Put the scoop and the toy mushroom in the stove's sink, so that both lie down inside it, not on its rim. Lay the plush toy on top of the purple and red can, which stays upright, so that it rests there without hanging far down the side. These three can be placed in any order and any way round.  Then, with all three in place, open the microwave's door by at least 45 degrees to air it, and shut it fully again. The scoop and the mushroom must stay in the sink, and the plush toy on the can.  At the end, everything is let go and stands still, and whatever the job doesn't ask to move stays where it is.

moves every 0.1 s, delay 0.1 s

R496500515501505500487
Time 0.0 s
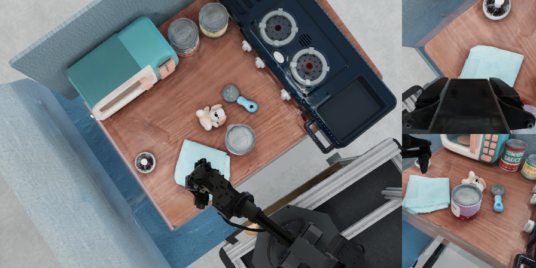C585 R490799252483598496496495400051

R492500528501510499487
R490501536501514499492
R495503523500509498500
R499503520500508498500
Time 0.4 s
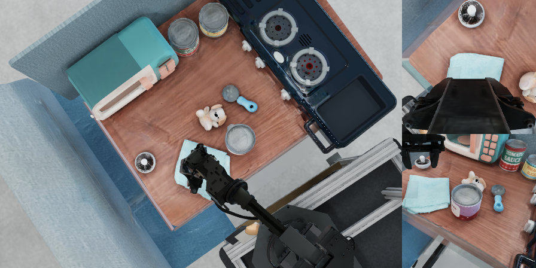C585 R487798262482598499484496401039

R500502525500511498500
R505502530500513498500
R509502529501513499500
R515501528501514500500
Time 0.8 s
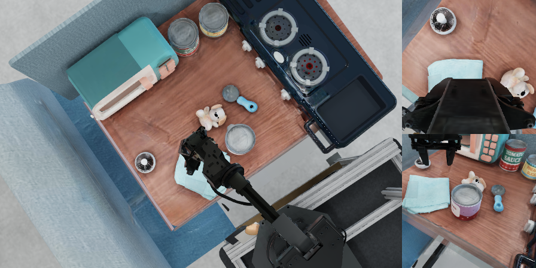C585 R488798271482598503472498404039

R518501525501513499500
R513501516501509499500
R513502511501507499500
R513501509500506500500
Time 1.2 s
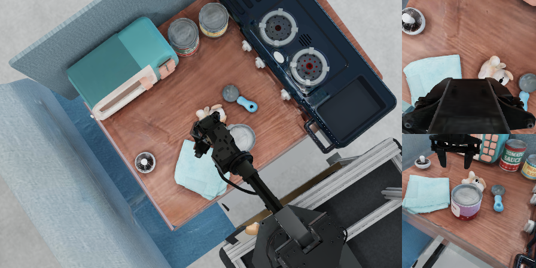C585 R493798279484598507459499409039

R515501508500506499500
R513500507500505499500
R510500505500504500500
R509501503500503500500
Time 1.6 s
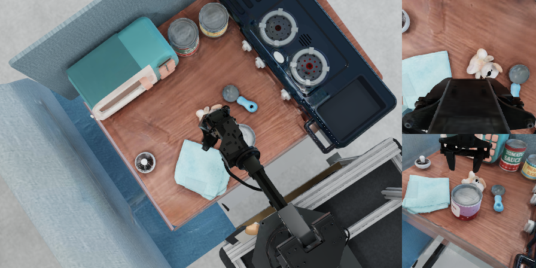C585 R498798282485598508452500412039

R507501503500503499500
R507500503500503499500
R507500503501503500500
R506500503
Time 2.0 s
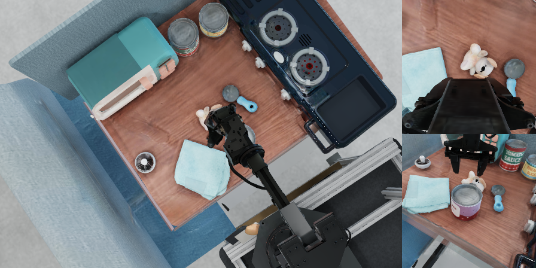C585 R500799283485599508450500413039

R504500501
hold
hold
hold
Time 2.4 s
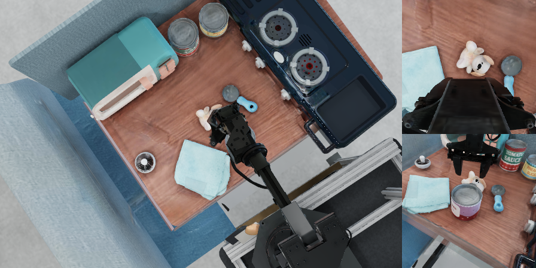C585 R502799284485599509449500414039

R499500503
R498500505499501500500
R498501507
R498501508
R498502508
R498503508498500499500
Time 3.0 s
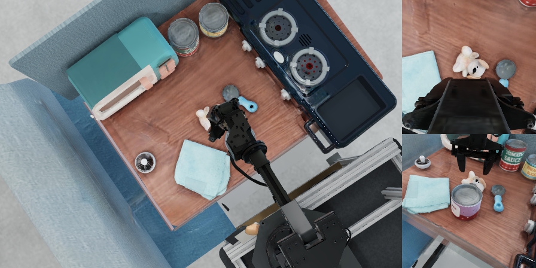C585 R501798287484598511448501414039

R498503507
R499504507
R500504507497501500500
R500503507
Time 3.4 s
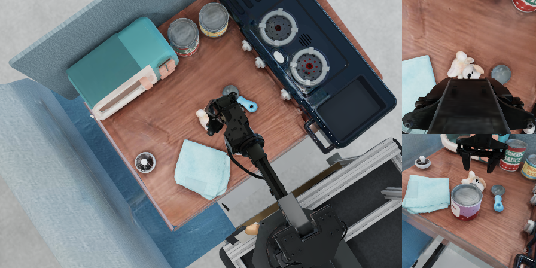C585 R501798290485598510449501414039

R500503507
R500503507
R499504507
R500503507
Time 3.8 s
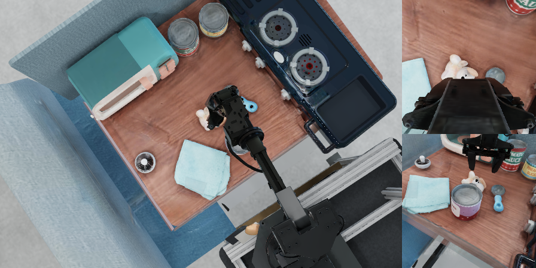C585 R501799293485598510449501414039

R499503506
R501503507
R503503506
R503503506
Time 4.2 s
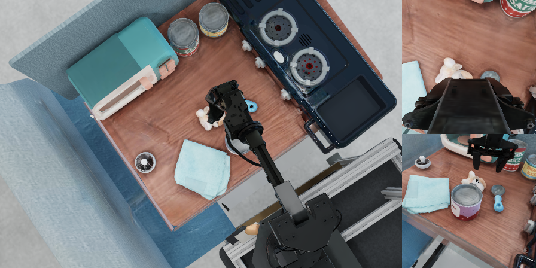C585 R501799296485598510449501414039

R503503506
R502503505
R504504503
R505504502
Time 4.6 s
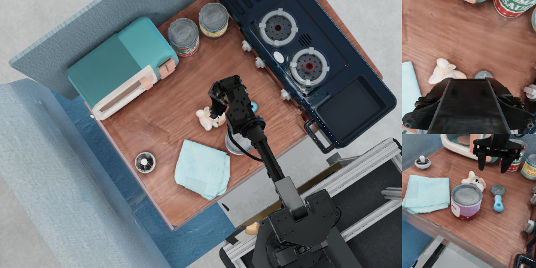C585 R502799298485598510449501414039

R506503502
R507503503
R505503502
R505502500
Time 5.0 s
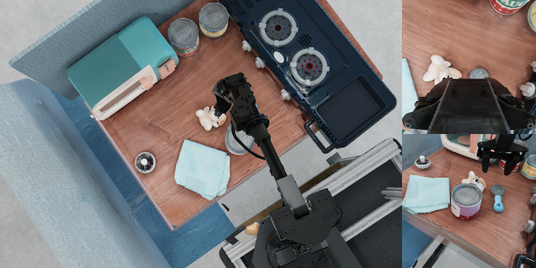C585 R505799299485598510449501414039

R506502499
R507503498499501501500
R507502498
R508502498
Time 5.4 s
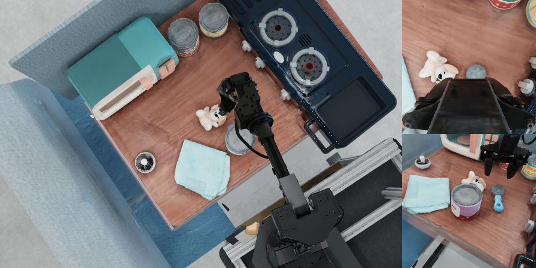C585 R508801299485599508449500414039

R508501499500501500500
R505500500
R505501500
R505502499
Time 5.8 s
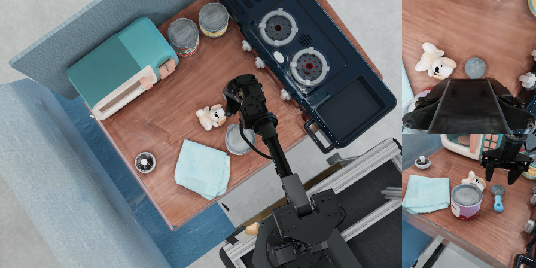C585 R510802299486599508448499414039

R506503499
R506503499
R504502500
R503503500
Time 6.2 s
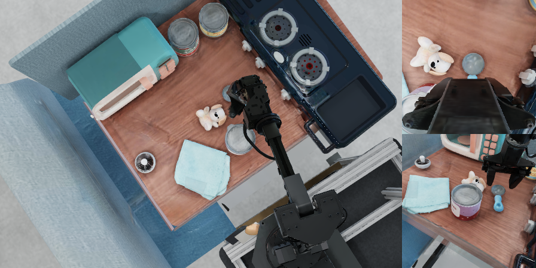C585 R512803299486599508448499414039

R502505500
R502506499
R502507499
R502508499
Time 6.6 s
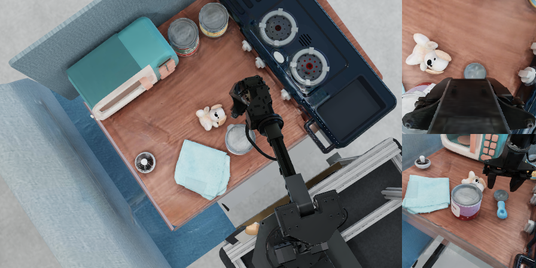C585 R513805299486599509448500414039

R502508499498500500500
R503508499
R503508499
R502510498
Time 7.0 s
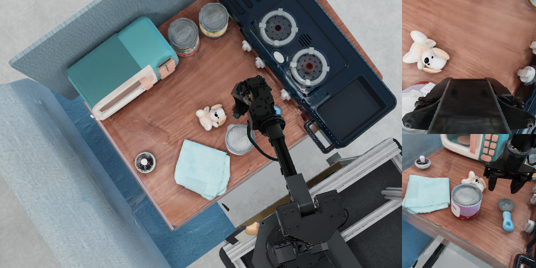C585 R514806299485598510449501414039

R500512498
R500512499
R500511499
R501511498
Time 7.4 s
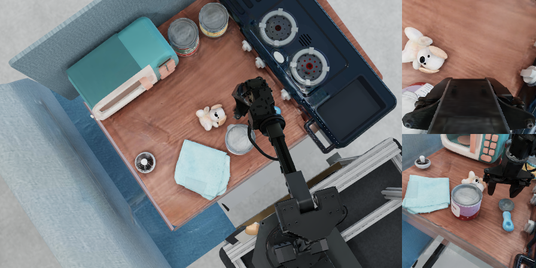C585 R515809299485598510449501414039

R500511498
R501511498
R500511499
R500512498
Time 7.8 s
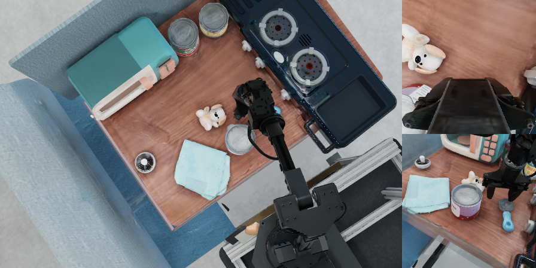C585 R515811299485598510449501414039

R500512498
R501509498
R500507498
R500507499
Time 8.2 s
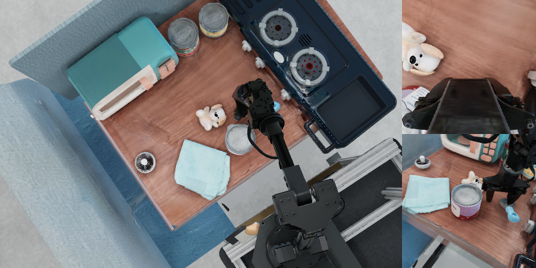C585 R515814299485598510449501414039

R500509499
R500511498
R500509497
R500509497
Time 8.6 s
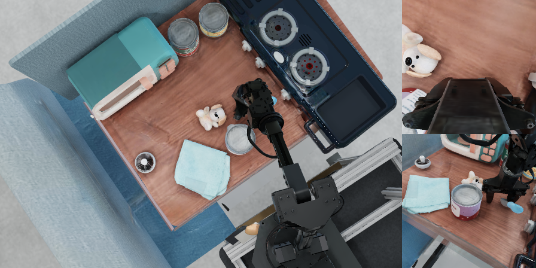C585 R515815299485598511449502414039

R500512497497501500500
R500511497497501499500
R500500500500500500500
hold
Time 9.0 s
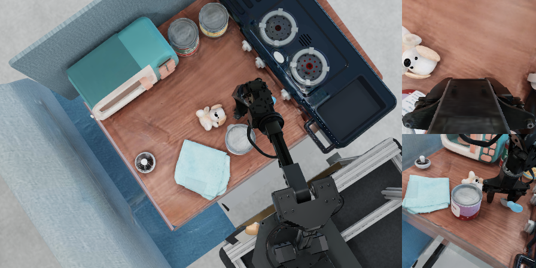C585 R515815300484598512449502414039

R500503499
R500503499
R500492501500501499500
R500481503
R502476502
R502473501
R505480495500500501500
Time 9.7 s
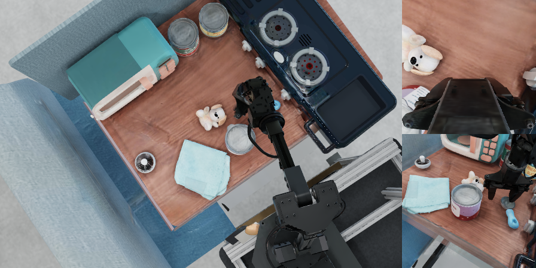C585 R515810299485598510449501414039

R508488490499498501500
R513493488498498501500
R517495486498498500500
R518497486498498500500
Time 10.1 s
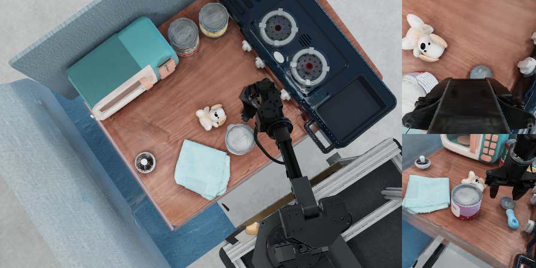C585 R519806297485598510452501412039

R517498487498498501500
R514499489
R512499491498500500500
R509499493
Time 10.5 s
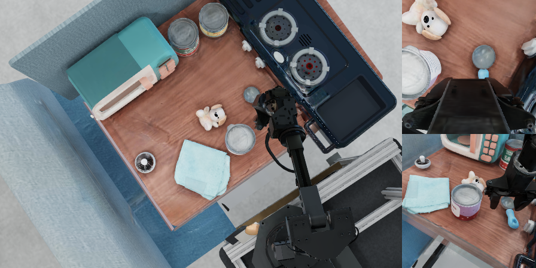C585 R526806292485599507455500411039

R507499494499499501500
R507499494
R507499494
R506499494499500500500
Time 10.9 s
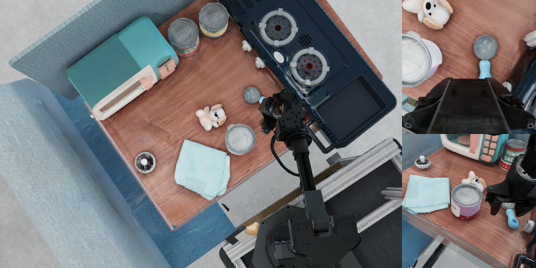C585 R529806290484599507457499410039

R505499495
R502499496
R501499497
hold
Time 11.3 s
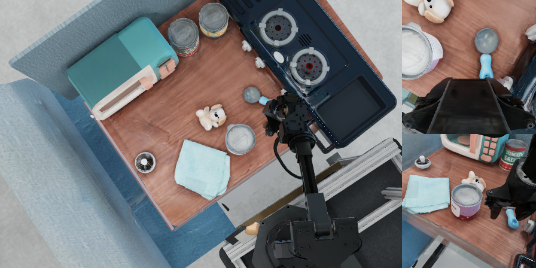C585 R530806289485599507457499410039

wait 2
R499494503500498500500
R498489508501497499500
R495494515500496499500
R491501520499495500500
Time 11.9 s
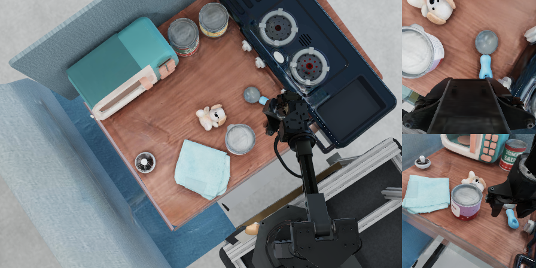C585 R530803292484598507459500409039

R490506520500496501500
R490512517499497501500
R492514512
R493516509
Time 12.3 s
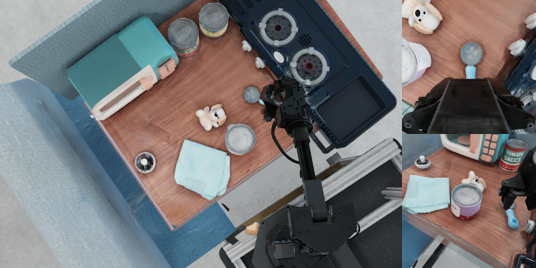C585 R528804298484598507462500408039

R496518504
R496517500
R497514499
R497513497
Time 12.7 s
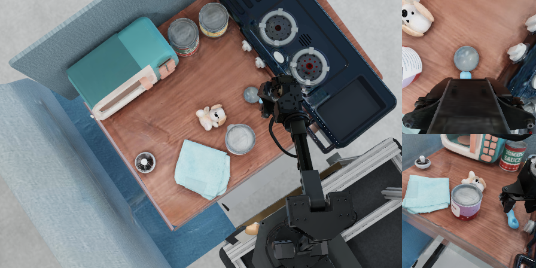C585 R528809299484598507462501407039

R497512498498499500500
R497512498
R496512498
R497511498
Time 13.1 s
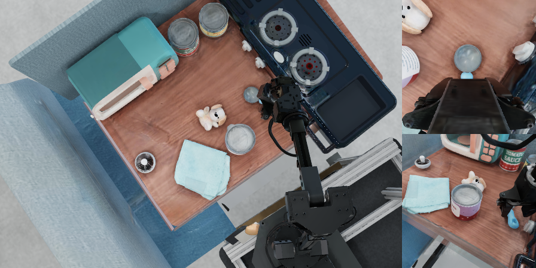C585 R528812299484598506462500407039

R497508498
R497505498
R497504499
R497504500
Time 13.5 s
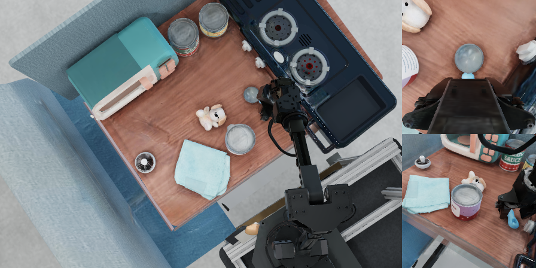C585 R528814299484598506463500407039

R497504500
R497504500
R497502499
R498501500
hold
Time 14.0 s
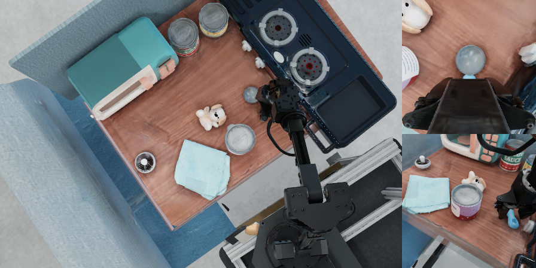C585 R527814298484599505463499407039

hold
R500502500
R499504500
R500507500
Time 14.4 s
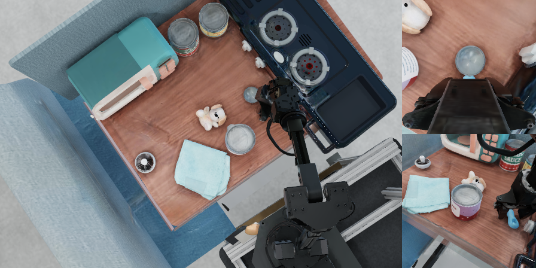C585 R527815299484598506463499407039

R500509499
R500505499
R500500500500500500500
hold
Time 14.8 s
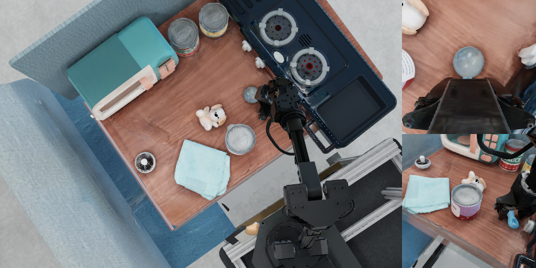C585 R527816299483598507463500407039

R500500499
R500499499
R501498499
R501498499
R500498499
R501498499500500500461
R501498499500500500461
R500499499500500500475
R500499499500500500484
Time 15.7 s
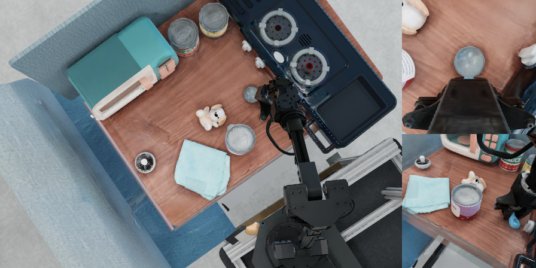C585 R527816299483598507463500407017

R501499499500500500484
R501499499499500500484
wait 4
R501490502501500499490
R502481504502500499490
R505476503502501499490
R508472503503503500490
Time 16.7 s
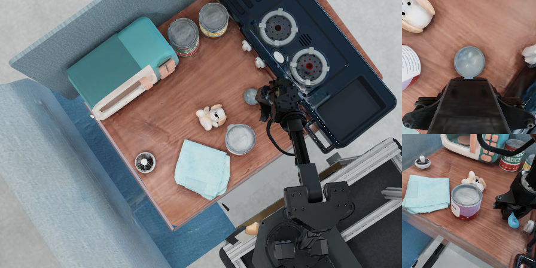C585 R527812298484599504464498407017

R510476496502501500490
R512481490501499499490
R513485491502508499490
R513489494502517500490
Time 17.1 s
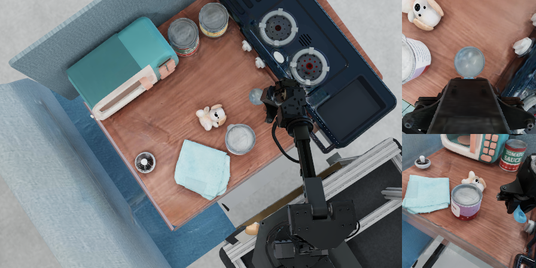C585 R530805295484599505461499408017

R514490494503519500490
R515492491502517499490
R518493488502517499490
R520494487502518499490
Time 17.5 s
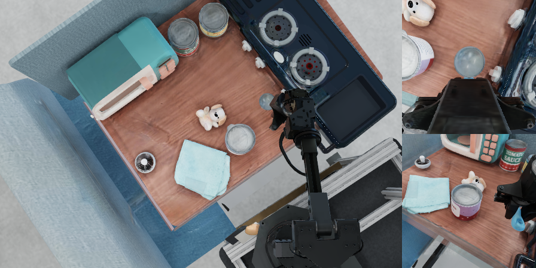C585 R535803290486599508439498420017

R522495487502519499490
R522494489503518499490
R523495492503518499490
R524495494503518500490
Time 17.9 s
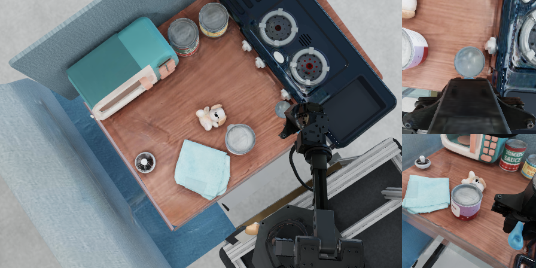C585 R542802285489599511422499438017

R525496496502518500490
R526495498502519499490
R527496502501519499490
R527496505500518499490
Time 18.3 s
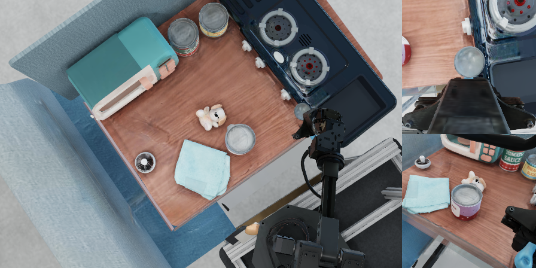C585 R550801284492599513410498456017

R527497507500518499490
R527497508501518499490
R525499506500518500490
R522500506500518500490
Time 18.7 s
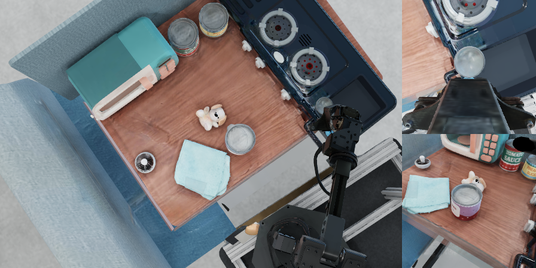C585 R560799287497598518402500482017

R514500504500511499490
R512501503500508499490
R513500504500509499490
R513500505500509499490
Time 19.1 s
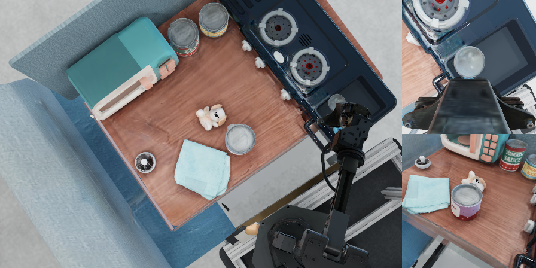C585 R565799288500598518400500496017

R511500504501507499490
R509502504501503500490
R509503504
R509504505
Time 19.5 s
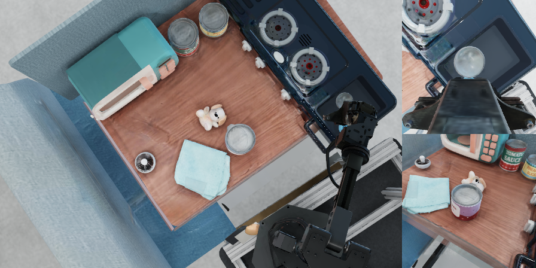C585 R568799288501599517400500501017

R508504505501500500490
R507502504
R505501503
R503500503
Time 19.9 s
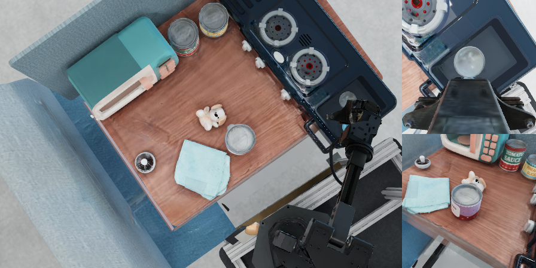C585 R569800289500599517400500501017

R503500502
R503500503
R502500503
hold
hold
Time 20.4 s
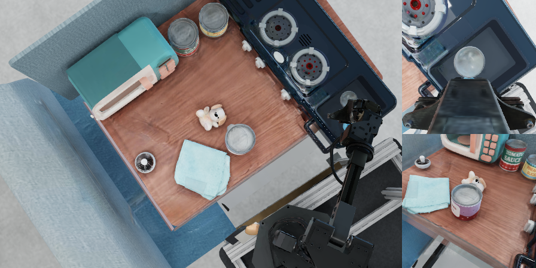C585 R570800289500598517400500501017

hold
R500505497500501501490
R498509494499501501490
R498514494
R498517496
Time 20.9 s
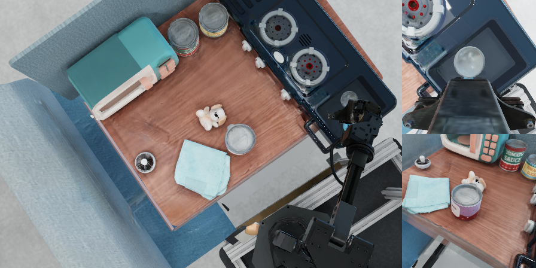C585 R570802289501598519400500502017

R498517497
R498514497
R499511497
R499509497
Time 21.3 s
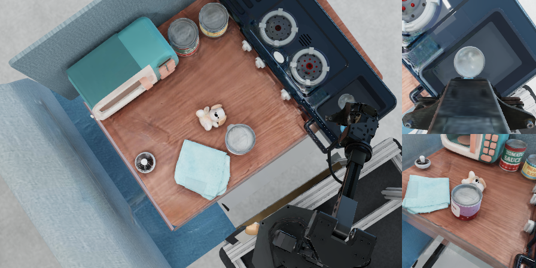C585 R570807289500598518400500502017

R498510497
R498510497
R499509497
R499506497
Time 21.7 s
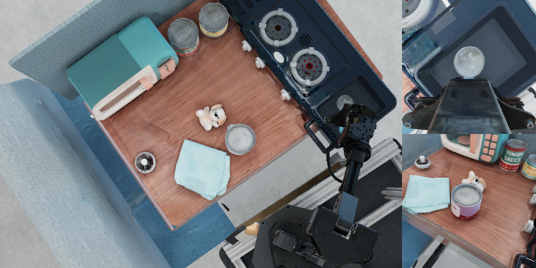C585 R570810288500598518400500502017

R499503498
R499502498
R499502498
hold
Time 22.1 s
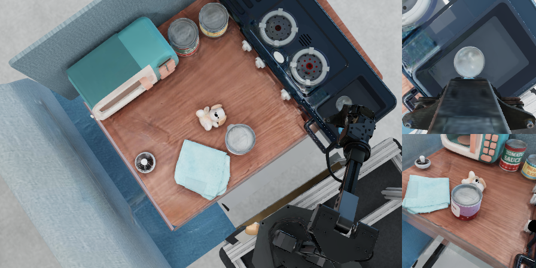C585 R569811288500598518400500502017

hold
hold
R500500500499501500514
R500500500500501500511
R500500500500500500509
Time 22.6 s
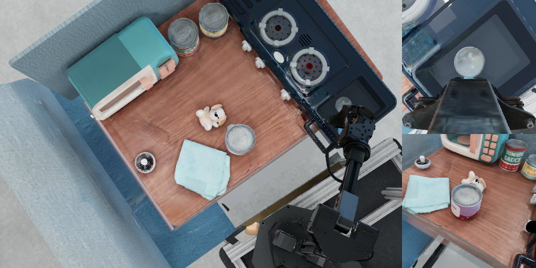C585 R569811288500598517400500502022

hold
hold
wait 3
R500484502500500499500
R501469504501500498500
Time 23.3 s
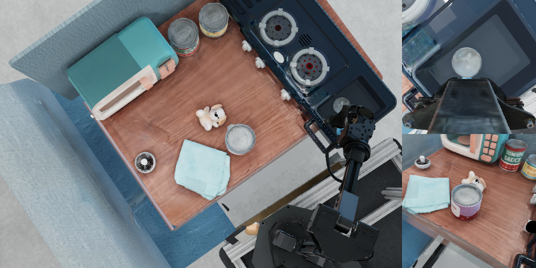C585 R569811287499599516400499503027

R497463504502499498500
R492462504503498498500
R487470501503498499500
R483475500503498499500
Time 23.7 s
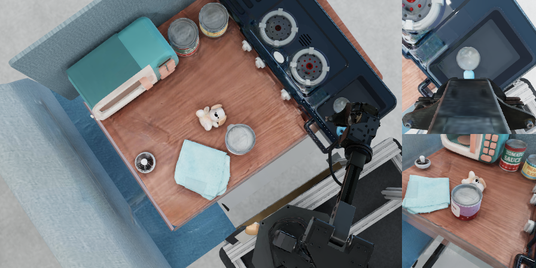C585 R568800287500599516400499504027

R476482496502493500500
R470488493502487502500
R463492493504483503500
R460494494507483502500
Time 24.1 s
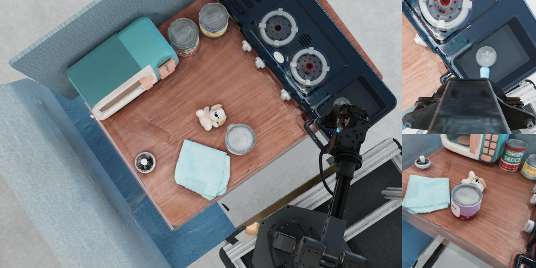C585 R560796286497598518400498494027

R459495494507485501500
R459496494505486502500
R463497494504488502500
R463498494504488502500
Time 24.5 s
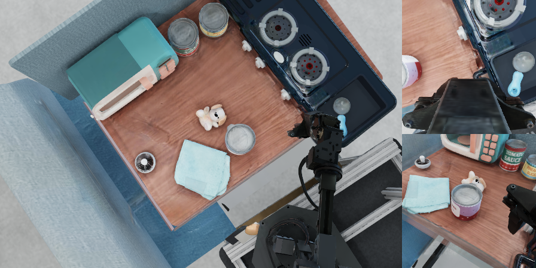C585 R545795283490597521403496475027

R461498493505487502500
R462497493505487502500
R463497492504487502500
R461498492504487502500
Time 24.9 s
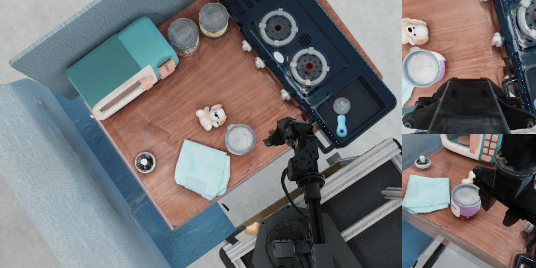C585 R530796280484596523409495458027

R462498492504488502500
R462499492504487501500
R461499493504485501500
R464500494504486501500
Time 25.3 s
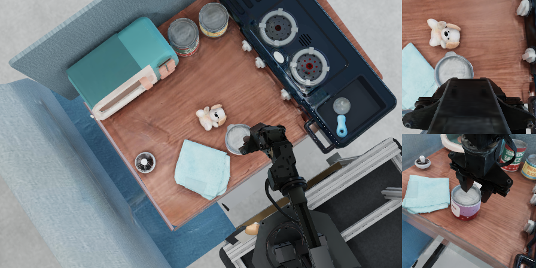C585 R516796277478595524417495445027

R464500494504487501500
R462499493504486501500
R461499493503486502500
R461499492503487502500
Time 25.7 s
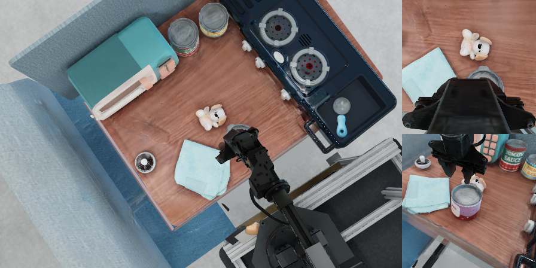C585 R505796275473593525425496433027

R460500491503487502500
R462500491504486501500
R462501491503486502500
R461500490503485503500
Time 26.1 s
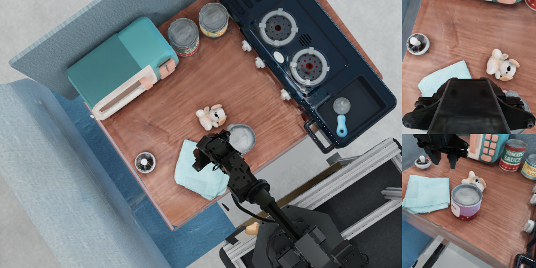C585 R490796272467591524438498421027

R467500491502487502500
R472501492503486502500
R475501493504484503500
R476504494503490502500
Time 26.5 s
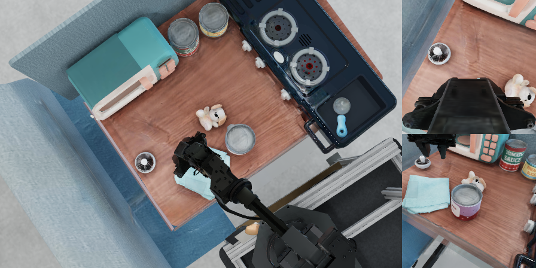C585 R479796270460589520455500411027

R479505495501497500500
R482505495
R485503496
R490504496
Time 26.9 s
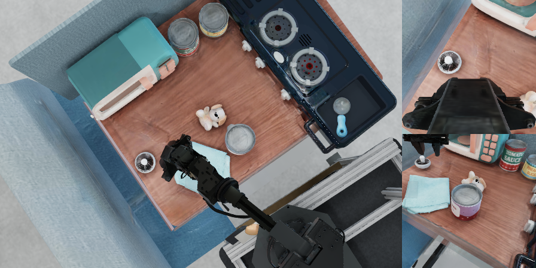C585 R473798268460589519457500410027

R495506496
R497506497
R497507497500500499500
R498508496
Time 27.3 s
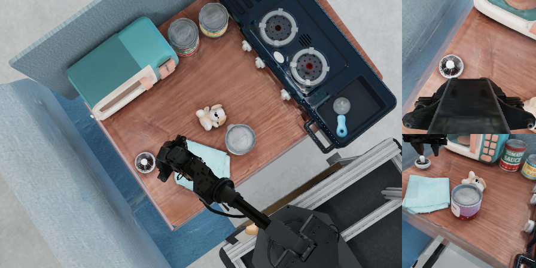C585 R471800268459589520456500410027

R498507495
R498504496
R498502497
R498500498
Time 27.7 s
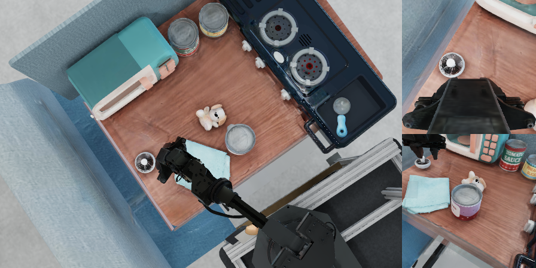C585 R471802268460589520456500410027

R499500498
R499500498
hold
hold
hold
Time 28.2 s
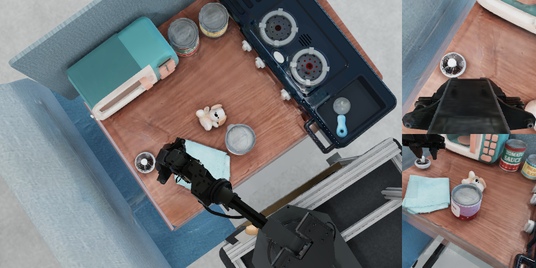C585 R471802267460589520457500410027

hold
R493498499
R487497500500499500500
R477499497
R474502496500499501500
R481503495
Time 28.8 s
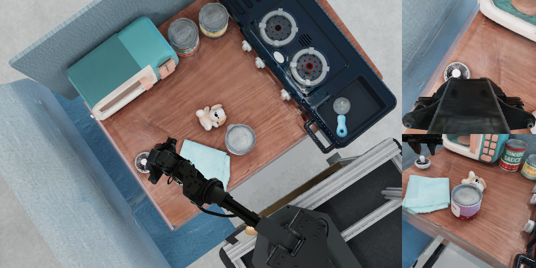C585 R464801267458589520457500410027

R487507496
R488508498
R492506498
R496507498
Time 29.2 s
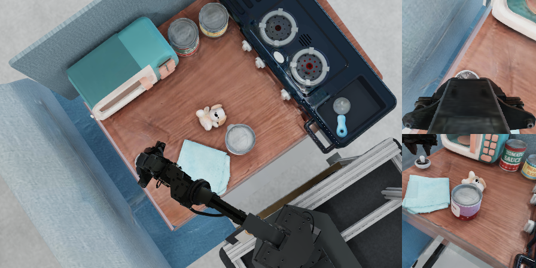C585 R460804265459589519458500409027

R498507499
R500509499
R501508499499501500500
R501509498
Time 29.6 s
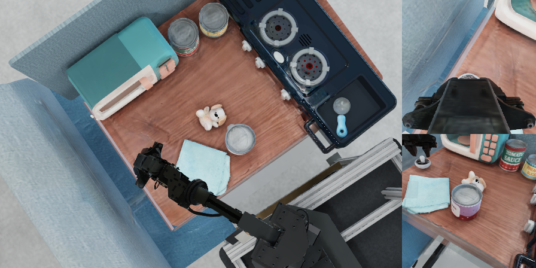C585 R459807265458589520458500409027

R501508498
R501509498498500499500
R501506499
R500502500
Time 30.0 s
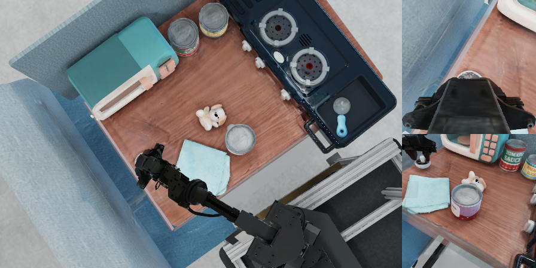C585 R460810264459589519457499410027

hold
hold
R500500500500500500473
R500500500500500500473
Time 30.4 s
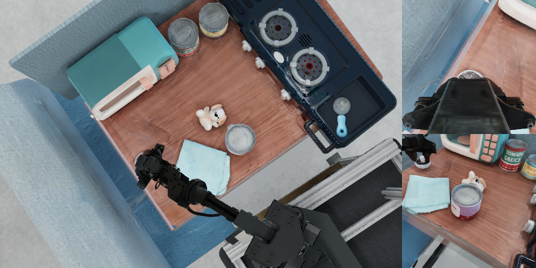C585 R460810264459589519457499410021

R500499500500500500486
R500500500500501500489
R500500500500500500489
R500500500500500500489
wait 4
R500483503501500500490
R500467506502500501490
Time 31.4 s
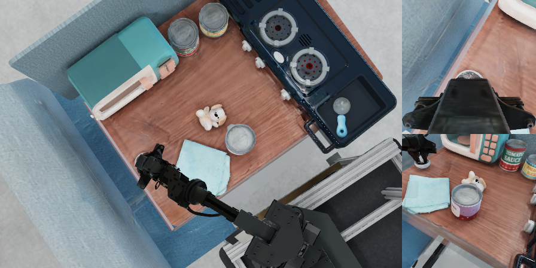C585 R460810264460590518457499410012

R503463506
R505460507502501503490
R513471505500501502490
R518479505500501500490
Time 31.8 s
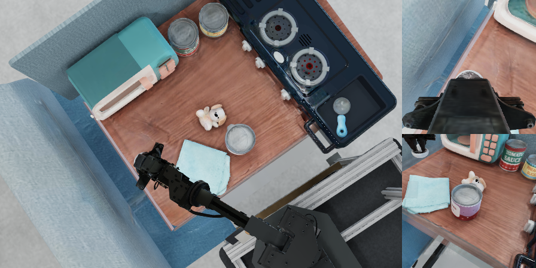C585 R461798265460590518459500409012

R521482506500503500490
R522485507500504501490
R529487510501510501490
R536488512501514500490
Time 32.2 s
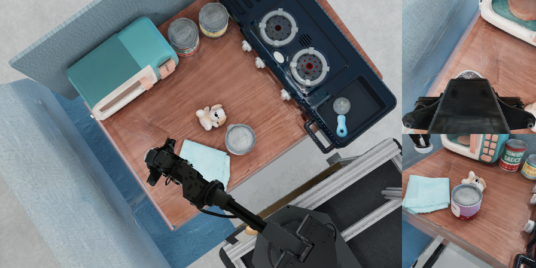C585 R469793267461590520453499412012

R529491509501511500490
R529492509501510501490
R535494509500509501490
R538494511500510501490
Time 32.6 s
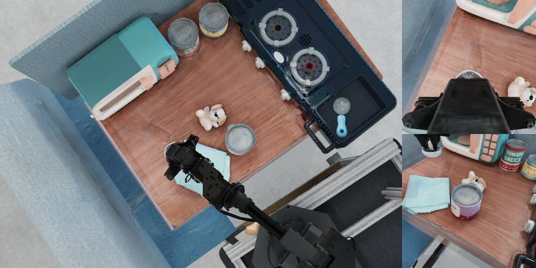C585 R481792270465590525442500418012

R538493511501510501490
R538493511501510501490
R538493511500511501490
R539494511500511501490
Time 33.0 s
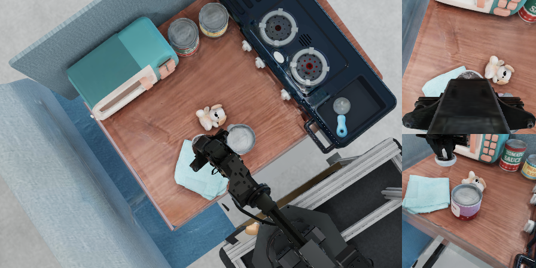C585 R495790274468590529433500426012

R540495510501511501490
R539495510501511501490
R539494510500511501490
R540494510500511500490
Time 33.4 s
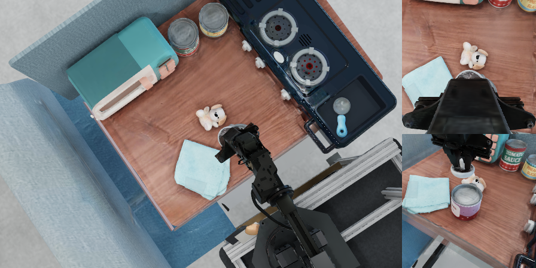C585 R509789278471590533425499434012

R539494510501511500490
R538493511501511501490
R539493512501511501490
R540492513502512501490
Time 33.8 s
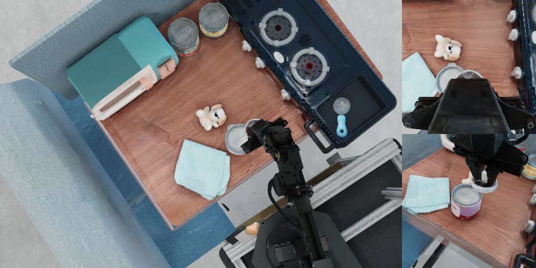C585 R521788282475590535418499443012

R540493512502512501490
R540495511500511500490
R540497510499511500490
R540496510500511501490
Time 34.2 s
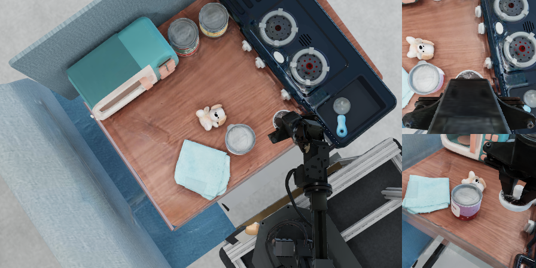C585 R536785286479589541411501454012

R540498509499511501490
R540497510500511500490
R540497509500511500490
R540498509499510501490
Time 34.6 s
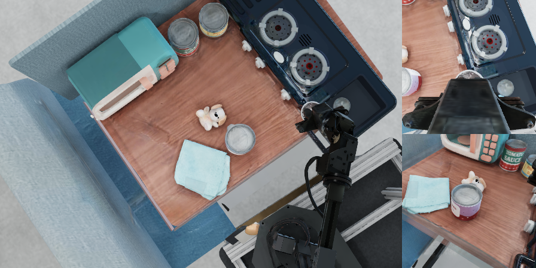C585 R550784290485589543406501465012

R539497509499510501490
R540499508499512500490
R540500507499513500490
R536501506499512500490
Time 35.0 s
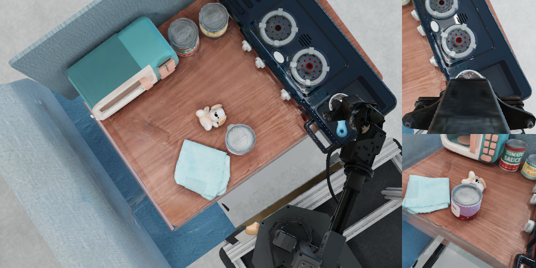C585 R566783294491589545402501480012

R532504506500511500490
R530507506501510499490
R525512506501506499490
R520515505
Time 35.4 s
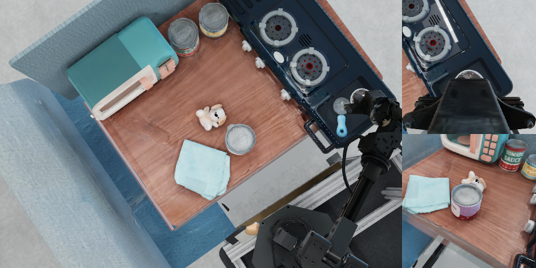C585 R576786297497589545400501491012

R514524501500501501490
R510529499499501502490
R506522497498502502490
R504520497
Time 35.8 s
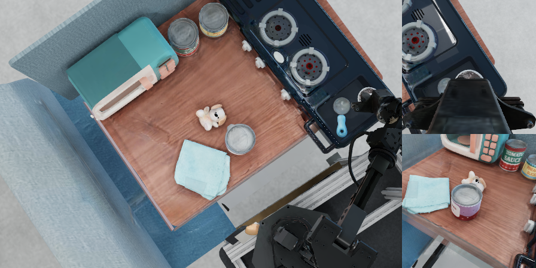C585 R580793298496589545400500490012

R503518498
R502518498
R502516498
R502512498
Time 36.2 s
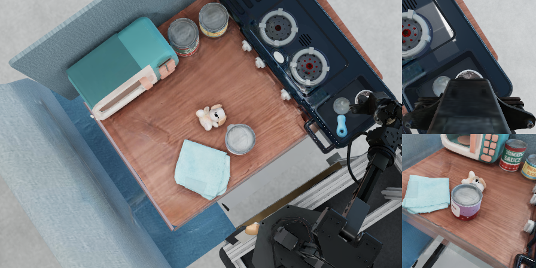C585 R580800298496589545400500491012

R502510498
R502509498
R502509498
R502509498
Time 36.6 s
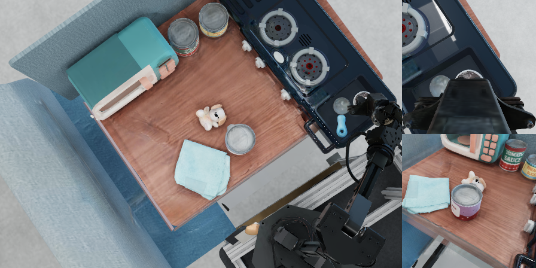C585 R580803297496589545400500491012

R503509498
R503506498
R502502499
R503500499
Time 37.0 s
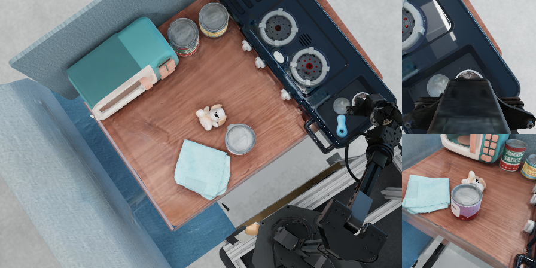C585 R580805297495589545400499491012

R503500499
R502501498
R502500499
R502500499
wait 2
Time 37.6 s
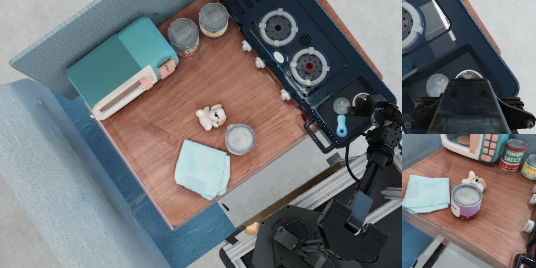C585 R580806297496589545400499492012

hold
hold
R500500500500500500514
R500500500500500499514
R500500500500500500511
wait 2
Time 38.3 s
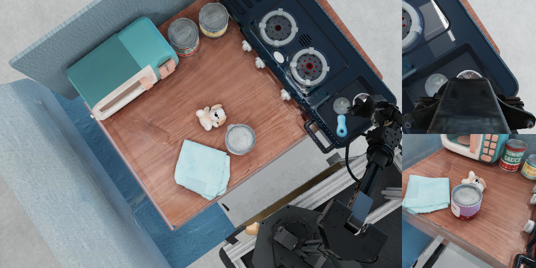C585 R581806297496589545400500492024

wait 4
R501490502501500499500
R501481503
R496480501501499499500
R490482499501498499500
R484486496500499499500
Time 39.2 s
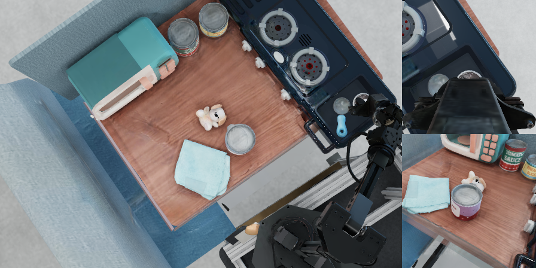C585 R580802297496589545400499493024

R481489494499500500500
R478492494496505500500
R479493494494511499500
R472495493494512499500
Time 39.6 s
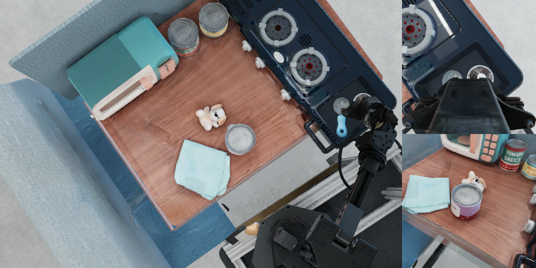C585 R575800294499592540400498502024

R467496491494512499500
R463497490494511499500
R461498489494511499500
R461498489493511499500
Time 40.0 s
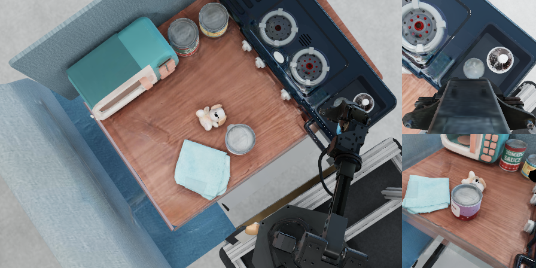C585 R564800290507595530403500524024

R461498490493511499500
R461498496494511499500
R461499500494510499500
R461500503493511499500
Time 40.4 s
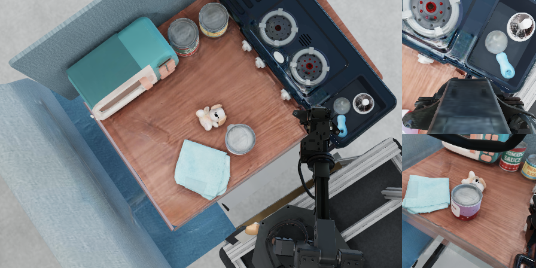C585 R550800286512598517410503544024

R461499506494511500500
R460502507492511501500
R460503509492512501500
R473502507495507501500
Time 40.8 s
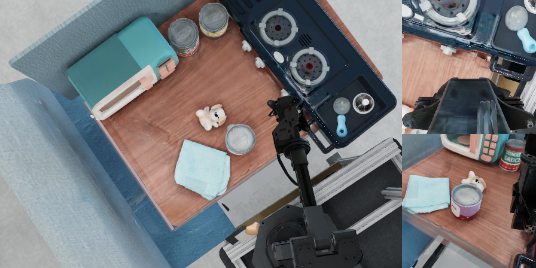C585 R535799289514599504423508563024

R473502507495507500500
R469501509493512500500
R475502508495506500500
R478503506496505500500
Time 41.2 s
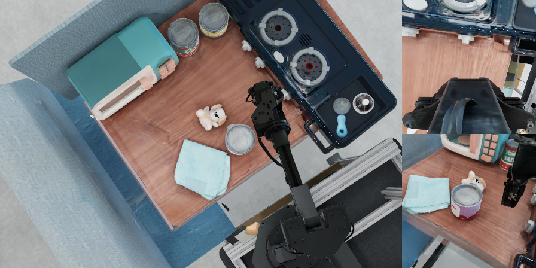C585 R526799292513599497430512571024

R477501506495509500500
R475502507495508500500
R483502503497504500500
R487501502498503500500
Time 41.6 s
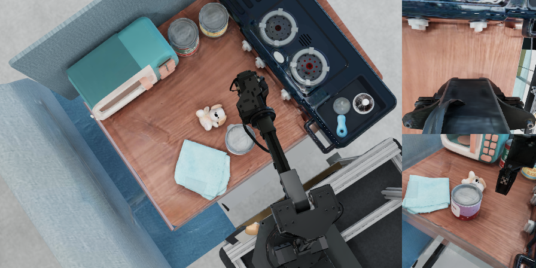C585 R519800294512599489438516577024

R487500503497504500500
R486501504497504500500
R488502502498503500500
R489501501498502500500
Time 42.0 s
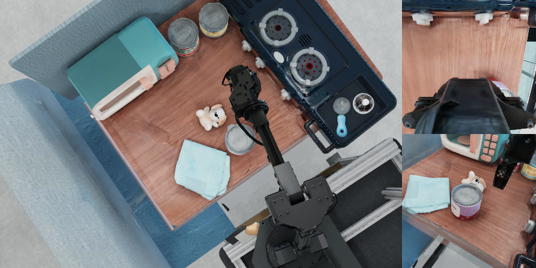C585 R515800296511598486443518580024

R489499502498502500500
R489500502498503500500
R490500502499503500500
R493500500
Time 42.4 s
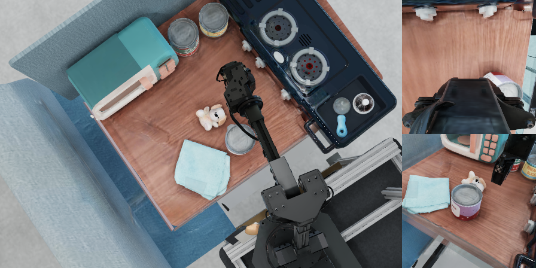C585 R512800297510598483447520582024

R495500499
R497500499
R497500499
R497500499
R498499499
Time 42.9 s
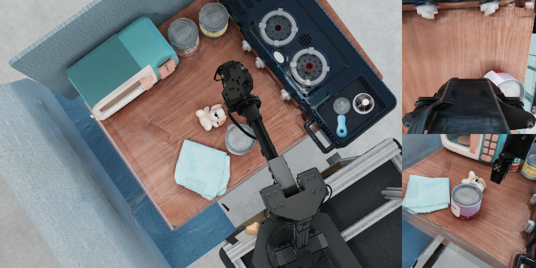C585 R511800297510598483447520582024

hold
hold
hold
hold
R491500498500500500527
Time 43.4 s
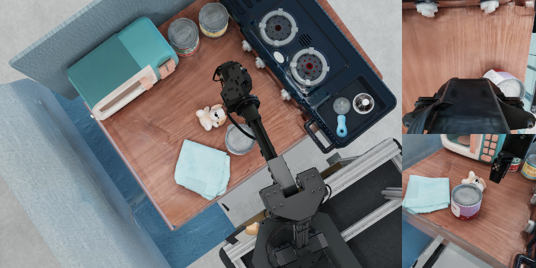C585 R511800297510598483447520582024

R481501495499500499527
R476505493500499500516
R476509493
R484514492
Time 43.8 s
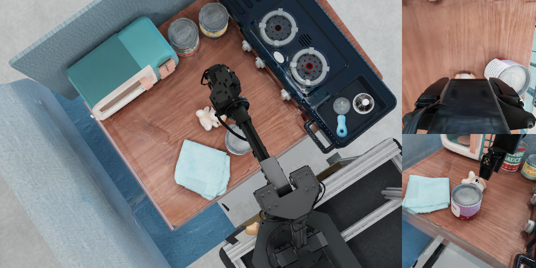C585 R503801294511598481448522583051

R491517492
R497511494
R500511496
R501513498
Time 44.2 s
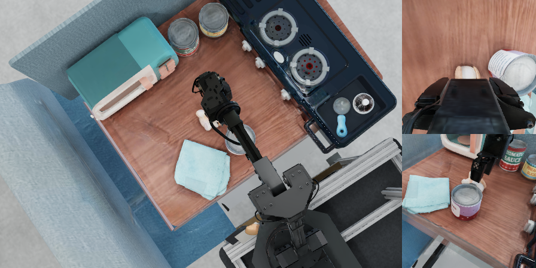C585 R501805293511598482447521582051

R501514497
R501512497
R501510497
R501510498
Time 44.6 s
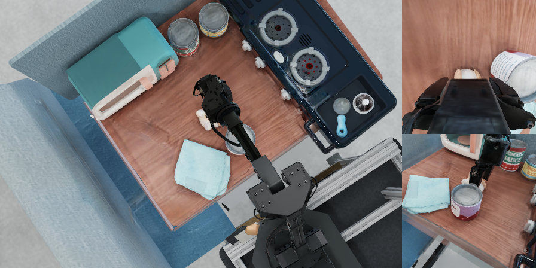C585 R501809292511598482447521582051

R500509498
R500509498
R500507498
R501504499
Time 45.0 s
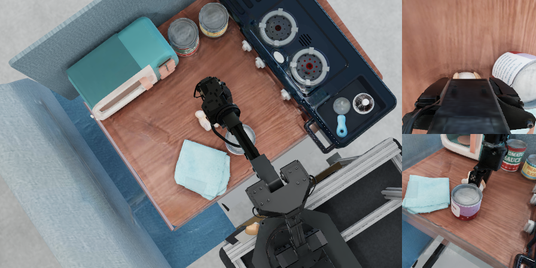C585 R502812291511598482447521582051

R500502499
hold
hold
hold
hold
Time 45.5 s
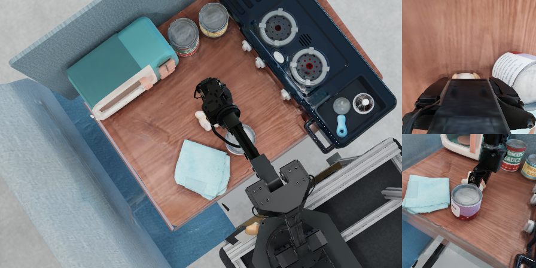C585 R502813291511598482447521582051

hold
hold
R501500501499500499460
R501500500499500499460
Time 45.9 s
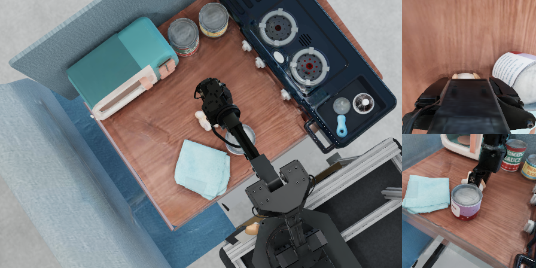C585 R502813291511598482447521582038

R500500500500500500462
R500499501500500500470
R500499500500500500470
R500500500500500500470
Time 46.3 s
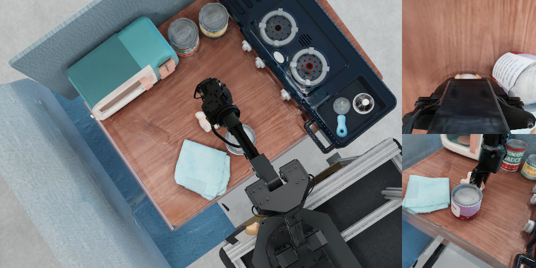C585 R502813291511598482447521582031

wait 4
R499492502
R497484504501500501490
R499475506
R501469505
R506471502
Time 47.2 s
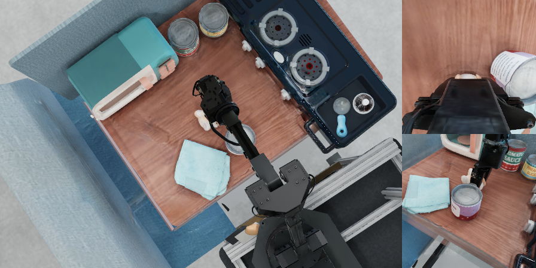C585 R501809291512597480448523582031

R511474499502500500490
R509480495501491499490
R507486494501484499490
R508489493500482499490
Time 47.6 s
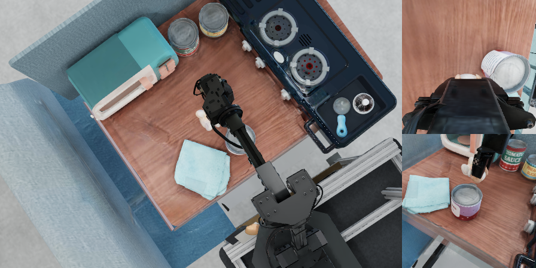C585 R503801291513598482441522578031

R509489493500483500490
R508488494502483501490
R509489494503483501490
R510490493503483501490
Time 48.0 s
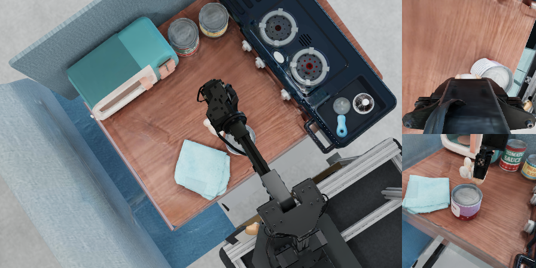C585 R507798287518597485423523559030

R510491492502483501490
R510492493502483500490
R509493494502483500490
R507495495502482501490
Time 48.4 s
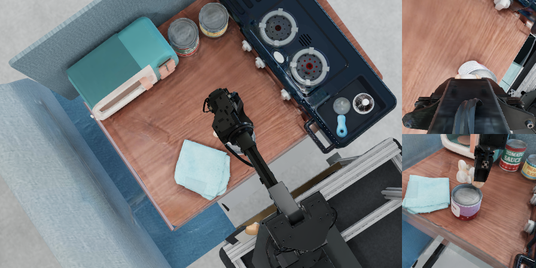C585 R510797284520597488412523541030

R506496495502482501490
R510498495502491500490
R512500495
R512500497
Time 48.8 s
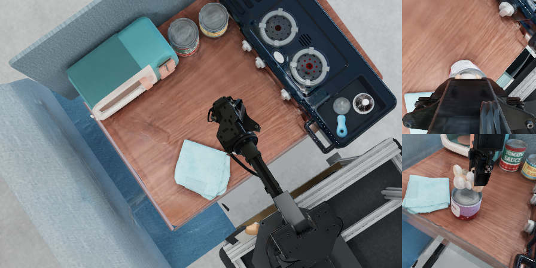C585 R513797282521597492406522525030

R508502498
R506504500501501500490
R505505501
R505505501
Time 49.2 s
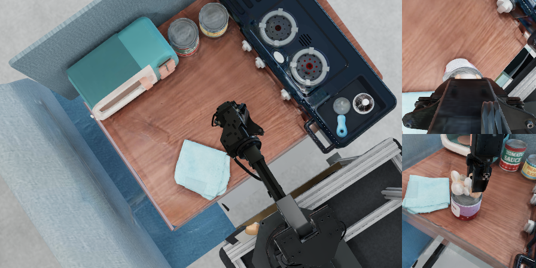C585 R514798280521598493405522524030

R506506500500501500490
R505505501
R504502502
R504500501
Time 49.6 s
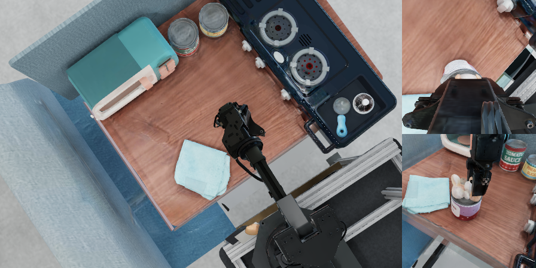C585 R515800280520598493405521525030

R503499501
R503499502
R503499502
R503499502
R502500501
hold
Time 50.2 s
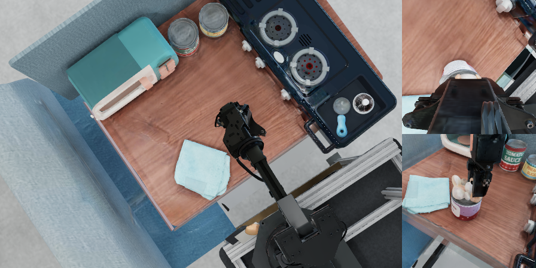C585 R515800280520598493406521525030

hold
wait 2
R500500500499500499522
R500499501500500499522
R500499500500500500519
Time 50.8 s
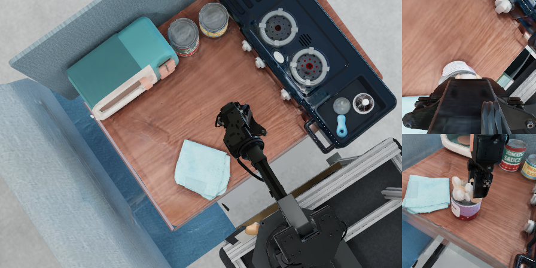C585 R516800281521598494406522525048

hold
hold
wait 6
R494486501501499501500
R489472501501499502500
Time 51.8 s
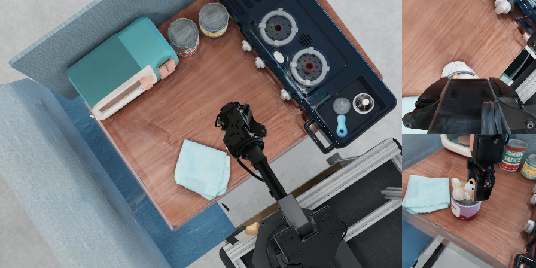C585 R516800281521597493406522525051

R487474502
R488480501501500502500
R484489502
R479493504499499500500
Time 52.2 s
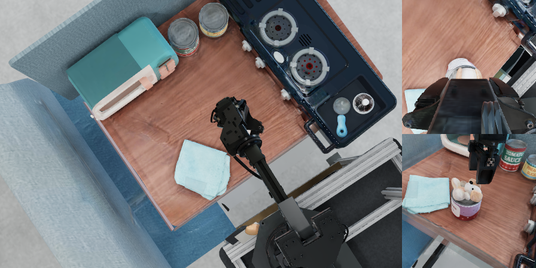C585 R513792282520598494406521526051

R483497503501495500500
R489501502503492501500
R492500502505491502500
R492500502505490503500
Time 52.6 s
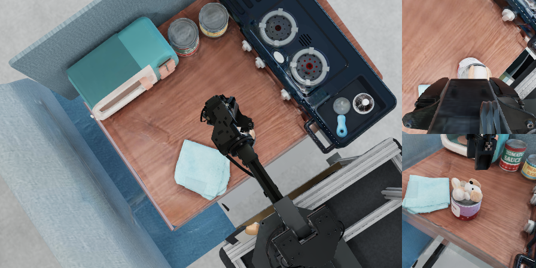C585 R508789284518598498404518522051

R489500502506487503500
R484500504508485504500
R480503504507484504500
R478506504506484503500
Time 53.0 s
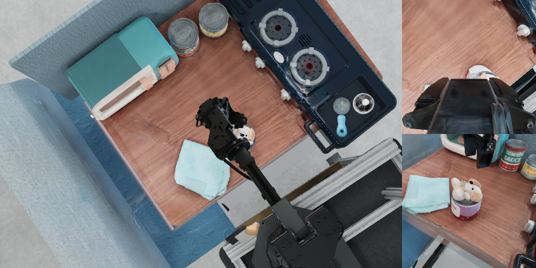C585 R503790286513599508401513506051

R475504507508484504500
R471502509509484506500
R472503508508484505500
R473505507507484504500
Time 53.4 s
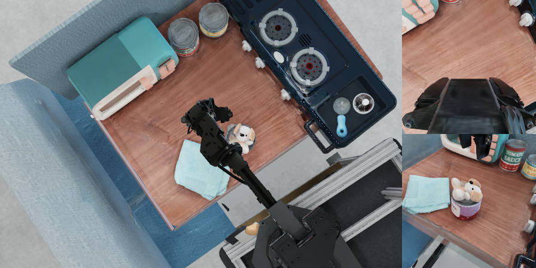C585 R493790289501597523401505484051

R473505506507484504500
R473506506507484504500
R473506505507485505500
R472506504506486506500
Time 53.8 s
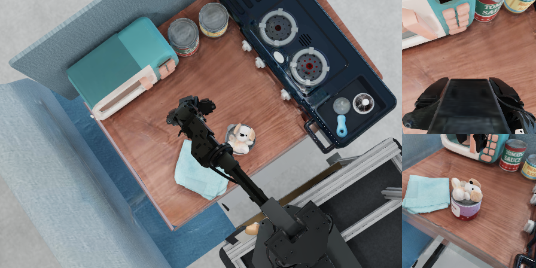C585 R484792293489594533407502464051

R481504501503491503500
R484505501503492502500
R482504503504490503500
R482504503504491503500
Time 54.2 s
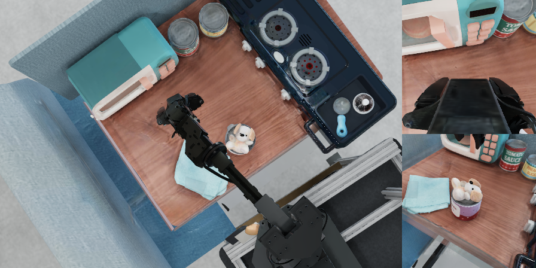C585 R478792294482591536411501454051

R488504501502495502500
R489504500502495502500
R489503500502494502500
R488503500502494502500
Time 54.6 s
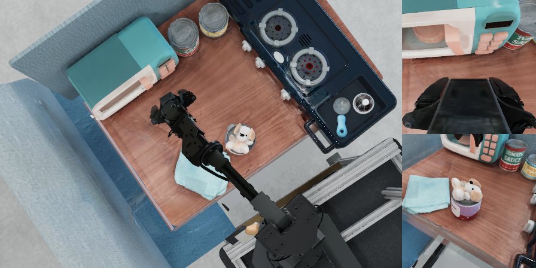C585 R474793296475589539416500446051

R489503500502495502500
R489503500502495502500
R489503500502494501500
R491503500501496501500
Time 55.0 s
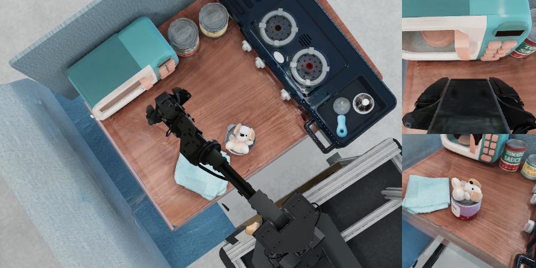C585 R471793297471587540420500441051

R494503499
R496502498
R496502498
R496502498
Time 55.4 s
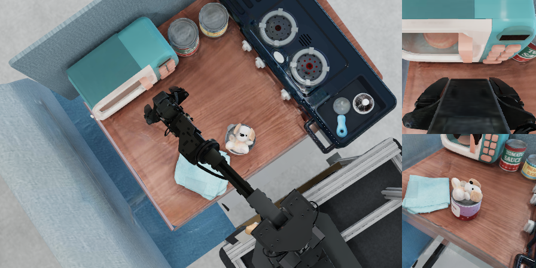C585 R470794297470587540420500440051

R496502498
R497502498
R498500499
hold
hold
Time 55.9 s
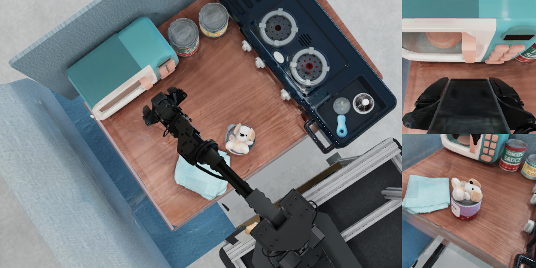C585 R470794297470587540420500439051

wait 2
R498503506500500499482
R495504511500500499482
R495505512499500499489
R498505511
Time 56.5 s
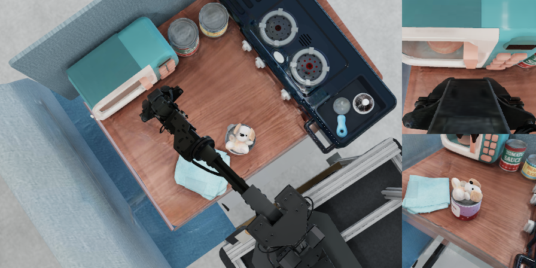C585 R466794299468586540421500438034

R499504509
R500503508
R501503509
R502503509
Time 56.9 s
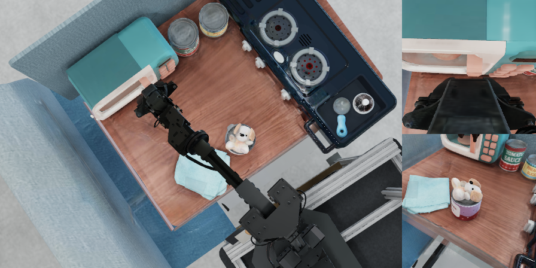C585 R464795302468586540422500437034

R502503509
R503503506
R504502504
R504501502
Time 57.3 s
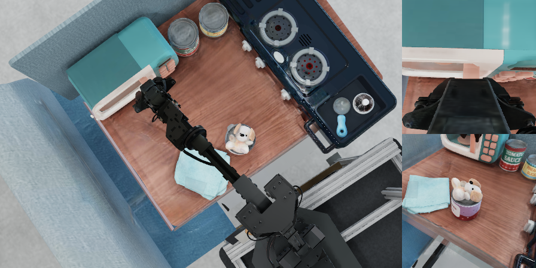C585 R464796303468586540422500437034

R504500502
R504500502
R504500502
R503501502
R502500502
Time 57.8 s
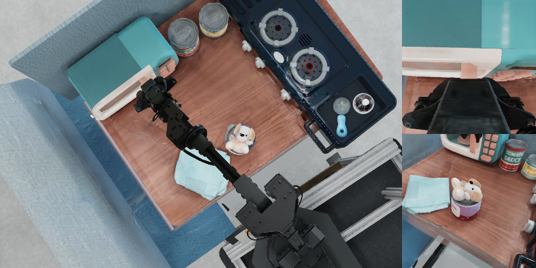C585 R465796304469586539421500438034

hold
hold
hold
hold
R500500500500501499467
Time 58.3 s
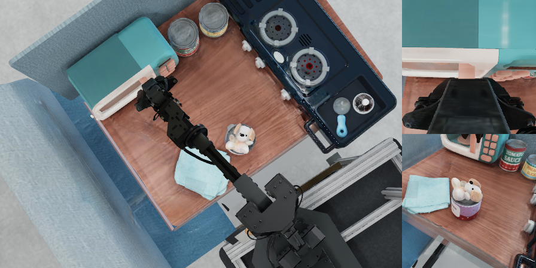C585 R465796304469586540421500438034

R500500500500501499467
R499500499500500500480
R500500500500500501482
R501499501500500500482
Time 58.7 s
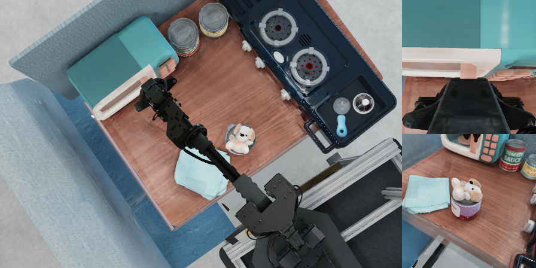C585 R465796304470587539422501438019

R500500500500500500482
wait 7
R500498496501502500490
R499496491502503501490
R501496487501507501490
R503499485500509501490
R505500481499513500490
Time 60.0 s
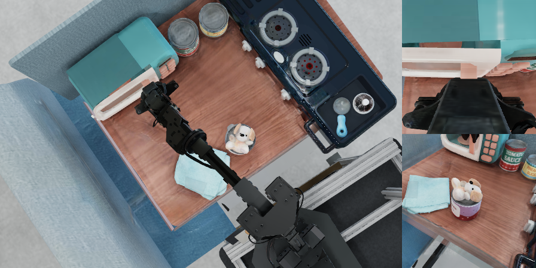C585 R466796302473586542417502444019

R507501478499516499490
R505500476499516499490
R504499476499516500490
R502499476500516500490
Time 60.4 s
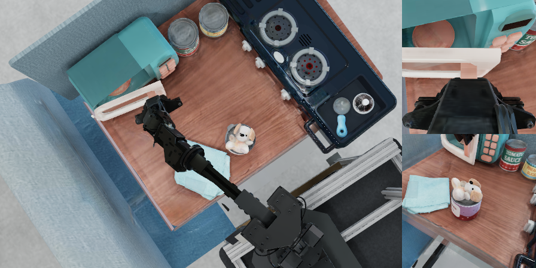C585 R468796294484586548406502466019

R502500476500516500490
R500500475500516500490
R499500475500516500490
R496501477500516500490
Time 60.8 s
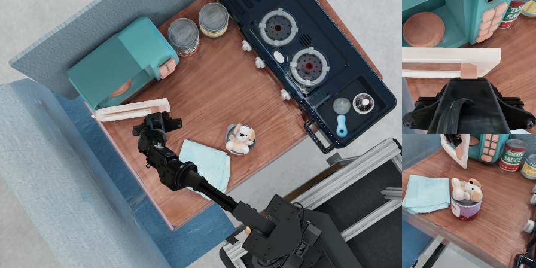C585 R469796287495586551401502487019

R493502478500516500490
R492500479500515500490
R492499482500512501490
R493500486500509501490
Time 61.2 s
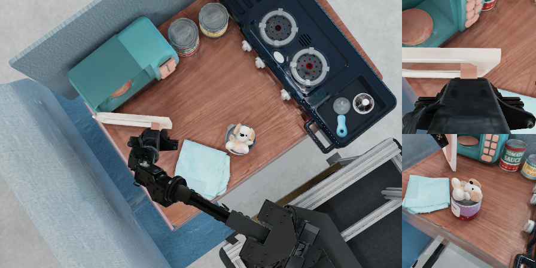C585 R468796279507586550401502510019

R493499488500508501490
R494500490500507501490
R494500491500506501490
R495500491500506502490
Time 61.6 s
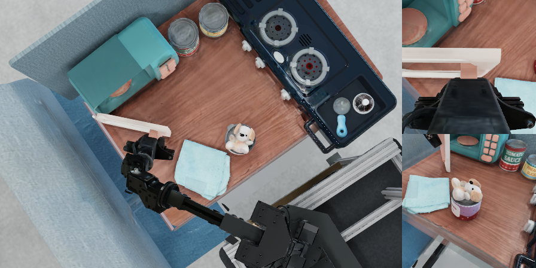C585 R467796276512586549402502521019

R495500491499506502490
R495500491499506501490
R496501493499504501490
R497501496
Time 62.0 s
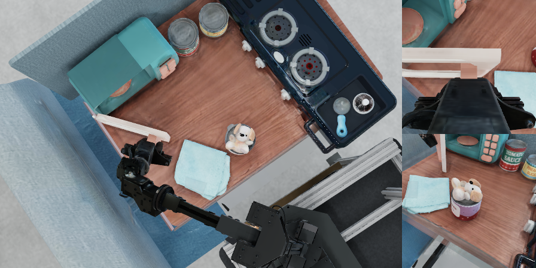C585 R466796274516586548404502528019

R497500497
R498500497
R497500497
R498500498
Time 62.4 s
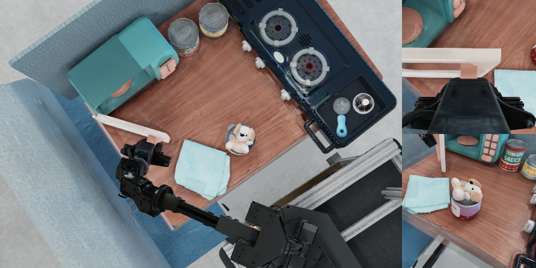C585 R466796274516587547404502529019

R499501498
hold
hold
R505498510501492501490
R510496520502484501490
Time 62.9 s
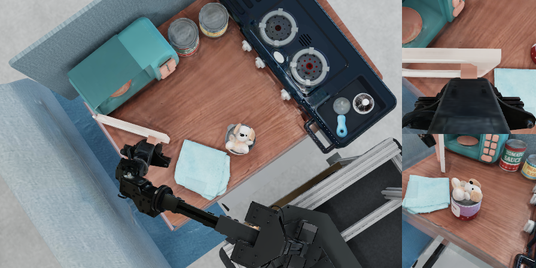C585 R466796273515587547404502528019

R510496524502481501490
R509497523502483500490
R506499521501483500490
R505499521500483501490
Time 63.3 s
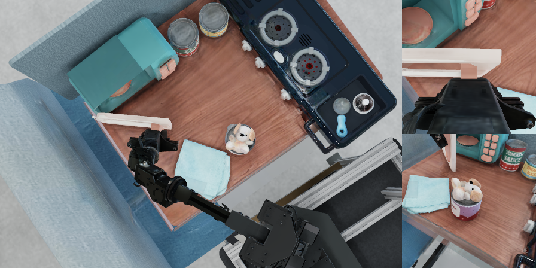C585 R469796282503587550400502502019

R504499522500483501490
R502499522500484501490
R500500523500485501490
R499501523500485501490
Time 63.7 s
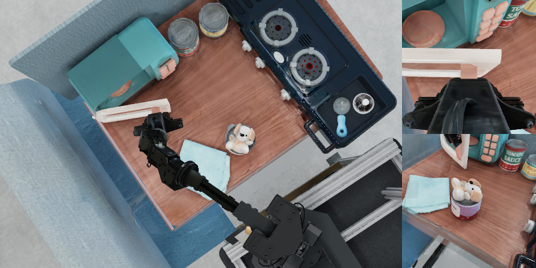C585 R469796290491587548403502477019

R497499524501484502490
R497500524501484501490
R499500516501492501490
R498500514501494502490
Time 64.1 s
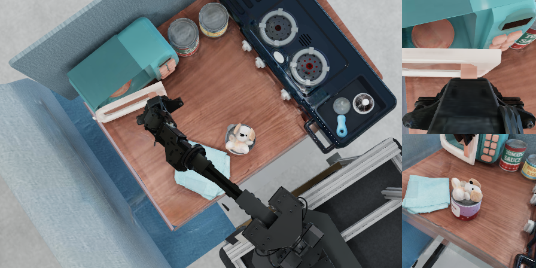C585 R468796296481587545409502458019

R496499514501490502490
R496500514501491501490
R498500510501495501490
R498500508501496501490
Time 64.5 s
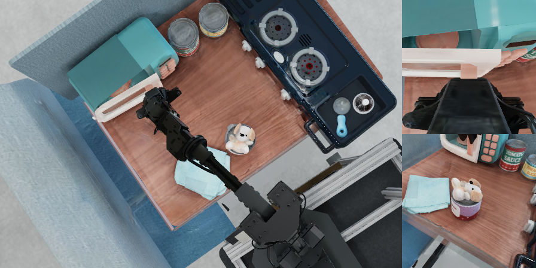C585 R467796300476587543415502448019

R497499509501495501490
R497500510501494501490
R497500508501495501490
R498500507500495501490
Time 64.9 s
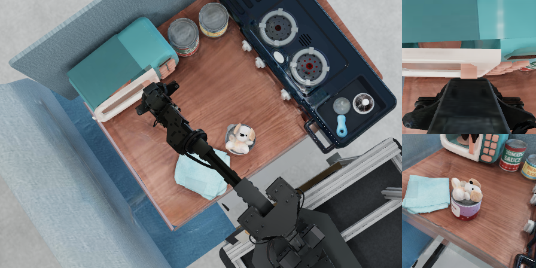C585 R466796302472587541420502441019

R498501508499494500490
R499501506499497500490
R501501503
R501501502
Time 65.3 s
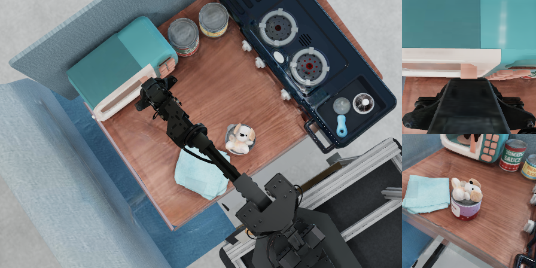C585 R465796304469587538422500437019

R501501501
R501502501
R501501502
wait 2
R501501500500500500515
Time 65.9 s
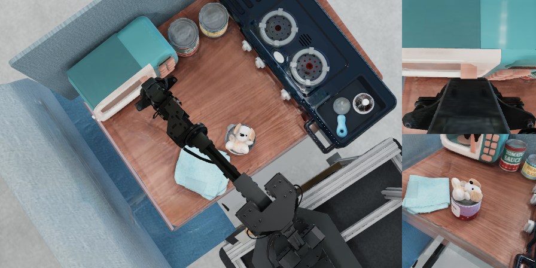C585 R465796304469587538422501437019

R501501500500500500515
R501501501500500499513
R501499501
hold
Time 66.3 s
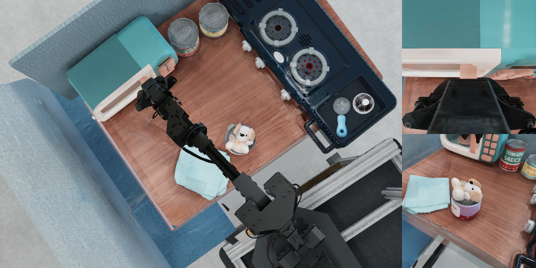C585 R464797304469587537422499437033

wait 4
R504490490
R509481480501499500500
R516471471
R522459468
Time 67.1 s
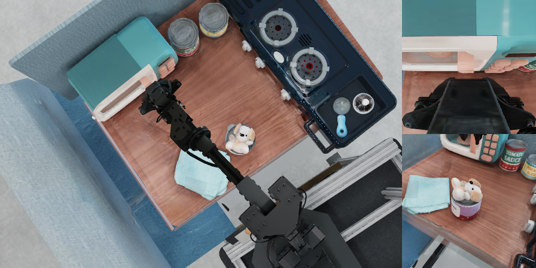C585 R469793300471588538421500438033

R513470478
R503486490
R498497495
R498500496
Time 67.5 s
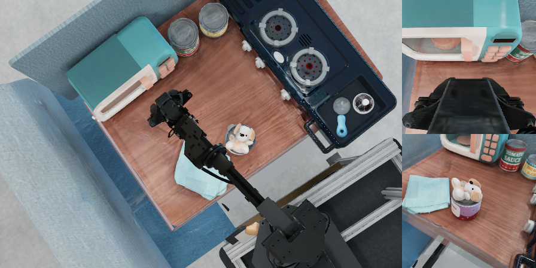C585 R473786295469587539421500438033

R498500496
R498499496
R499500497
hold
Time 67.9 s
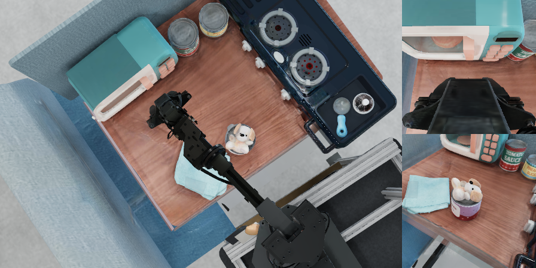C585 R472786294469587538422500438033

hold
hold
hold
hold
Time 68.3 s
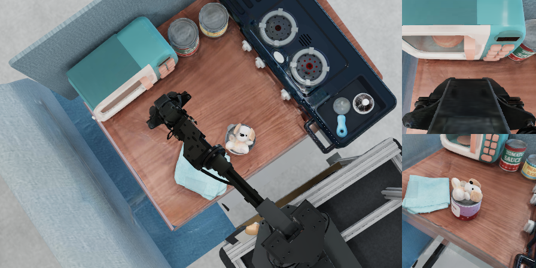C585 R472786294469587538422500437033

hold
hold
hold
hold
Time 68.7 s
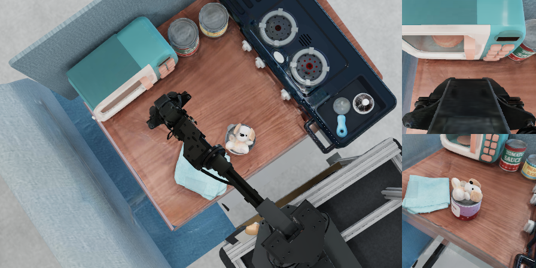C585 R472786294469587538422500437033

hold
hold
hold
hold
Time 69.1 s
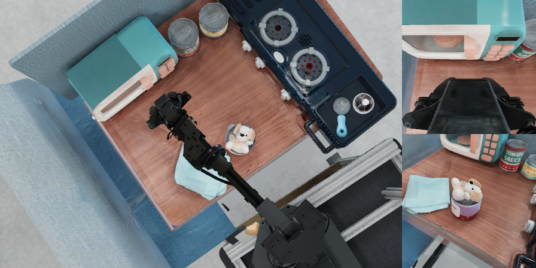C585 R472786294469587538422500437033

done
